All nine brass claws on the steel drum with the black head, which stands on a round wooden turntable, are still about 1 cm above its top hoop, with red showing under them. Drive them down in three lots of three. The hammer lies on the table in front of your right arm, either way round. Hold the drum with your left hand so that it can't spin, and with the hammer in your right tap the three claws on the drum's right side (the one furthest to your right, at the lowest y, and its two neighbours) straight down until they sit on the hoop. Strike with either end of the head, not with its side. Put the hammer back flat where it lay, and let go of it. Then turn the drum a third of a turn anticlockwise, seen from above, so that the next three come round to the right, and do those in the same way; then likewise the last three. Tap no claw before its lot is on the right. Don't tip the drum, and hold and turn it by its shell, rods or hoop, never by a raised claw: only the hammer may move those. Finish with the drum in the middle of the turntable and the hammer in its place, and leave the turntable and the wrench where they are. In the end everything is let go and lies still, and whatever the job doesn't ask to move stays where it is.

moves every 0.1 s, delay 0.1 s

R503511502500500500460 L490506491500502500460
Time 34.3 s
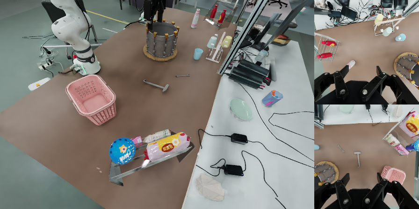C555 R501572407502600497454498411087e395525458 L627576632505600497442501419088e519528688

R505523505500499500460 L479512482500504500460
R507530507500499500463 L473516477500505500463
R503516504500500500473 L485509489501502500473
R502513503500500500483 L487508491500502500483
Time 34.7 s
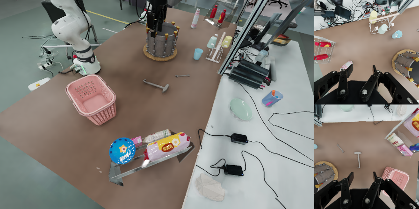C555 R503581408501600497455498411060e395525458 L619580625504600497437501422061e515527689

R503519505500500500492 L481511485500504500493
R506529507 L473516477500505500500
R504517504 L485509487
R503514503500499499500 L488508490500502500500
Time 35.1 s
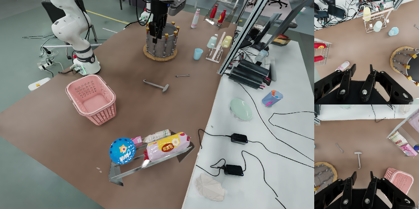C555 R505589410501600498455498410048e395525459 L611585618504600497433501426048e511526689

R504519504 L482511486500503500500
R506530507 L472516477500505500500
R505517504 L484509487
R504514504500500500500 L487507491501502500500
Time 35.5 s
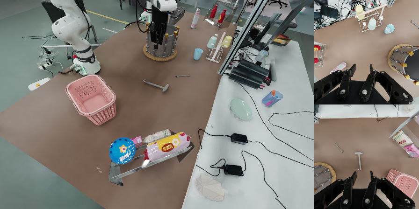C555 R507598412502600498456499410048e395525459 L603590611503600497429500429048e509525689

R504518504 L482510486501503500500
R506529507501499500500 L472516477501505500500
R506518503 L485509487
R504514503 L488508491500502500500
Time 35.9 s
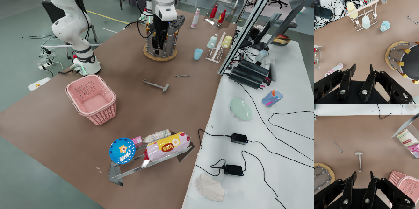C555 R509607414501600498457499410048e397526458 L595594604503600498426501433048e507525689

R504518505 L483510486500503500500
R506529507500499500500 L473516477500505501500
R505519504 L484509487
R504514503 L488507490500502500500
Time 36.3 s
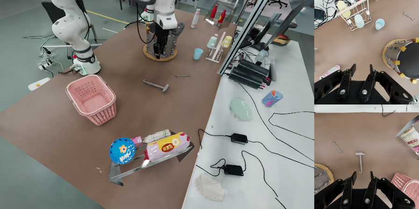C555 R511615416501600499458499409048e399527458 L588599598502600499422501437048e506525688

R504518504 L482511485500503500500
R506528506500499501500 L472516477500505500500
R505519504 L485510486
R505514503 L489508489500502500500
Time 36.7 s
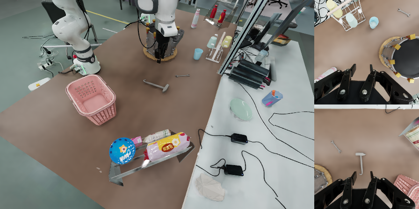C555 R512624418500600499459499409048e402528457 L579603591502600499419501441048e505525687

R504517504 L483510485500503500500
R506528506 L473516477500505500500
R505519503 L485510486
R504514503500499500500 L489508489500502500500
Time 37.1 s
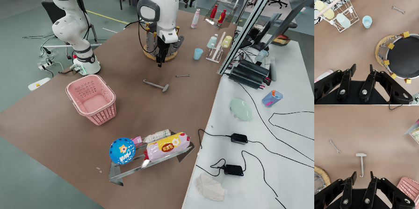C555 R514633420500600499459499409048e406529457 L571608585501600499416501445048e505525685

R504517504 L484510485500503501500
R506528506 L473516476500505501500
R505519503 L485510486
R504515503 L488508489500502500500
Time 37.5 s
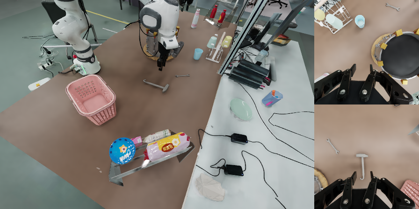C555 R516641421500600499460499408048e410531456 L564613578500600499413500450048e505526682

R504517505500499500500 L483510485501503500500
R506526506 L475515478501504500500
R506519503 L486510485
R504511501 L493505492500502500500
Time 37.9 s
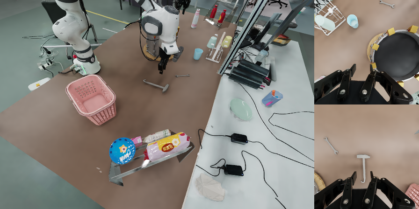C555 R518650423500600499461499408048e414533455 L556617572500600500411500454048e506527679

R502508502 L492504492
R503513503 L487507489500502500500
R503512502 L491506490
R502507501 L495503494500501500500
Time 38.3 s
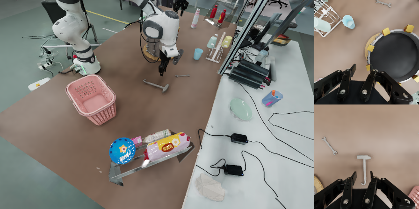C555 R519654424500600499461499408048e416534455 L552620568500600500410500456048e506528677

R502505501 L496502495
R502505501500499500500 L495503495500502500500
R502506501 L495504495
R502505501 L496503494
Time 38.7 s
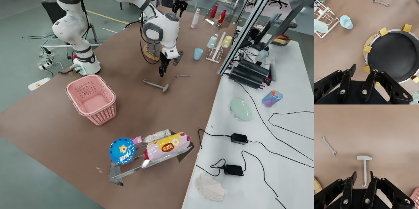C555 R519657425500600499461499408048e418535454 L550621566500600500409500458048e506528675

R502505501 L496503495
R501503501 L498501496
L499500499
hold
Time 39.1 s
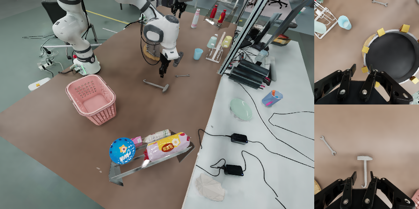C555 R520658425500600500462499408048e419536454 L548622565500600500409500458048e507529674

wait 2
R501514500 L501510499500501500500
R501530499 L501520498500502500500
R502541498 L501527496500502500500
R502525498 L501516497
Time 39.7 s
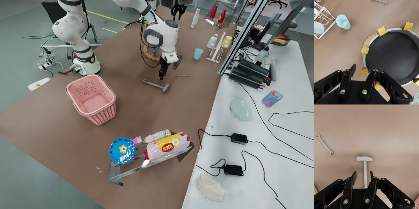C555 R520666425500600500462499408048e421538453 L549627564499600500408500460048e507529673

R501519499 L501512499
R500523499 L500514500
R501533499 L500520499
R502526498 L501515498500501499500
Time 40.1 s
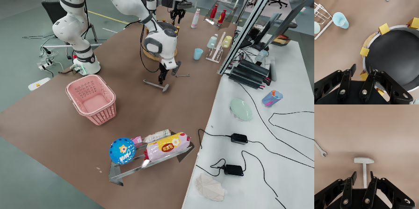C555 R520677425500600500462499408048e426542452 L549634564499600500408500460048e509530672

R502515499 L501510499
R500512499 L500508500
R500515499 L500510500
R501513499 L501509499
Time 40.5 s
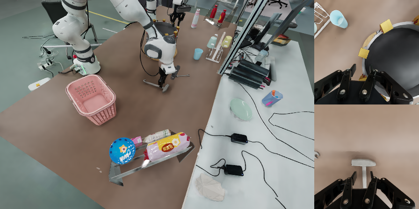C555 R520685425500600500462500408048e430546450 L549639564500600501408500461048e510531670

R501508499 L500506499
R501507499 L500505500
R501508499 L500505500
R501508499 L500506499
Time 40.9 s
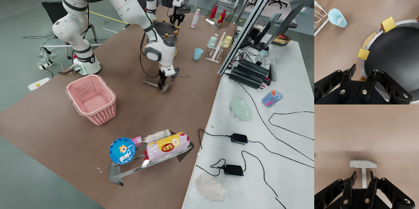C555 R520688425500600500462500408048e432548450 L549641564500600501408500461048e510532669

R501508499 L501506499
R501505499 L501504499
R501503499
hold
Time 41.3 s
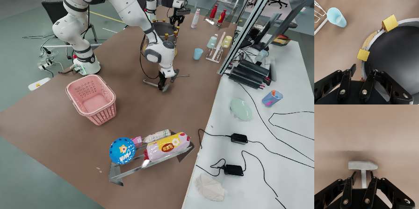C555 R520691425500600500462500408048e433549449 L549643564500600500408500461048e511532669

hold
hold
R500500500500501500460 L500500500500500500460
R500501500500501500460 L500500500500500500460
R500501500500500500460 L500500500500500500460
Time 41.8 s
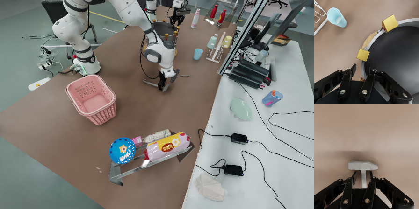C555 R520691425500600500461500408040e433549449 L549643564500600500408500461041e511532669

R500501500501500500465 L499500500500500500465
R500501499501500500474 L499501500500500500474
R500500500501500500484 L500501500500500501484
R500501500500500500484 L500501500500500501491
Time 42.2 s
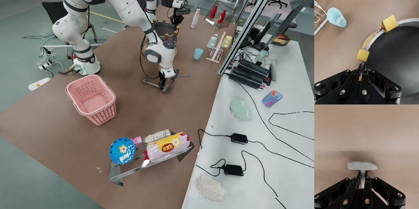C555 R520691425500600500461500408016e433549449 L549643564500600500408500461009e511532669

R500501501500500500484 L500501500500500500492
R500486503501500499490 L500501500500500500492
R500471506502500499490
R499458507503500499490
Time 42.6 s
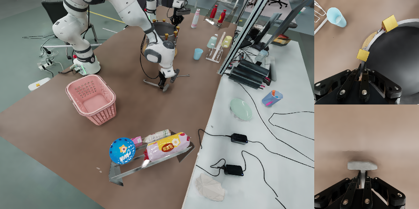C555 R521689425501600501461501408016e432548449 L549643564500600500408500461009e511532669

R498469504
R498480513507500497490
R499483524512500495490
R499474527513500494490
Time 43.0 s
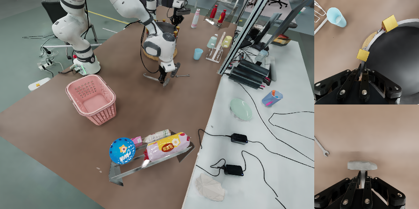C555 R520678430503600509461509408016e426542450 L549643564500600500408500461009e511532669

R498471526512500495490
R499475529513499494490
R500479526512499494490
R499477525512500495490
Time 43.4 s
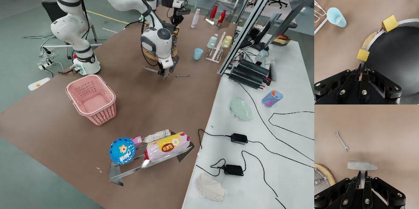C555 R520668442511596527463529412016e419538450 L549643564500600500408500461009e511532669

R498476528513500495490
R499477527513500494490
R498477525512500494490
R498476527513500495490
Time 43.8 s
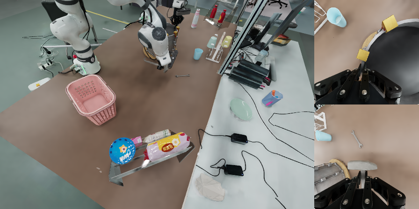C555 R520660453517588544466547419016e414534450 L549643564500600500408500461009e511532669

R499476527512500495490
R500476526512500494490
R499477527513500494490
R499477526512500495490
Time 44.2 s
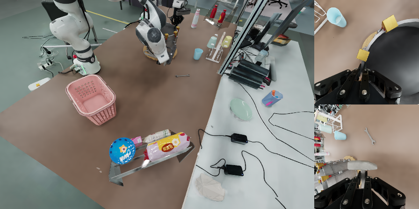C555 R520652464523577559470563429016e411532451 L549643564500600500408500461009e511532669

R499477525512500495490
R499475528513500494490
R498476526513500494490
R499477524512500494490
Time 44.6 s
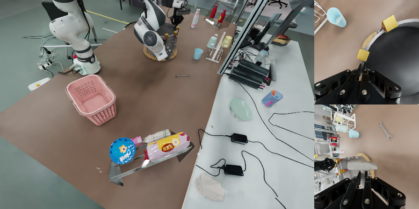C555 R519643475528563572475577442016e408531452 L549643564500600500408500461009e511532669

R499475527513500494490
R499476526512500495490
R499476525512500495490
R499475527513500494490
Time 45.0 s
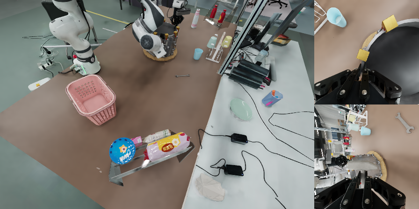C555 R519635486532548582482588456016e406530454 L549643564500600500408500461009e511532669

R499477525513501494490
R499477525512501495490
R499474526513500495490
R499475525512500495490
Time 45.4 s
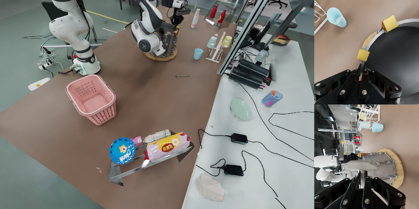C555 R519626497535529589488596473016e406529454 L549643564500600500408500461009e511532669

R499478524512500494490
R499476527513500494490
R500477527513500495490
R501487514506501497490
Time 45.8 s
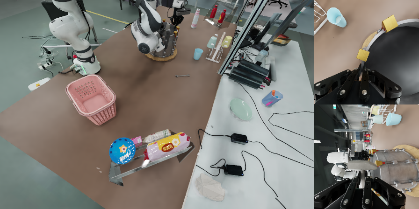C555 R518617508536510593496599491016e407530455 L549643564500600500408500461009e511532669

R503494511503501498490
R505496513503500499490
R505497519504500499490
R505498514
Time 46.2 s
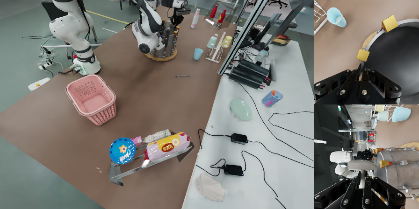C555 R519616515536504593498600496016e408530455 L549643564500600500408500461009e511532669

R504496508
R503495507502500499490
R503495508
R503497508
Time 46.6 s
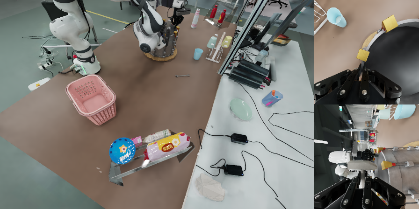C555 R520616519536503593498600498016e410531455 L549643564500600500408500461009e511532669

R503496507502500499490
R503496507
R502497504
R501496501
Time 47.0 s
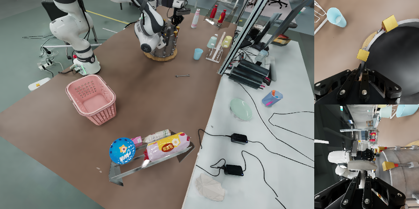C555 R521616521536501593499600500016e411532455 L549643564500600500408500461009e511532669

R501495500
R501495500
R500495501
R500496501
R500497501
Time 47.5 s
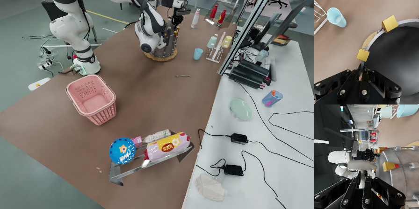C555 R521616521536501593499600500016e412532455 L549643564500600500408500461009e511532669

hold
hold
R499514500
R499529500
R499540501
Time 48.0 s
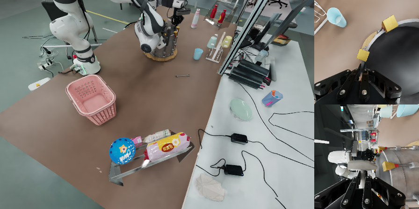C555 R521618522537500593499600500016e413533454 L549643564500600500408500461009e511532669

R500528501
R500496500
R499472500496500501490
R498487500
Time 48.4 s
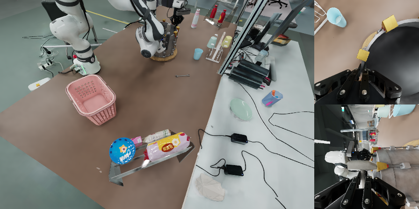C555 R521622522536499593500600501016e418536451 L549643564500600500408500461009e511532669

R499518501
R500549500
R502532498
R502491498497500502490
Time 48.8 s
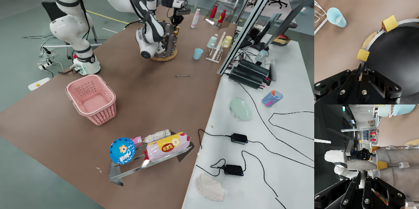C555 R521625522536496593501600504016e417536452 L549643564500600500408500461009e511532669

R499467499495500503490
R483466503
R469486505
R461508504
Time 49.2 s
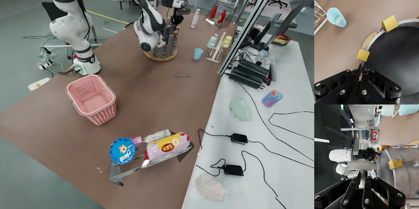C555 R517615523535501594499600499016e409530457 L549643564500600500408500461009e511532669

R478502501
R480494501
R472496504
R461499505
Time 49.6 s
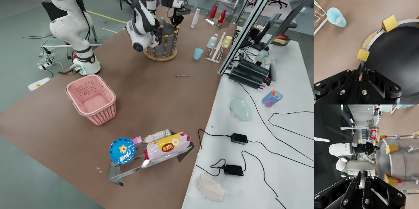C555 R506616524536500593499600500016e402527461 L549643564500600500408500461009e511532669

R476498503
R495513501
R504530500
R502541499
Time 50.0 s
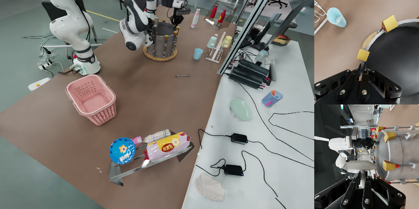C555 R497618525536500593499600500016e397525465 L549643564500600500408500461009e511532669

R500526499
R499495499497500501490
R499471500496501502490
R499486501
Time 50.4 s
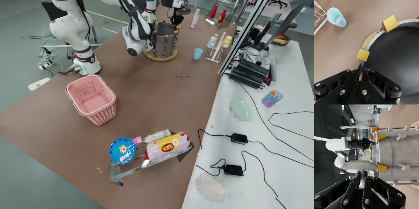C555 R498622524536499593500600501016e405528460 L549643564500600500408500461009e511532669

R498518502
R500548499
R502530497
R502490498497499501490
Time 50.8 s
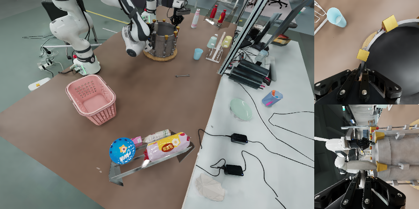C555 R498625525537496593501600504016e404528460 L549643564500600500408500461009e511532669

R499466500494500502490
R487466512
R477486523
R473508528
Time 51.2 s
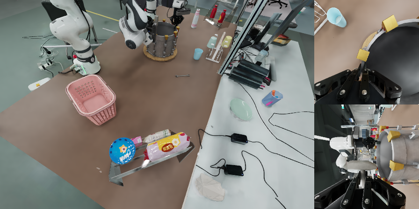C555 R495615528536501593500600499016e393524468 L549643564500600500408500461009e511532669

R487502514
R487495515
R481496521
R473499529
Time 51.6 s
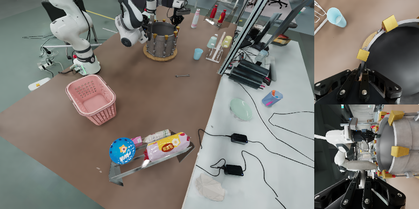C555 R487615536536500593500600500016e387524473 L549643564500600500408500461009e511532669

R484498517
R498514503
R504530497
R502541499
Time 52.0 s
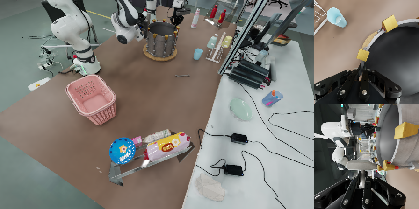C555 R482619542537501593500600499016e383524477 L549643564500600500408500461009e511532669

R501526500
R500495500497499502490
R498469499496500502490
R497484501
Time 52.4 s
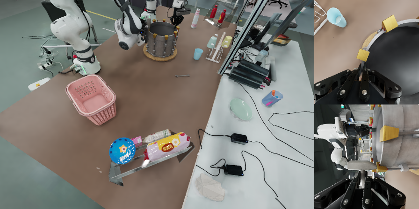C555 R483622541536499593500600501016e395525470 L549643564500600500408500461009e511532669

R497518502
R501548499
R505529497
R501490498497499501490
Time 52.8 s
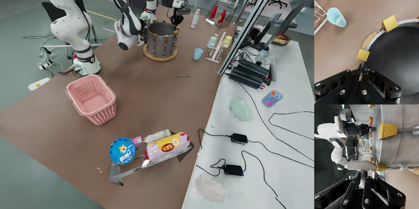C555 R482625542537496593501600504016e393525471 L549643564500600500408500461009e511532669

R497465499495500503490
R498463492
R499482487
R503504480
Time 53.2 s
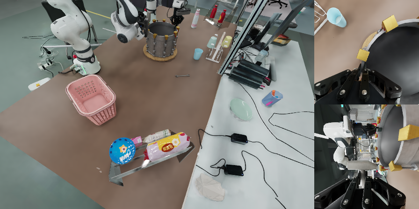C555 R482614540536501593500600499016e379523478 L549643564500600500408500461009e511532669

R503498483
R501494491
R499496494
R500498492
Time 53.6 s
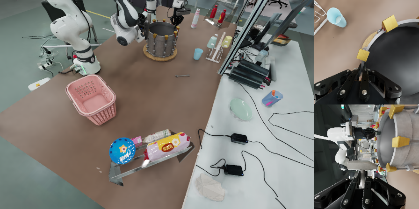C555 R483614534537500593499600500016e381523477 L549643564500600500408500461009e511532669

R500498492
R500497493
R501497493
R501498495
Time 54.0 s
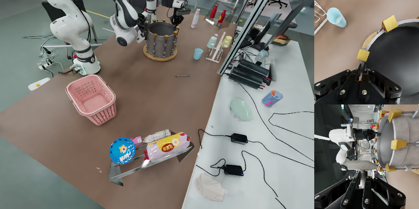C555 R483613531537500593499600500016e381523476 L549643564500600500408500461009e511532669

R500499498
hold
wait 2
R504508488495499502490
R509516475490500504490
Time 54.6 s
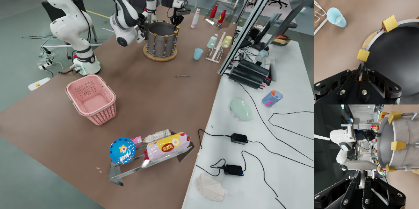C555 R484613530536501593499600499016e381523476 L549643564500600500408500461009e511532669

R513519467488500505490
R507510482493499503490
R506512484493499503490
R509517477490500504490
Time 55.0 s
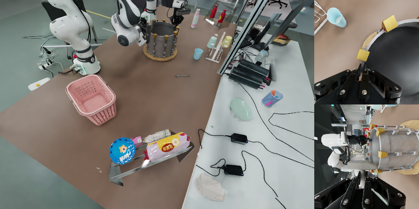C555 R487619520536516592493599485016e382523475 L549643564500600500408500461009e511532669

R512520468488500505490
R508510481493500503490
R507512483493500503490
R507517477490500504490
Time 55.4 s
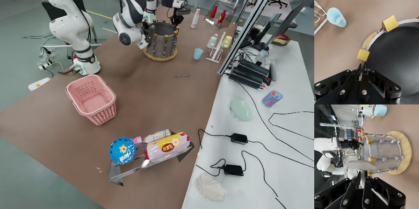C555 R491626510535530589488595472016e384523472 L549643564500600500408500461009e511532669

R512519469488500504490
R509510480494500502490
R507512482493500503490
R508517477490500504490
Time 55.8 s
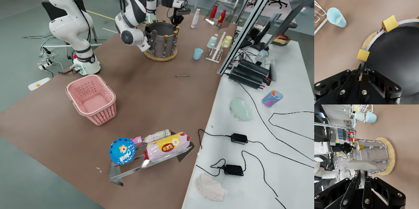C555 R494632501533543584483590460016e387523470 L549643564500600500408500461009e511532669

R513519469488500505490
R509512481493499503490
R507512481493499503490
R508515476490500504490
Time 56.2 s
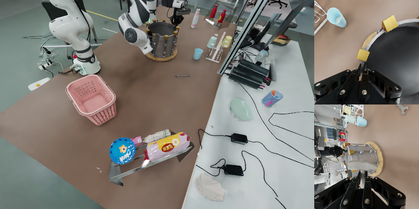C555 R497639491530556577479583448016e391524466 L549643564500600500408500461009e511532669

R512519469488500505490
R509512481493500503490
R508512481493500503490
R509515475490500504490
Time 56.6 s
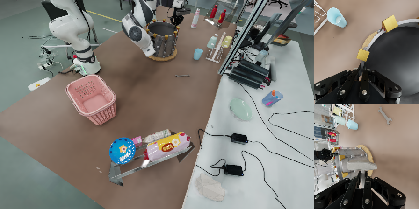C555 R501645481527567569474574438016e395525463 L549643564500600500408500461009e511532669

R513519469487500505490
R509512481493500503490
R508512481492500502490
R509514476490499503490
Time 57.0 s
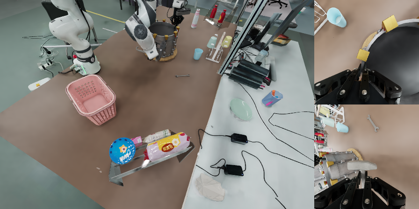C555 R504651471523577559470563429016e400527459 L549643564500600500408500461009e511532669

R513519468488500505490
R509513481493500503490
R508512480492500503490
R509513477489499504490
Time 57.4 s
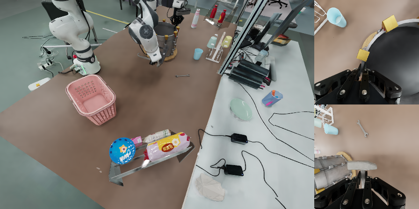C555 R507658461519586548466552421016e405529455 L549643564500600500408500461009e511532669

R513518469487499504490
R510513479493500502490
R509512480493500503490
R510513476490500504490
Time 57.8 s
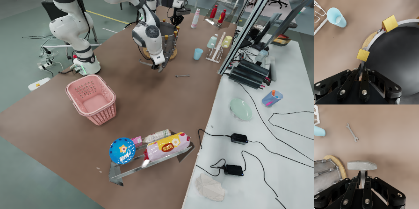C555 R510664451514592536464539415016e410532451 L549643564500600500408500461009e511532669

R514518469487500504490
R510514480492499502490
R509511481492499503490
R511512476490500504490
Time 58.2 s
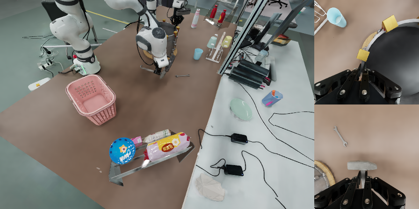C555 R514670442509597524462525411016e416536448 L549643564500600500408500461009e511532669

R513518469487500504490
R510514480492499502490
R509514483493499502490
R509515482492499503490
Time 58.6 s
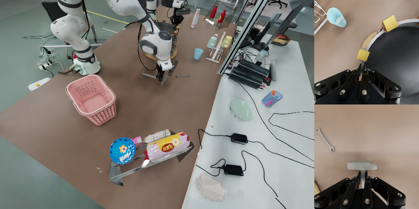C555 R517676432504599510461511409016e423541447 L549643564500600500408500461009e511532669

R510520479491500503490
R508515486494500501490
R505510494497499500490
R503510498
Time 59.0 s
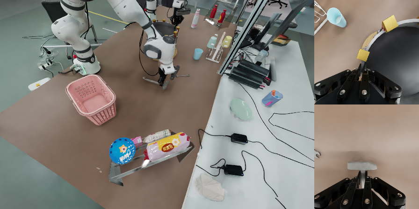C555 R519683425500600501460501408016e428545447 L549643564500600500408500461009e511532669

R503513500
R504511499
R503507499
R503506500
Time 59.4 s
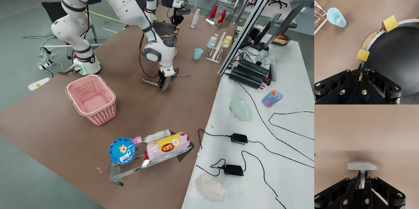C555 R519688425499600501460501408016e430548446 L549643564500600500408500461009e511532669

R503507500
R503507500
R503506499
R503503499
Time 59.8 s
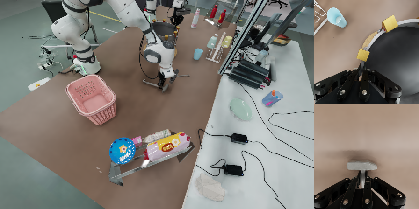C555 R519691425499600501460501408016e432549446 L549643564500600500408500461009e511532669

R504501500
R503501500
R503501500
R502501500
R502501500
R502501501
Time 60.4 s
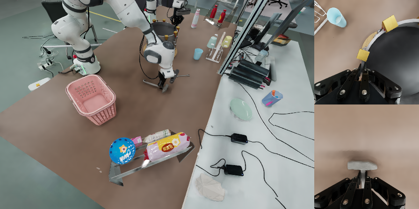C555 R520691424500600501460501408016e432549445 L549643564500600500408500461009e511532669

hold
hold
R500501500499500500532
R500501500499500500532
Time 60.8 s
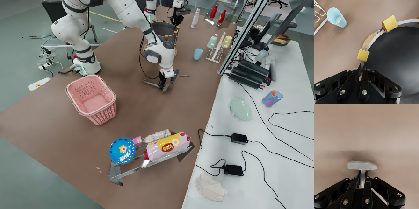C555 R520691425500600500461500408016e432549446 L549643564500600500408500461009e511532669

R500501500500500500532
R499501500500500500523
R499500500500500500514
R500500501500500500505
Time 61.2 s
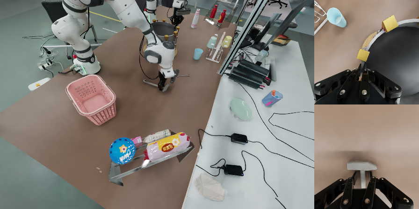C555 R520691424500600500461500408045e432550446 L549643564500600500408500461009e511532669

L495501509500492500492
L491501518500484500492
L486501524500481500492
L485501522500481500491
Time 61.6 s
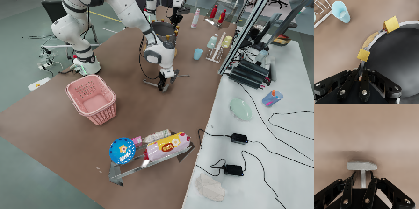C555 R520691424500600500461500408048e432550446 L547643567500600500415500447009e509530672

L484501519500481500492
L483501518500481500492
L482501517500481501492
L481501516500482501492
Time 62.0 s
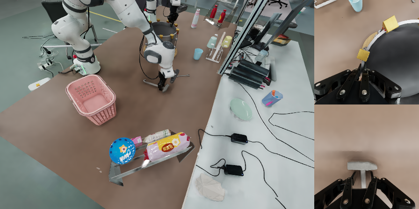C555 R520691424500600500461500408048e432550446 L540643575500600500433500426009e504527678

L480501515500481500492
L479501514500481500492
L478501512500481500492
L478501511500481501492
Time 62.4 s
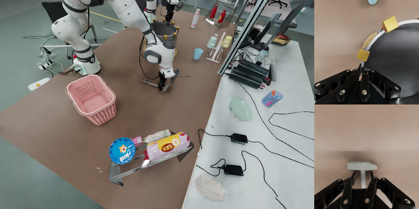C555 R520691424500600500461500408048e432550446 L533643580501600500456500410009e499525683

L477501509500481501492
L476501508500481500492
L476501506500481500492
L476501505500481500492
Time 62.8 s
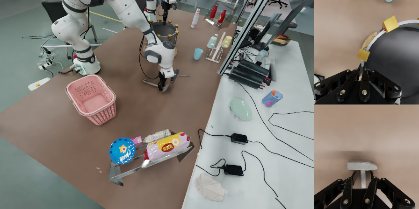C555 R520691424500600500461500408048e432550446 L524643583501600500483500401009e495524687

L476501503500482501492
L475501501500481501492
L475501499500481501492
L475501498500481501492
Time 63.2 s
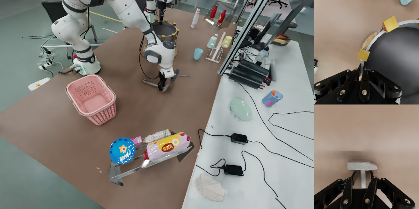C555 R520691424500600500461500408048e432550446 L514643583501600500511500401009e493523688

L476502496500481501492
L476502495500481501492
L476502493500481501492
L477502492501481501492
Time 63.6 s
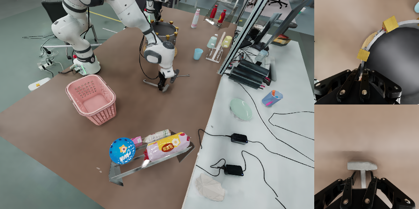C555 R520691424500600500461500408048e432550446 L505643580501600499538499408009e492523687

L478502490501481500492
L479502489501482500492
L488502494501490500492
L489502494501491501492
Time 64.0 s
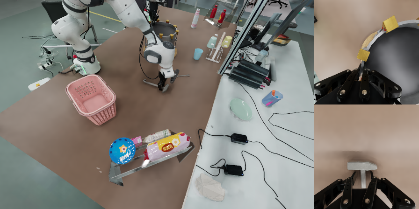C555 R520691424500600500461500408048e432550446 L498643576501600499561499421009e492524684

L488502493501489501492
L486502491500488501492
L492502496501493500492
L493502497501495500492
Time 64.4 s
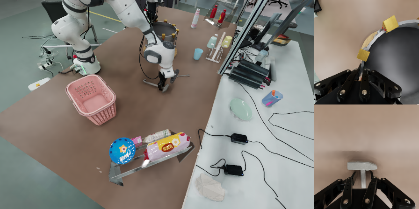C555 R520691424500600500461500408048e432550446 L494643573501600499572499430009e493525681

L493502496501494500492
L492502495501493501492
L493502496501494501492
L493502495500494501492
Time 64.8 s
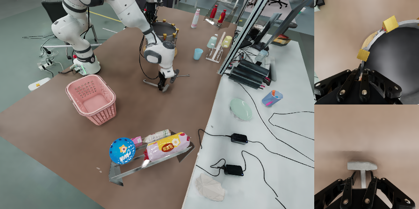C555 R520691424500600500461500408048e432550446 L492643570501600500577499437009e494525680

L493502495500494500492
L495502497500496500492
L496502500
L497502501
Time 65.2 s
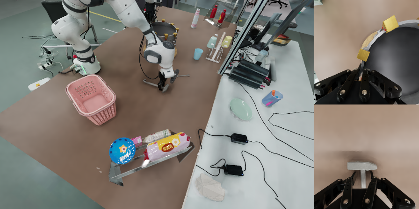C555 R520691424500600500461500408048e432550446 L491643569501600499581499442009e494526678

L497502501
L497502501
L497502501
L497502501
L497502501
L497502501
L497502501
L497502501
L497502501
L497502501
L497502501
R500500500500500500460 L497502501
R500500500500500500460 L497502501
R500500500500500500460 L497502501
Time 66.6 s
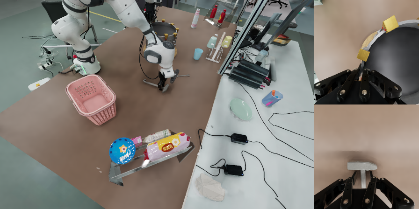C555 R520691424500600500461500408040e432550446 L491643569501600499581499442009e494526678

R500501500500500500465 L497502501
R500501500500500500474 L497502501
R500501500500500500483 L497502501
R500501500500500500484 L497502501
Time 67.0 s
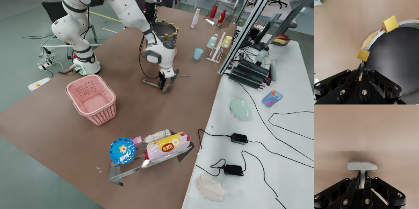C555 R520691424500600500461500408016e431549446 L491643569501600499581499442009e494526678

R500501500500500500484 L497502501
R500477504502500499490 L497502501
R500453508504500499490 L497502501
R499443523511499496490 L497502501
R497454536517499494490 L497502501
R497473542520499492490 L497502501
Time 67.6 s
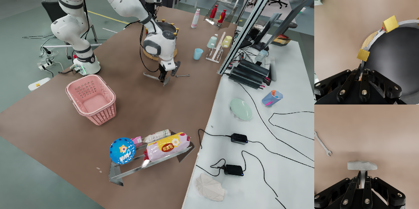C555 R520674431504599510461511408016e423541447 L491643569501600499581499442009e494526678

R499473539519499492490 L497502501
R501466540519500492490 L497502501
R499465541519500492490 L497502501
R499468540519499492490 L497502501
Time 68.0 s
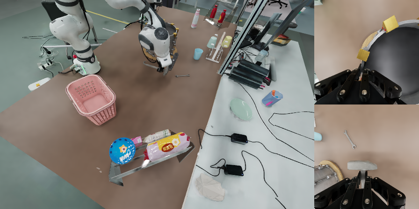C555 R519663448514592537464540415016e415536447 L491643569501600499581499442009e494526678

R499468539519499492490 L497502501
R500466540519499492490 L497502501
R500465540519500491490 L497502501
R500466540519500492490 L497502501
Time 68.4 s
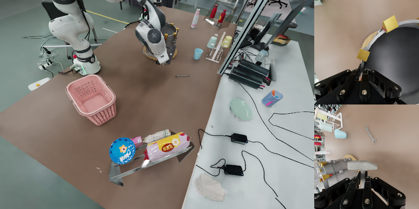C555 R518651465522576561471565430016e410532448 L491643569501600499581499442009e494526678

R500466539519500492490 L497502501
R501466538519500492490 L497502501
R500466539519500491490 L497502501
R500466539518500491490 L497502501
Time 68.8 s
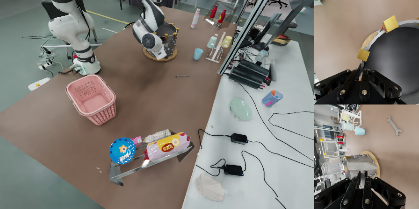C555 R518638482528554579479584450016e406530450 L491643569501600499581499442009e494526678

R500465539519500492490 L497502501
R500464538519500492490 L497502501
R501465537519500491490 L497502501
R501466538519501492490 L497502501
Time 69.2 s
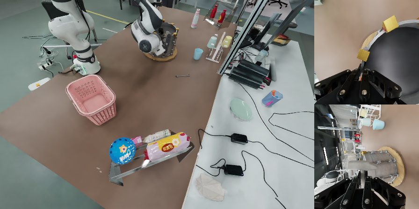C555 R517625498532528591489596475016e406530452 L491643569501600499581499442009e494526678

R501466540519500492490 L497502501
R504479531513500494490 L497502501
R507492521506501497490 L497502501
R508497513503501498490 L497502501
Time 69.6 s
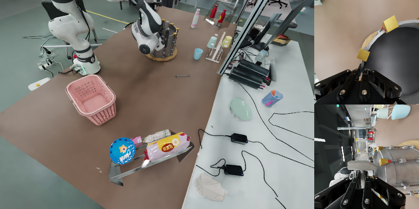C555 R517616513533505594497600495016e407531452 L491643569501600499581499442009e494526678

R507494513503501498490 L497502501
R506494510 L497502501
R506496508 L497502501
R505495507502500499490 L497502501
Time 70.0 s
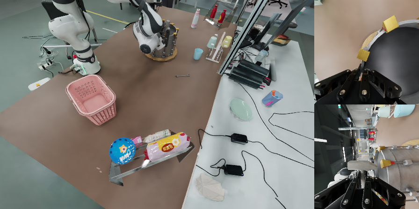C555 R518616517534503594498600497016e410532451 L491643569501600499581499442009e494526678

R505495507503500498490 L497502501
R505495507503500498490 L497502501
R505495507 L497502501
R504494505 L497502501
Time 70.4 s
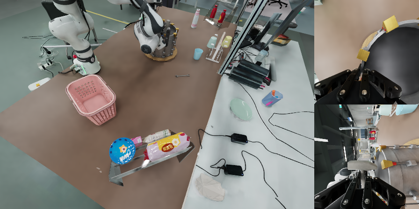C555 R519617520533501594499600499016e411532451 L491643569501600499581499442009e494526678

R504494502 L497502501
R503495500 L497502501
R503495500 L497502501
R503495500 L497502501
R503495500 L497502501
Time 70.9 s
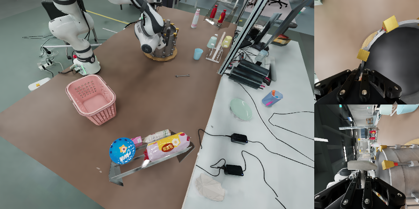C555 R519616521533501594499600499016e411533451 L491643569501600499581499442009e494526678

R501496500 L497502501
R500498500 L497502501
L497502501
L497502501
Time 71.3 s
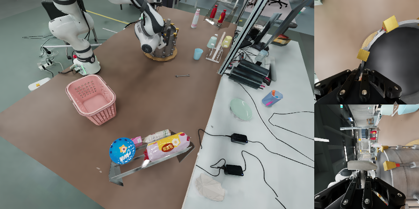C555 R520615521534500594499600500016e412533450 L491643569501600499581499442009e494526678

L497502501
L497502501
L497502501
L497502501
R500515500 L497502501
R500530500 L497502501
R500540500 L497502501
R501526499 L497502501
R501496498497500502490 L497502501
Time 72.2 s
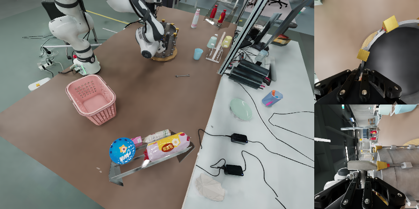C555 R519623521533497594501600503016e416536447 L491643569501600499581499442009e494526678

R500472499496501502490 L497502501
R499487500 L497502501
R498518502 L497502501
R500548499 L497502501
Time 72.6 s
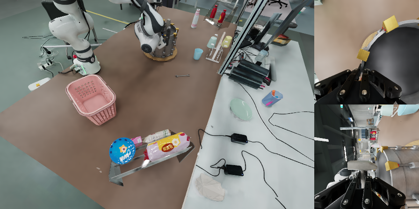C555 R519619521534501594500600499016e412533451 L491643569501600499581499442009e494526678

R502531497 L497502501
R500500500500500500490 L497502501
R500500500500500500490 L497502501
R499500498 L497502501
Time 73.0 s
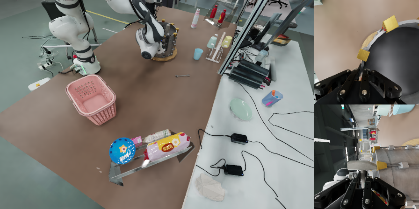C555 R519625521534497594500600503016e418538446 L491643569501600499581499442009e494526678

R500500498 L497502501
L497502501
L497502501
R500484501498499501490 L497502501
R500468501497498502490 L497502501
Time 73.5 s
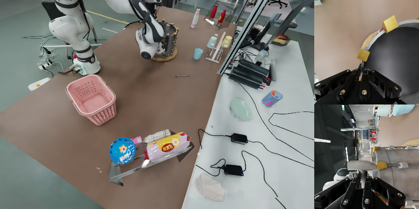C555 R520624521535498594501600502016e416536447 L491643569501600499581499442009e494526678

R484472503497498501490 L497502501
R468491505 L497502501
R460505503 L497502501
R479500500 L497502501
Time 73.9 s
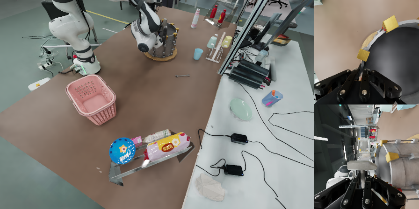C555 R511617522533501595499600499016e407530456 L491643569501600499581499442009e494526678

R481495502 L497502501
R473497504 L497502501
R462499504 L497502501
R476498501 L497502501
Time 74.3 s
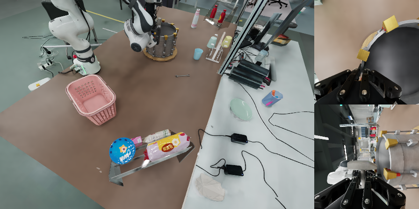C555 R500616523533501595499600500016e401527461 L491643569501600499581499442009e494526678

R495513501 L497502501
R504530499 L497502501
R502541499 L497502501
R501526499 L497502501
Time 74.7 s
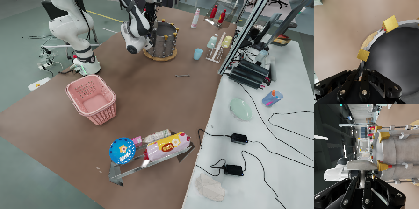C555 R496622524533499594500600501016e400526461 L491643569501600499581499442009e494526678

R500496499497500502490 L497502501
R499470500496501502490 L497502501
R498485501 L497502501
R498519503 L497502501
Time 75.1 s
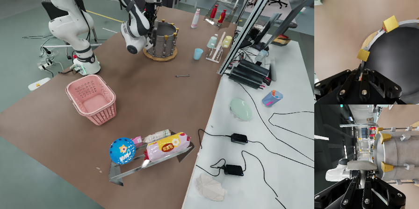C555 R497618523533501594500600499016e401527461 L491643569501600499581499442009e494526678

R501548499 L497502501
R503529496 L497502501
R502491497496500501490 L497502501
R499467499494500503490 L497502502
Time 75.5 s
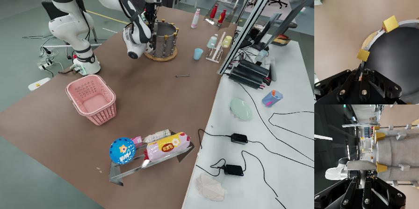C555 R497625523533496594501600503016e406529456 L491643569501600499581499442009e494526678

R487466512 L497502501
R477486523 L497502502
R473508527 L497502501
R486501514 L497502501
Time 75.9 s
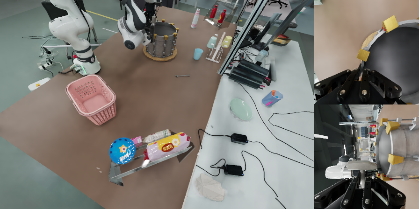C555 R490616530533500594499600500016e392524470 L491643569501600499581499442009e494526678

R488495514 L497502501
R482496520 L497502501
R473499528 L497502502
R483499517 L497502501
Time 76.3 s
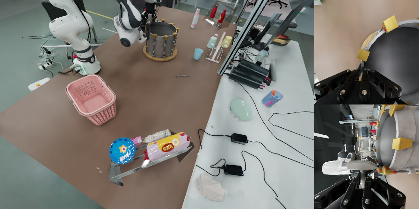C555 R483616538533500594499600500016e387524476 L491643569501600499581499442009e494526678

R497514504 L497502501
R504530496 L497502501
R502540498 L497502501
R502525500 L497502501
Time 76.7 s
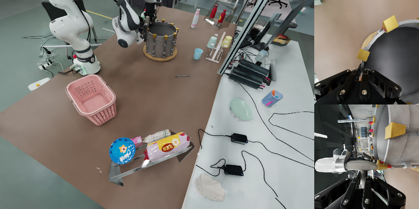C555 R480622540534499594500600501016e387524476 L491643569501600499581499442009e494526678

R500496500497500501490 L497502501
R498469500496500502490 L497502502
R497485501 L497502501
R497519503 L497502501
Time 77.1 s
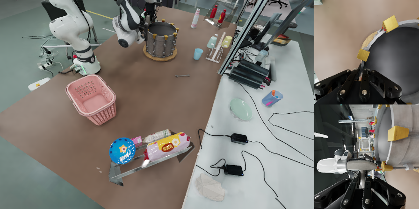C555 R480618540533501594500600499016e388524475 L491643569501600499581499442009e494526678

R502547497 L497502501
R505528495 L497502502
R502491498496500501490 L497502501
R497466500493500502490 L497502502
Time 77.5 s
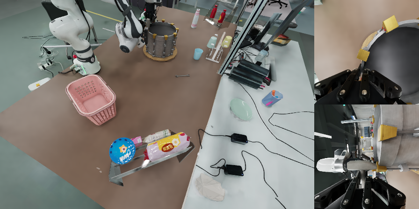C555 R481625540533496594501600504016e397526468 L491643569501600499581499442009e494526678

R497463493497500501490 L498502502
R500482486 L498502502
R505503478 L497502502
R504499482 L497502502
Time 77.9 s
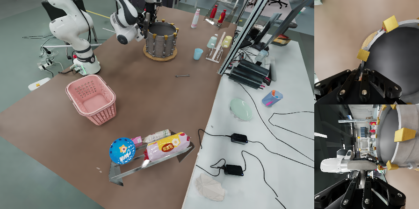C555 R481615536534501594499600499016e379524481 L491643569501600499581499442009e494526678

R501494492 L497502502
R500496495 L497502502
R501498492 L498502502
R501499491 L497502502
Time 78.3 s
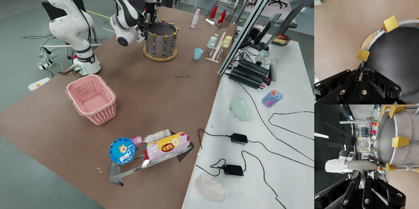C555 R482614532534501594500600499016e381524480 L491643569501600499581499442009e494526678

R501498492 L497502502
R501498494 L497502501
R501498495 L497502502
R500499497 L497502502
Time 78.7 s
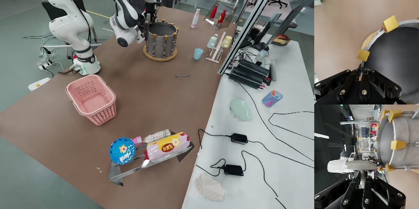C555 R482613529534500594500600500016e381524479 L491643569501600499581499442009e494526678

L497502502
L497502502
L497502502
L497502502
L497502502
L497502502
L497502502
L497502502
L497502502
L497502502
L497502502
L497502502
R505508488495500502490 L497502502501500501540
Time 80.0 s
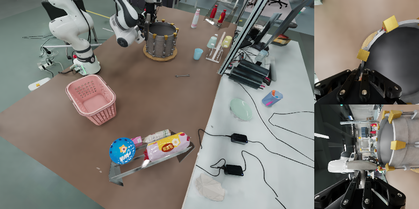C555 R482613529534501594499600500016e381524479 L491643569501600499581499442009e494526678

R510516476490500504490 L497502502501500501540
R509512480492500503490 L498501501501500501539
R507511484494500502490 L500496498499500500529
R500500500500500500490 L500500500500500500520
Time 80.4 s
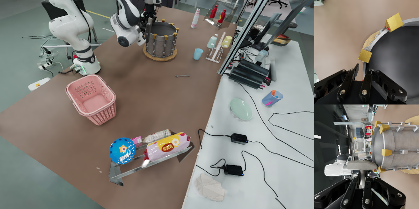C555 R485617521533512594495599489016e382523478 L490645569500600501581500441034e494526677

R500500500500500500490 L500500500500500500510
R498499504
R500506499 L500498499
L500498500
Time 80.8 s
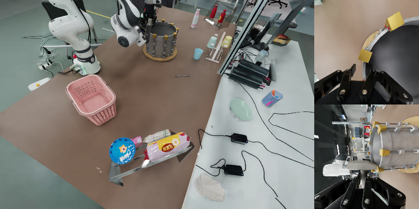C555 R485618521533513593495599488016e382523477 L490645569500600500581500441049e494526677

L501498500
L501498500
hold
hold
hold
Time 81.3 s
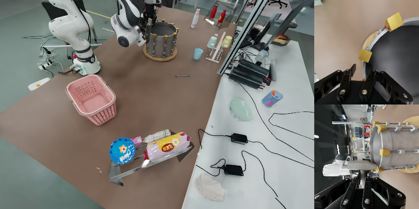C555 R485618521533513594495599488016e383523477 L490645569500600500581500441048e494526678

hold
R503506492497500501490 L500484500
R506511484493500503490 L500470500
R508513478491500504490 L499460501
R506507487495500502490 L499477501
R506511484494500503490 L504485499500505501500
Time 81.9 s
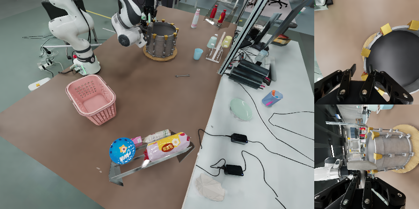C555 R487622515533522592492598480016e383523476 L490633569501600500581499441048e492525682

R508517477490500504490 L510483498500511501500
R509512478492500503490 L509482499500508501500
R508510481493499503490 L509491500501509500500
R507517477490499504490 L511503499500515500500
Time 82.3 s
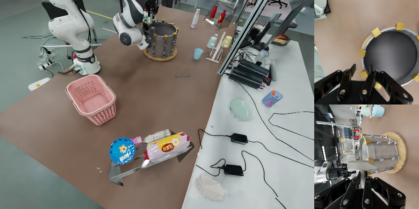C555 R490627507533533589488594469016e386523474 L493626569500600500573500432048e492524684

R508513479492500503490 L512503498500511501500
R508510481493500503490 L513500497500511501500
R507517476490500505490 L512500497500515500500
R508512479491500504490 L510500497500511500500
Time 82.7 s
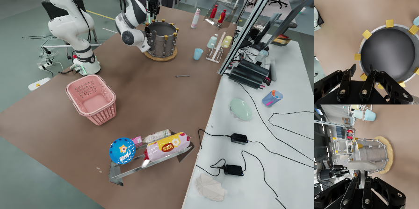C555 R493634498531546583483589457016e388524471 L498626569500600500558500419048e493524684

R509511481493500503490 L512501498500511500500
R508517476490500504490 L513501498500515500500
R508513479492500503490 L512501498500510501500
R509511481493499503490 L512501497500511501500
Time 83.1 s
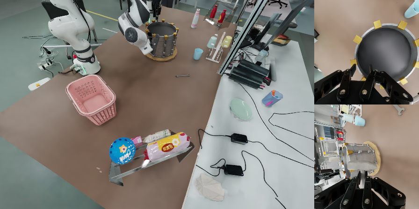C555 R497640489529558576478581446016e392524467 L504626568501600500542500409048e494524683

R509516475490500504490 L512500497500516500500
R509512479491500503490 L511500498500511500500
R508511482493500503490 L512501498500510501500
R508515476490500504490 L512501498500515501500
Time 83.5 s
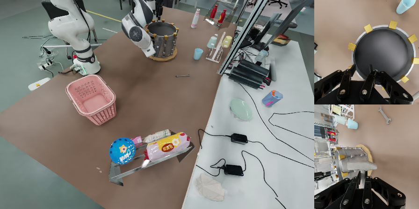C555 R500645480526567569474574438016e395525462 L509626568501600500525500403048e495525682

R509513479491500503490 L511500498500511500500
R510512480492500503490 L511500498500511500500
R509515475489500504490 L512500497500515500500
R508512479491500503490 L512501497500510501500
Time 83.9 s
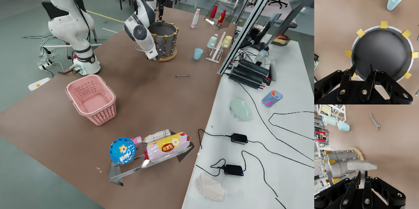C555 R503651471522577560471564429016e399526458 L514626567501600500505500400048e496525681

R509512481493500503490 L513501498500511501500
R510515474490500504490 L512501497500516500500
R510512478491500503490 L511500498500511500500
R510513481492500503490 L512501498500511500500
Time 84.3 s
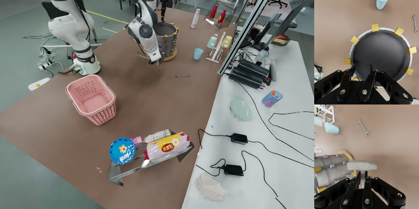C555 R507657462518585549467553422016e403529454 L519626567500600500487500401048e498525680

R509514475489500503490 L513501497500515500500
R509511478491500503490 L511500497500510500500
R510512480492500503490 L513501498500511501500
R511514474489500504490 L513501498500516500500
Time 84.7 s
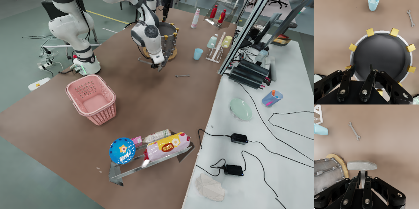C555 R510663453514591539465542416016e408531449 L524626566500600500469500405048e499526679

R510511479491500503490 L512500498500510500500
R510512481492500502490 L511501497500510500500
R510513473489500503490 L513501497500516500500
R509511478490500503490 L512500498500511501500
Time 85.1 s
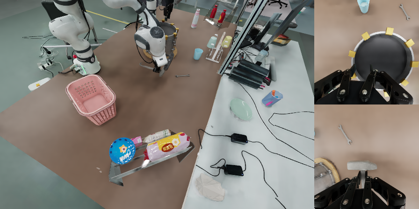C555 R513668444510596527462529412016e413535447 L529626565501600500451500413048e501526678

R511513481492499503490 L513501498501511501500
R511513475489499503490 L512500497500516500500
R510510478491500502490 L511500497500510500500
R510513481492500502490 L512501498500510501500
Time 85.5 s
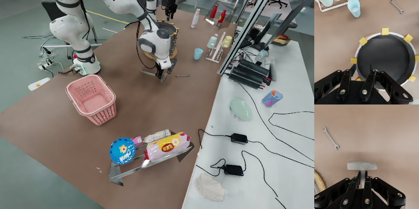C555 R516674435505599514461515409016e419539445 L535626565500600500435500424048e503527676

R510513477490500503490 L512501497500515501500
R509512480491500503490 L512501497500511500500
R508514490495499501490 L511500499500510500500
R505513492496499500490 L509500498500512500500
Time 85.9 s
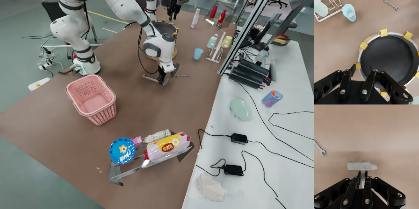C555 R519681428500600504460504408016e425544444 L540626565500600500423500436048e505528675

R505514491496499500490 L511500498500510500500
R505510495 L508501498500506500500
R504506498 L505501498500506500500
R502505498 L505501498500507500500
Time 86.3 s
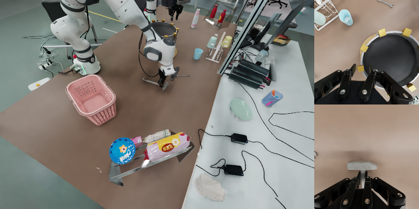C555 R519686425499600501461501408016e429547443 L543626564500600500415500447048e506528675

R503507500 L506501498500505501500
R503507500 L506501499500505501500
R503505499 L504500499500505500500
R503505499 L503500499500504500500
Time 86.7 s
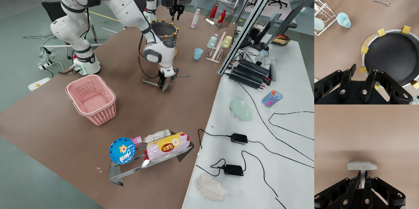C555 R519689425499600501461501408016e430549443 L546626564500600500411500454048e507529674

R503506499 L504501499500505500500
R503503500 L504501498500503501500
R503500499 L502501499
R503500499
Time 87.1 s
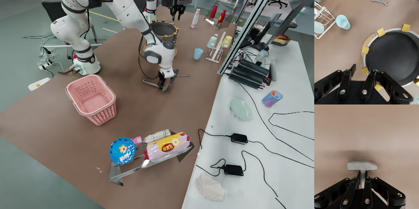C555 R519691425500600501461501408016e431550442 L547626564500600500409500458048e508529674

R503500499
R502500499
R502500500
hold
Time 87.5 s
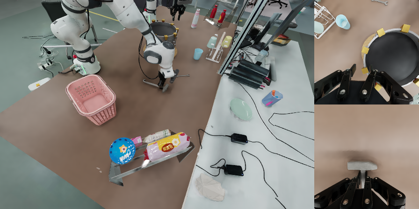C555 R520691425500600501461500408016e431550442 L547626564500600500409500458048e508529674

hold
hold
hold
R500500500500500500532 L500514499500501500500
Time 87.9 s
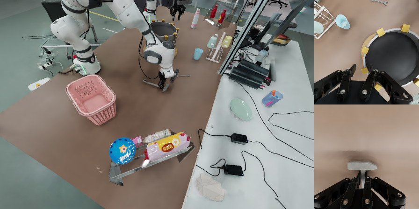C555 R520691425500600500461500408016e431550443 L547626564500600500409500458048e508529673

R500500500500500500532 L501525498
R500500500500500500532 L502529497500501499500
R499500500500500501523 L503516498
R499500500500500501514 L501509500
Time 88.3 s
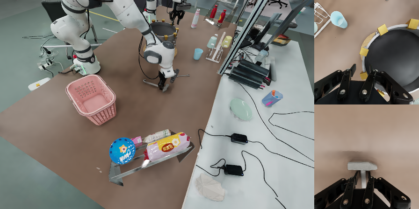C555 R520691425500600500461500408038e431550443 L547635563499600500408499460048e510531671

R500500500500500500505 L501510500
L501513500
L502510499
L502507499
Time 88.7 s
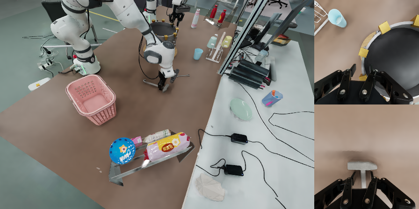C555 R520691425500600500461500408048e431550443 L547639563499600500408500460048e511531670

L501507500
L501508499
L502508499
L502505499
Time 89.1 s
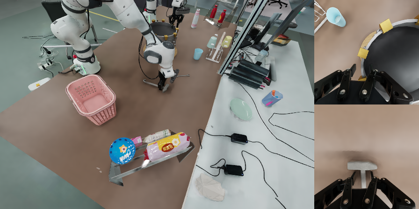C555 R520691425500600500461500408048e431550443 L547642563499600500408500460048e511532669

L501502500
hold
hold
hold
L501500500500500499460
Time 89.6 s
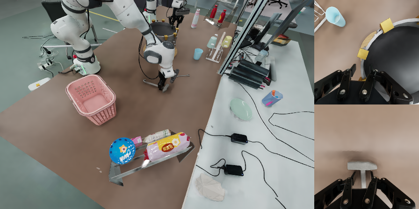C555 R520691425500600500461500408048e431550443 L547643563500600500408500460048e511532669

L501500500500500500460
L501500500500500500460
L501500500500500500465
L500500500500500500474
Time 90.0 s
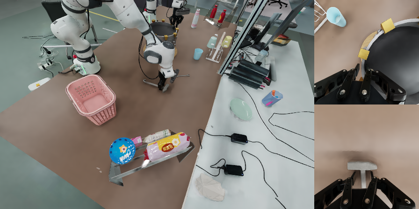C555 R520691425500600500461500408048e431550443 L548643563500600500408500460021e511532669

L500500500500500500485
L500500500500500500491
L501500500499500500491
L496500508499492500491
L492500516500484500491
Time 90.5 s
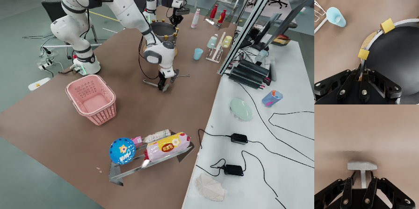C555 R520691425500600500461500408048e431550443 L547643563500600500409500458009e511532670

L487501522501481500491
L486501521501482500491
L485501518500482500491
L484501517500482500491
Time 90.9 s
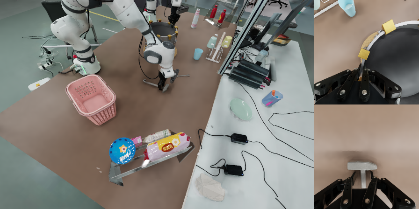C555 R520691425500600500461500408048e431550443 L543643570500600500424500434009e506529675

L483501516500482500491
L482501515500482500491
L481501513500482500491
L480501512500482500491
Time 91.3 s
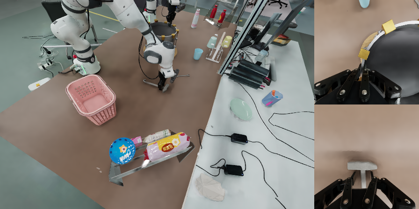C555 R520691425500600500461500408048e431550443 L536643576500600500446500416009e502526680

L480501510500482500491
L479501509500482500491
L478501507500482500491
L478501506500482500491
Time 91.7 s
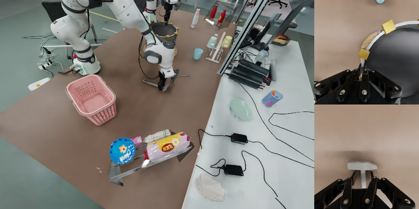C555 R520691425500600500461500408048e431550443 L528643580501600500471500404009e497524684

L477501504500482500491
L477501502500482500491
L477501500500481500491
L477502499500481500491
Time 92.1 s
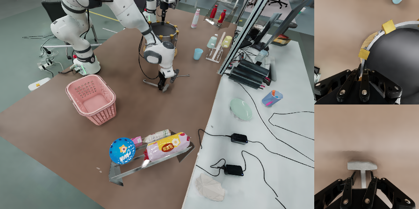C555 R520691425500600500461500408048e431550443 L519643582501600500499500400009e494524686

L478502497500482500491
L478502496500482500491
L478502494500482500491
L478502492500482500491
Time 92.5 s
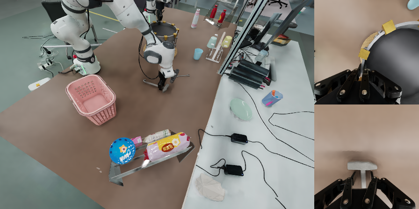C555 R520691425500600500461500408048e431550443 L510643580501600500527500404009e493523687

L479502490500482501491
L480502489500482501491
L481502487500482500491
L481502486500481500491
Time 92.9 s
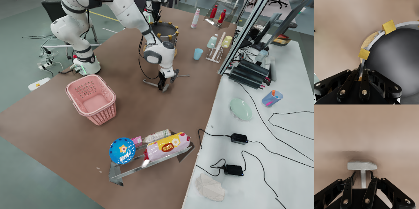C555 R520691425500600500461500408048e431550443 L502643577501600500552499415009e492524685

L489502490500490500491
L492502491500492500491
L493502491501489500491
L490502488500489500491
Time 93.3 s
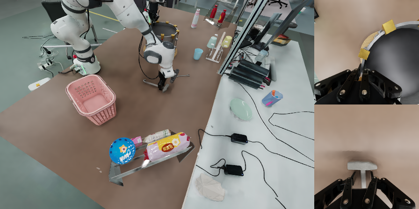C555 R520691425500600500461500408048e431550443 L497643574501600500567499426009e493525682

L494502491500494500491
L496502493500495500491
L496502493500494500491
L495502491500494500491
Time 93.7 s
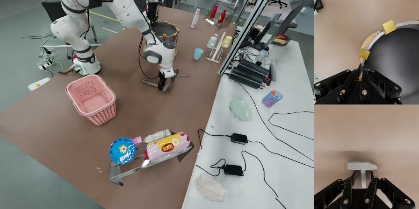C555 R520691425500600500461500408048e431550443 L495643571500600500575500434009e494525680

L496502492500494500491
L496502491500494500491
L496502492500495500491
L498502495
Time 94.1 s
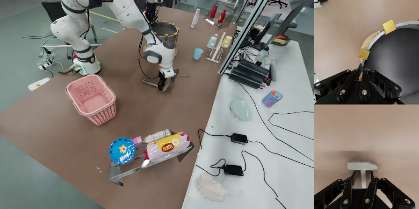C555 R520691425500600500461500408048e431550443 L493643569500600500581500441009e495526678

L500502497
L501502497
L501502497
L501502497
L501502497
L501502498
L501502498
L501502498
L501502498
L501502498
L501502498
L501502498
R500500500500500500460 L501502498
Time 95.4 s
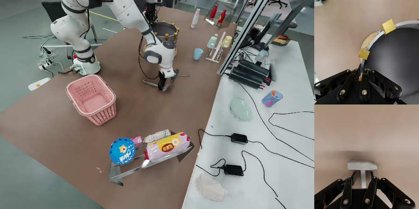C555 R520691425500600500461500408048e431550443 L492643568500600501582500442009e495526677

R500500500500500500460 L501502498
R500501500500500500460 L501502498
R500501500500500500464 L501502498
R500501500500500500474 L501502498
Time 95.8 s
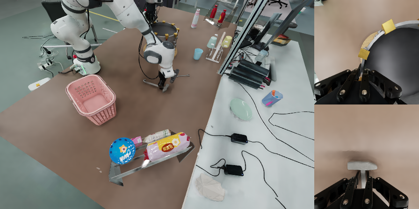C555 R520691425500600500461500408021e431550443 L492643568500600501582500442009e495526677

R500501500500500500483 L501502498
R500501500500500500484 L501502498
R500501500500500500484 L501502498
R500478504502500499490 L501502497
R500454508504500499490 L501502498
R499444522510500496490 L501502498
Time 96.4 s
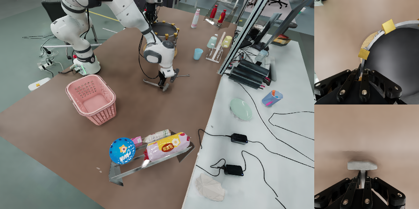C555 R521687426501600502461502408016e429548443 L492643568500600501582500442009e495526677

R497453535516500494490 L501502498
R498472542519500493490 L501502498
R499473538519499493490 L501502498
R501466539519499492490 L501502498
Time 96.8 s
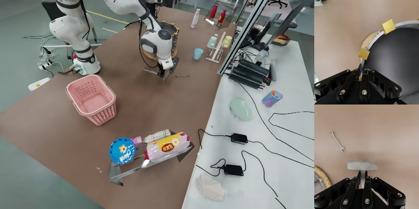C555 R520670440509597524462526411016e418539444 L492643568500600501582500442009e495526677

R498464540519500492490 L501502498
R498467539518500492490 L501502498
R499468540518499492490 L501502498
R500467540519499492490 L501502498
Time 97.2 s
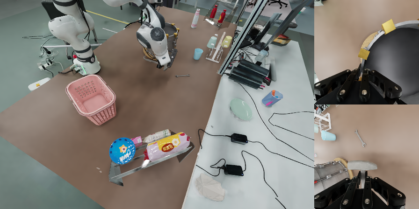C555 R520657456519585549467553422016e411534445 L492643568500600501582500442009e495526677

R500466539519500492490 L501502498
R500466539519500492490 L501502498
R500466539519500492490 L501502498
R500466540519499493490 L501502498
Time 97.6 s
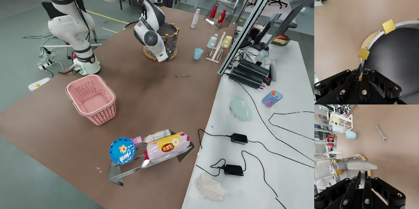C555 R520645473527566570475575439016e407532446 L492643568500600501582500442009e495526677

R500466538518499492490 L501502498
R500466539518500492490 L501502498
R499466539519500492490 L501502498
R499466539519500492490 L501502498
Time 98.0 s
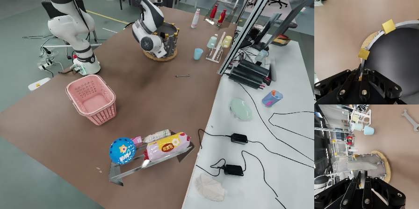C555 R519632489532541585484591462016e406531448 L492643568500600501582500442009e495526677

R500465537519500492490 L501502498
R501466538519500492490 L501502498
R500466539519499493490 L501502498
R504480531513500495490 L501502498
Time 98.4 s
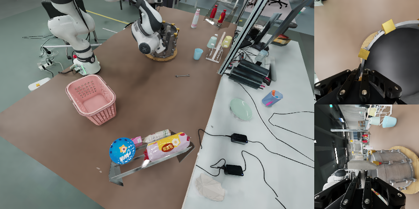C555 R519619506535513593494599488016e406531448 L492643568500600501582500442009e495526677

R506492522506500497490 L501502498
R506497516 L501502498
R505494513503500499490 L501502498
R504495511 L501502498
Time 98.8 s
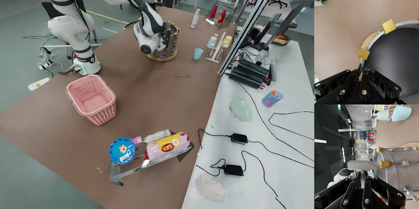C555 R520616514535504593498600496016e409533446 L492643568500600501582500442009e495526677

R504496509 L501502498
R504495508502500499490 L501502498
R504494508 L501502498
R504495508502499499490 L501502498
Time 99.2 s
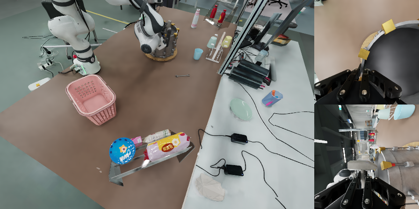C555 R521617518536503593498600498016e410533446 L492643568500600501582500442009e495526677

R504496508502499499490 L501502498
R503495505 L501502498
R501495502 L501502498
R501494501 L501502498
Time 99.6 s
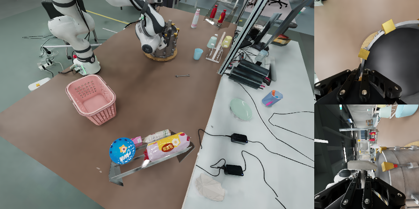C555 R522617520535502594499600499016e412534445 L492643568500600501582500442009e495526677

R501494501 L501502498
R501494501 L501502498
R501494501 L501502498
R500496501 L501502498
L501502498
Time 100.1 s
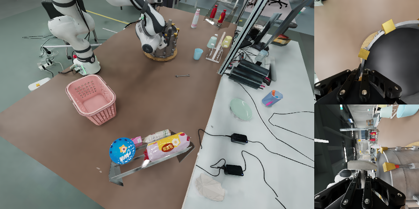C555 R522616520535501594499600499016e412534445 L492643568500600501582500442009e495526677

L501502498
L501502498
L501502498
L501502498
L501502498
L501502498
R499515500 L501502498
R498530501 L501502498
R498541501 L501502498
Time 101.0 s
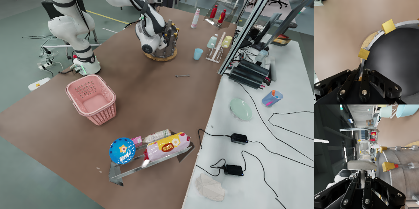C555 R521618520535501594499600499016e413535445 L492643568500600501582500442009e495526677

R500528501 L501502498
R500497500 L501502498
R499472500496501501490 L501502498
R498487501 L501502498
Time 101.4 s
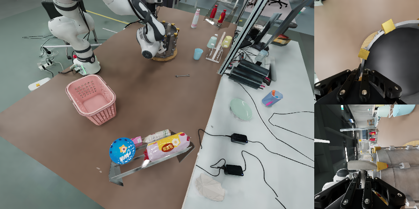C555 R522622520535499594500600501016e417539440 L492643568500600500582500442009e495526677

R498520501 L501502498
R500548499 L501502498
R502531497 L501502498
R502492498496499501490 L501502498
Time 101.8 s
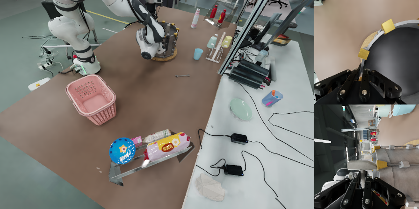C555 R521625521535495593502600504016e417539441 L492643568500600500582500442009e495526677

R499468500494500503490 L502502499
R483467503 L502502499
R468487504 L502502499
R461507503 L502502499
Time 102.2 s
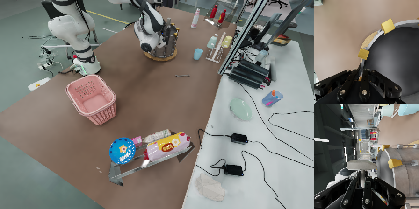C555 R517615522535501594500600499016e409532449 L492643568500600500582500442009e495526677

R479500500 L502502499
R480495502 L502502499
R472497506 L502502499
R462499505 L502502499
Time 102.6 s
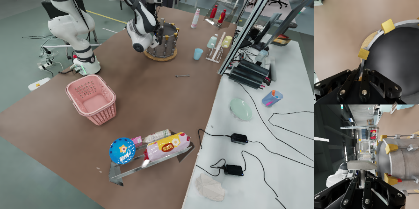C555 R506616523535500594499600500016e402528457 L492643568500600500582500442009e495526677

R477499502 L502502499
R495513501 L502502499
R504529499 L502502499
R502539499 L502502499
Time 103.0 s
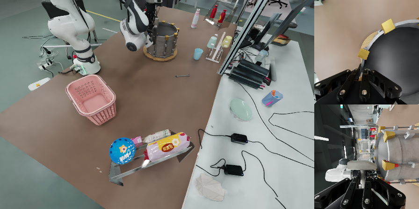C555 R498619524535501594499600499016e398526463 L492643568500600500582500442009e495526677

R501526499 L502502499
R499497500497500501490 L502502499
R499470500495500502490 L502502499
R498485501 L502502499
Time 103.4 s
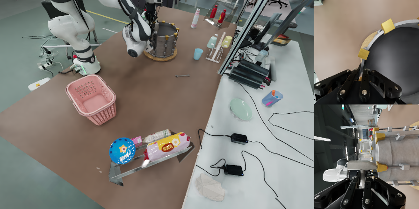C555 R498622523536499593500600501016e405529452 L492643568500600500582500442009e495526677

R498519503 L502502499
R500546498503501500490 L502502499
R502529495503500499490 L502502499
R502491497496499501490 L502502499
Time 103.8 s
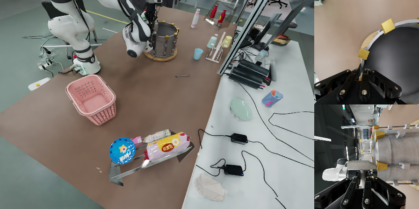C555 R498625524535495593501600505016e404529454 L492643568500600500582500442009e495526677

R499467500493500503490 L502502499
R487466513 L502502500
R477486524 L502502500
R474507526 L502502500
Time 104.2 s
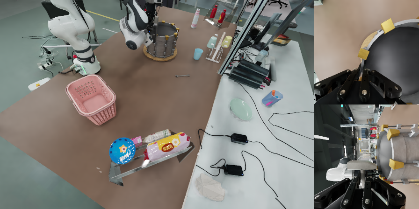C555 R495615527535501594500600499016e394525469 L492643568500600500582500442009e495526677

R487500513 L502502500
R487495515 L502502500
R481496522 L502502500
R473498528 L502502500
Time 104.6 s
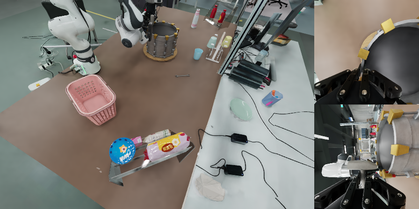C555 R488616535535500594500600500016e388524477 L492643568500600500582500442009e495526677

R484499517 L502502500
R498513504 L502502500
R504529497 L502502500
R502538498 L502502500
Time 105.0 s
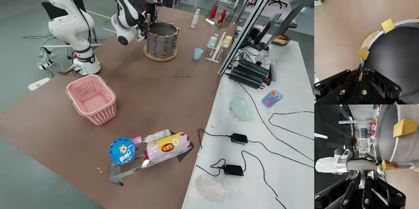C555 R482619541535501594499600499016e383525483 L492643568500600500582500442009e495526677

R502524500 L502502500
R500496500496499501490 L502502500
R498469500495500502490 L502502500
R496484503 L502502500
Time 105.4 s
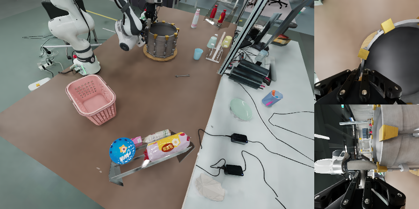C555 R483622539536499593500600501016e396525469 L492643568500600500582500442009e495526677

R496519505 L502502500
R503544496503501500490 L502502500
R507524492504500498490 L502502500
R501491498497499501490 L502502500
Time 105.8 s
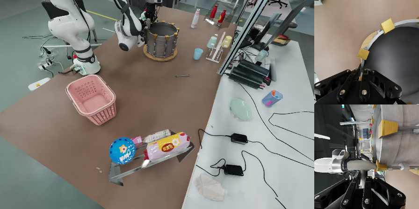C555 R483625540536495593501600504016e394525472 L492643568500600500582500442009e495526677

R496467502493500503490 L502502500
R496464495496499501490 L502502500
R498478490 L502502500
R506499475503502501490 L502502500
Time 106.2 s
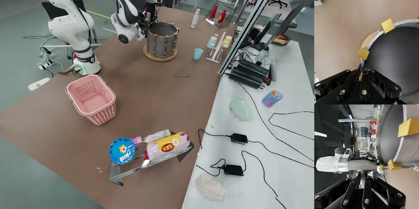C555 R482615540534502594500600498016e379526489 L492643568500600500582500442009e495526677

R505496479 L502502500
R499495494 L502502500
R499496497 L502502500
R501496492 L502502500
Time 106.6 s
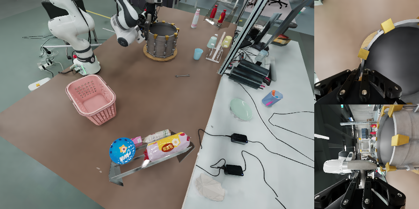C555 R483615533536500593500600500016e382525485 L492643568500600500582500442009e495526677

R501496491 L502502500
R501497494 L502502500
R501497494 L502502500
R501497495 L502502500
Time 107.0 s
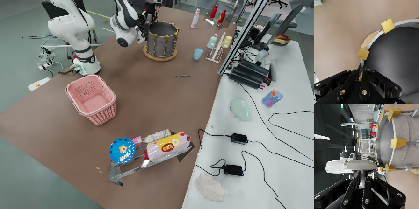C555 R484614530536500593499600500016e382525485 L492643568500600500582500442009e495526677

R500498497 L502502500
L502502500
L502502500
L502502500
L502502500
L502502500
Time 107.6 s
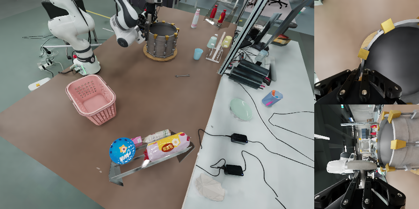C555 R484613529536500593499600500016e382525485 L492643568500600500582500442009e495526677

L502502500
L502502500
L502502500
L502502500
L502502500
L502502500
L502502500
R504508488495500502490 L502502500500500499540
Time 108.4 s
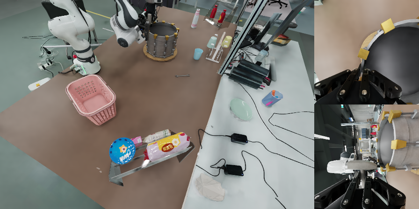C555 R484613529535500594499600500016e382525484 L492643568500600500582500442009e495526677

R509516476490500504490 L502502500500500499540
R512519468488500505490 L502501500500499500539
R507510482493500503490 L499498500500499501529
R506512484493500503490 L498496500500500500519
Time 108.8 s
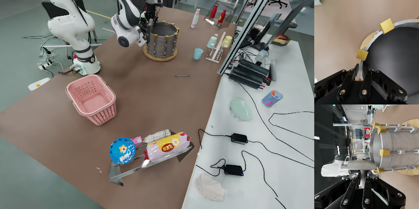C555 R487619520535514593495599488016e384525483 L493644567501600500582500443034e495526676

R507516478490500504490 L499497501500500500510
R512519469488500505490 L499498501
R508509482494500503490
R507512483493500503490 L500491501
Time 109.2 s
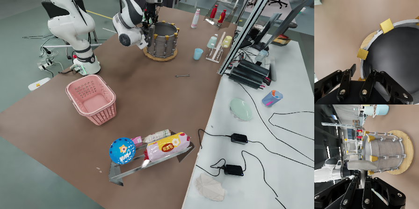C555 R491625510535528590489596474016e386524480 L493643567501600500582499442049e495526677

R507517478490500504490 L500482501
R511519470488500505490 L500476501
R508509483494500503490 L499485502
R507512483493500503490 L499488501
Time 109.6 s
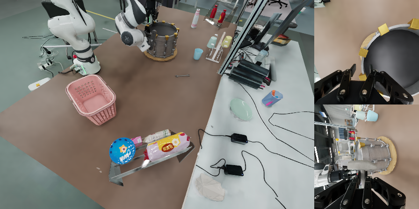C555 R494631501533541585484591462016e389524475 L493636567501600500582499443049e494525680

R508516478489500504490 L499485500
R512519470487500505490 L500477501
R508509482494500503490 L500484502
R507511483494500503490 L500487501
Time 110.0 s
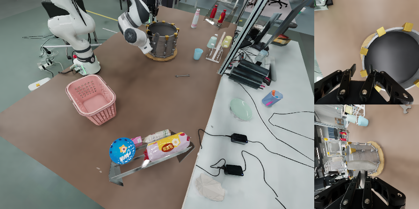C555 R497638491531554578480584450016e392524470 L493629567501600500582499443049e492525682

R508516477490500504490 L500485500
R512519470487500505490 L500478500
R508510483493500503490 L499485502
R507511483493500503490 L499488502
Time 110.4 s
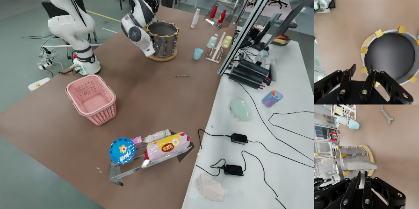C555 R501644481527566570475575439016e395525463 L493623567501600500582499443049e491524684

R509514478490500504490 L499485501
R513518470488501505490 L500477500
R509511483493500503490 L500484501
R507511483492500503490 L499496501
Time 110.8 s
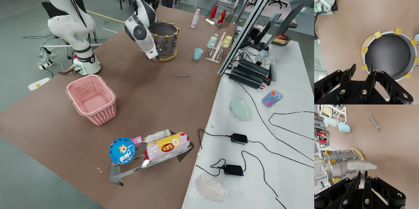C555 R504651472524576561471565430016e399527456 L493616567501600500582499443049e491524685

R509513478490500504490 L499503501
R513517470488500504490
R509511481493500503490
R508510482492501503490
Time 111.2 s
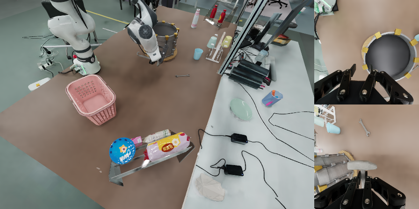C555 R507657462519584550468554422016e403529450 L492616567501600500582499443049e491524686

R509511479489500504490
R513517471487500504490
R510512481493500502490
R509510481493500502490
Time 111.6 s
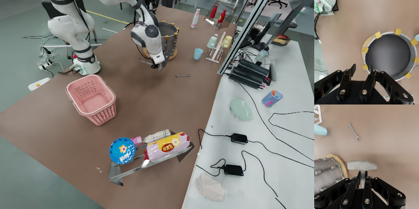C555 R510663453514591538465541416016e407532445 L492616567500600500582500443049e491524686

R510510477490500503490
R514515471487501504490
R511511483492500503490
R510508482492500503490
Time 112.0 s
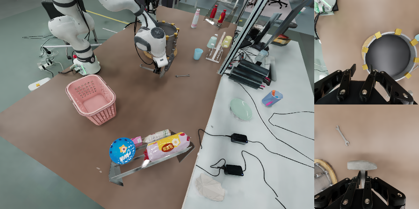C555 R513670443510596526463527411016e413536442 L492616567500600500582500443049e491524686

R511508477490500503490
R513515470487500504490
R510511483492500502490
R510511485493500502490
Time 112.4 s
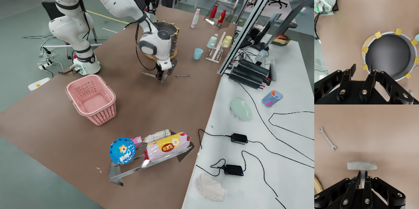C555 R516676433504599512461513409016e419541440 L492616567500600500582500443049e491524686

R509511483492500502490
R510517480492500502490
R510512489495500501490
R506507494
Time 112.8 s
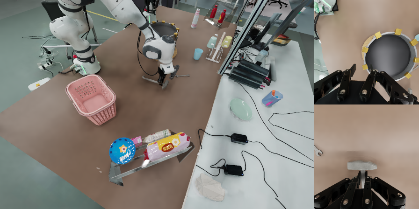C555 R519683426500600502461502408016e425546439 L492616567500600500582500443049e491524686

R504506500
R503509502
R504507501
R504503500
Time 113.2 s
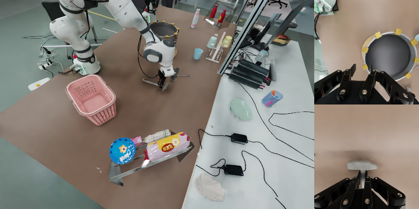C555 R519688425499600501461501408016e428549439 L492616567500600500582500443049e491524686

R504502501
R504503502
R504504502
R505502501
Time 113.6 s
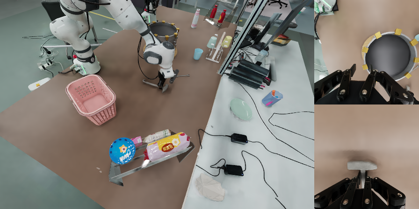C555 R519691424499600501461501408016e429550438 L492616567500600500582500443049e491524686

R504501501
R503501501
R503501502
R503500502
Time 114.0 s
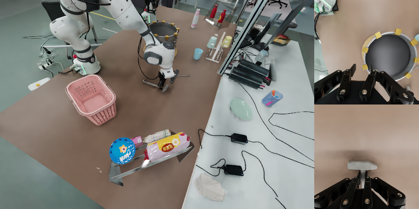C555 R520691424499600501461500408016e430550438 L492616567500600500582500443049e491524686

R503500502
R502501502
hold
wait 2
R500500501499500500532
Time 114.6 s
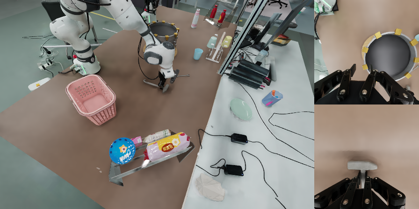C555 R520691424500600501461501408016e430551438 L492616567500600500582500443049e491524686

R500500501499500500532
R500500501500500500532
R499498498500500500523
R499475498500500500514
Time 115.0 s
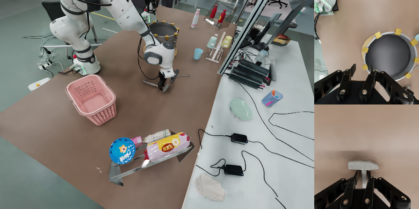C555 R520692425500600500461500408038e429550439 L492616567500600500582500443049e491524686

R499454501500500501505
R498441502
R497447501
R498454501
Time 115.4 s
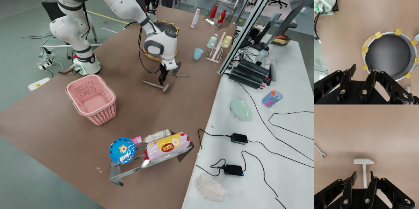C555 R521673424500600499461499408048e423542442 L492616567500600500582500443049e491524686

R499452501
R499469502
R498492501
R499508500
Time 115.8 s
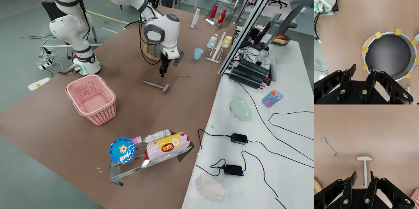C555 R520657425500600500461500408048e416536446 L492616567500600500582500443049e491524686

R501503499
R500497500
R499498500
hold
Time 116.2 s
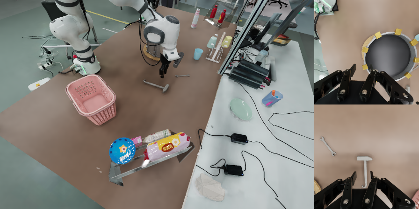C555 R520659425500600500461500408048e417537446 L492616567500600500582500443049e491524686

hold
hold
hold
hold
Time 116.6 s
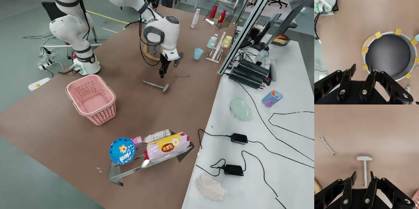C555 R520659425500600500461500408048e417537446 L492616567500600500582500443049e491524686

hold
hold
hold
hold
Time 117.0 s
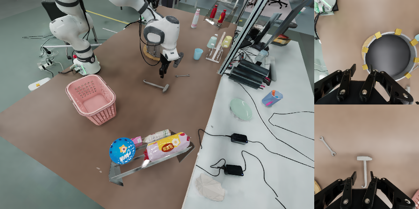C555 R520659424500600500461500408048e417537446 L492616567500600500582500443049e491524686

hold
hold
hold
hold
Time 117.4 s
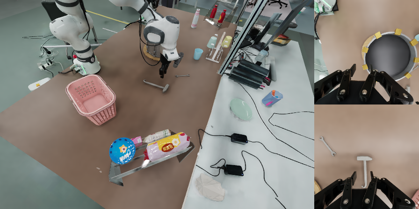C555 R520659424500600500461500408048e417537446 L492616567500600500582500443049e491524686

done
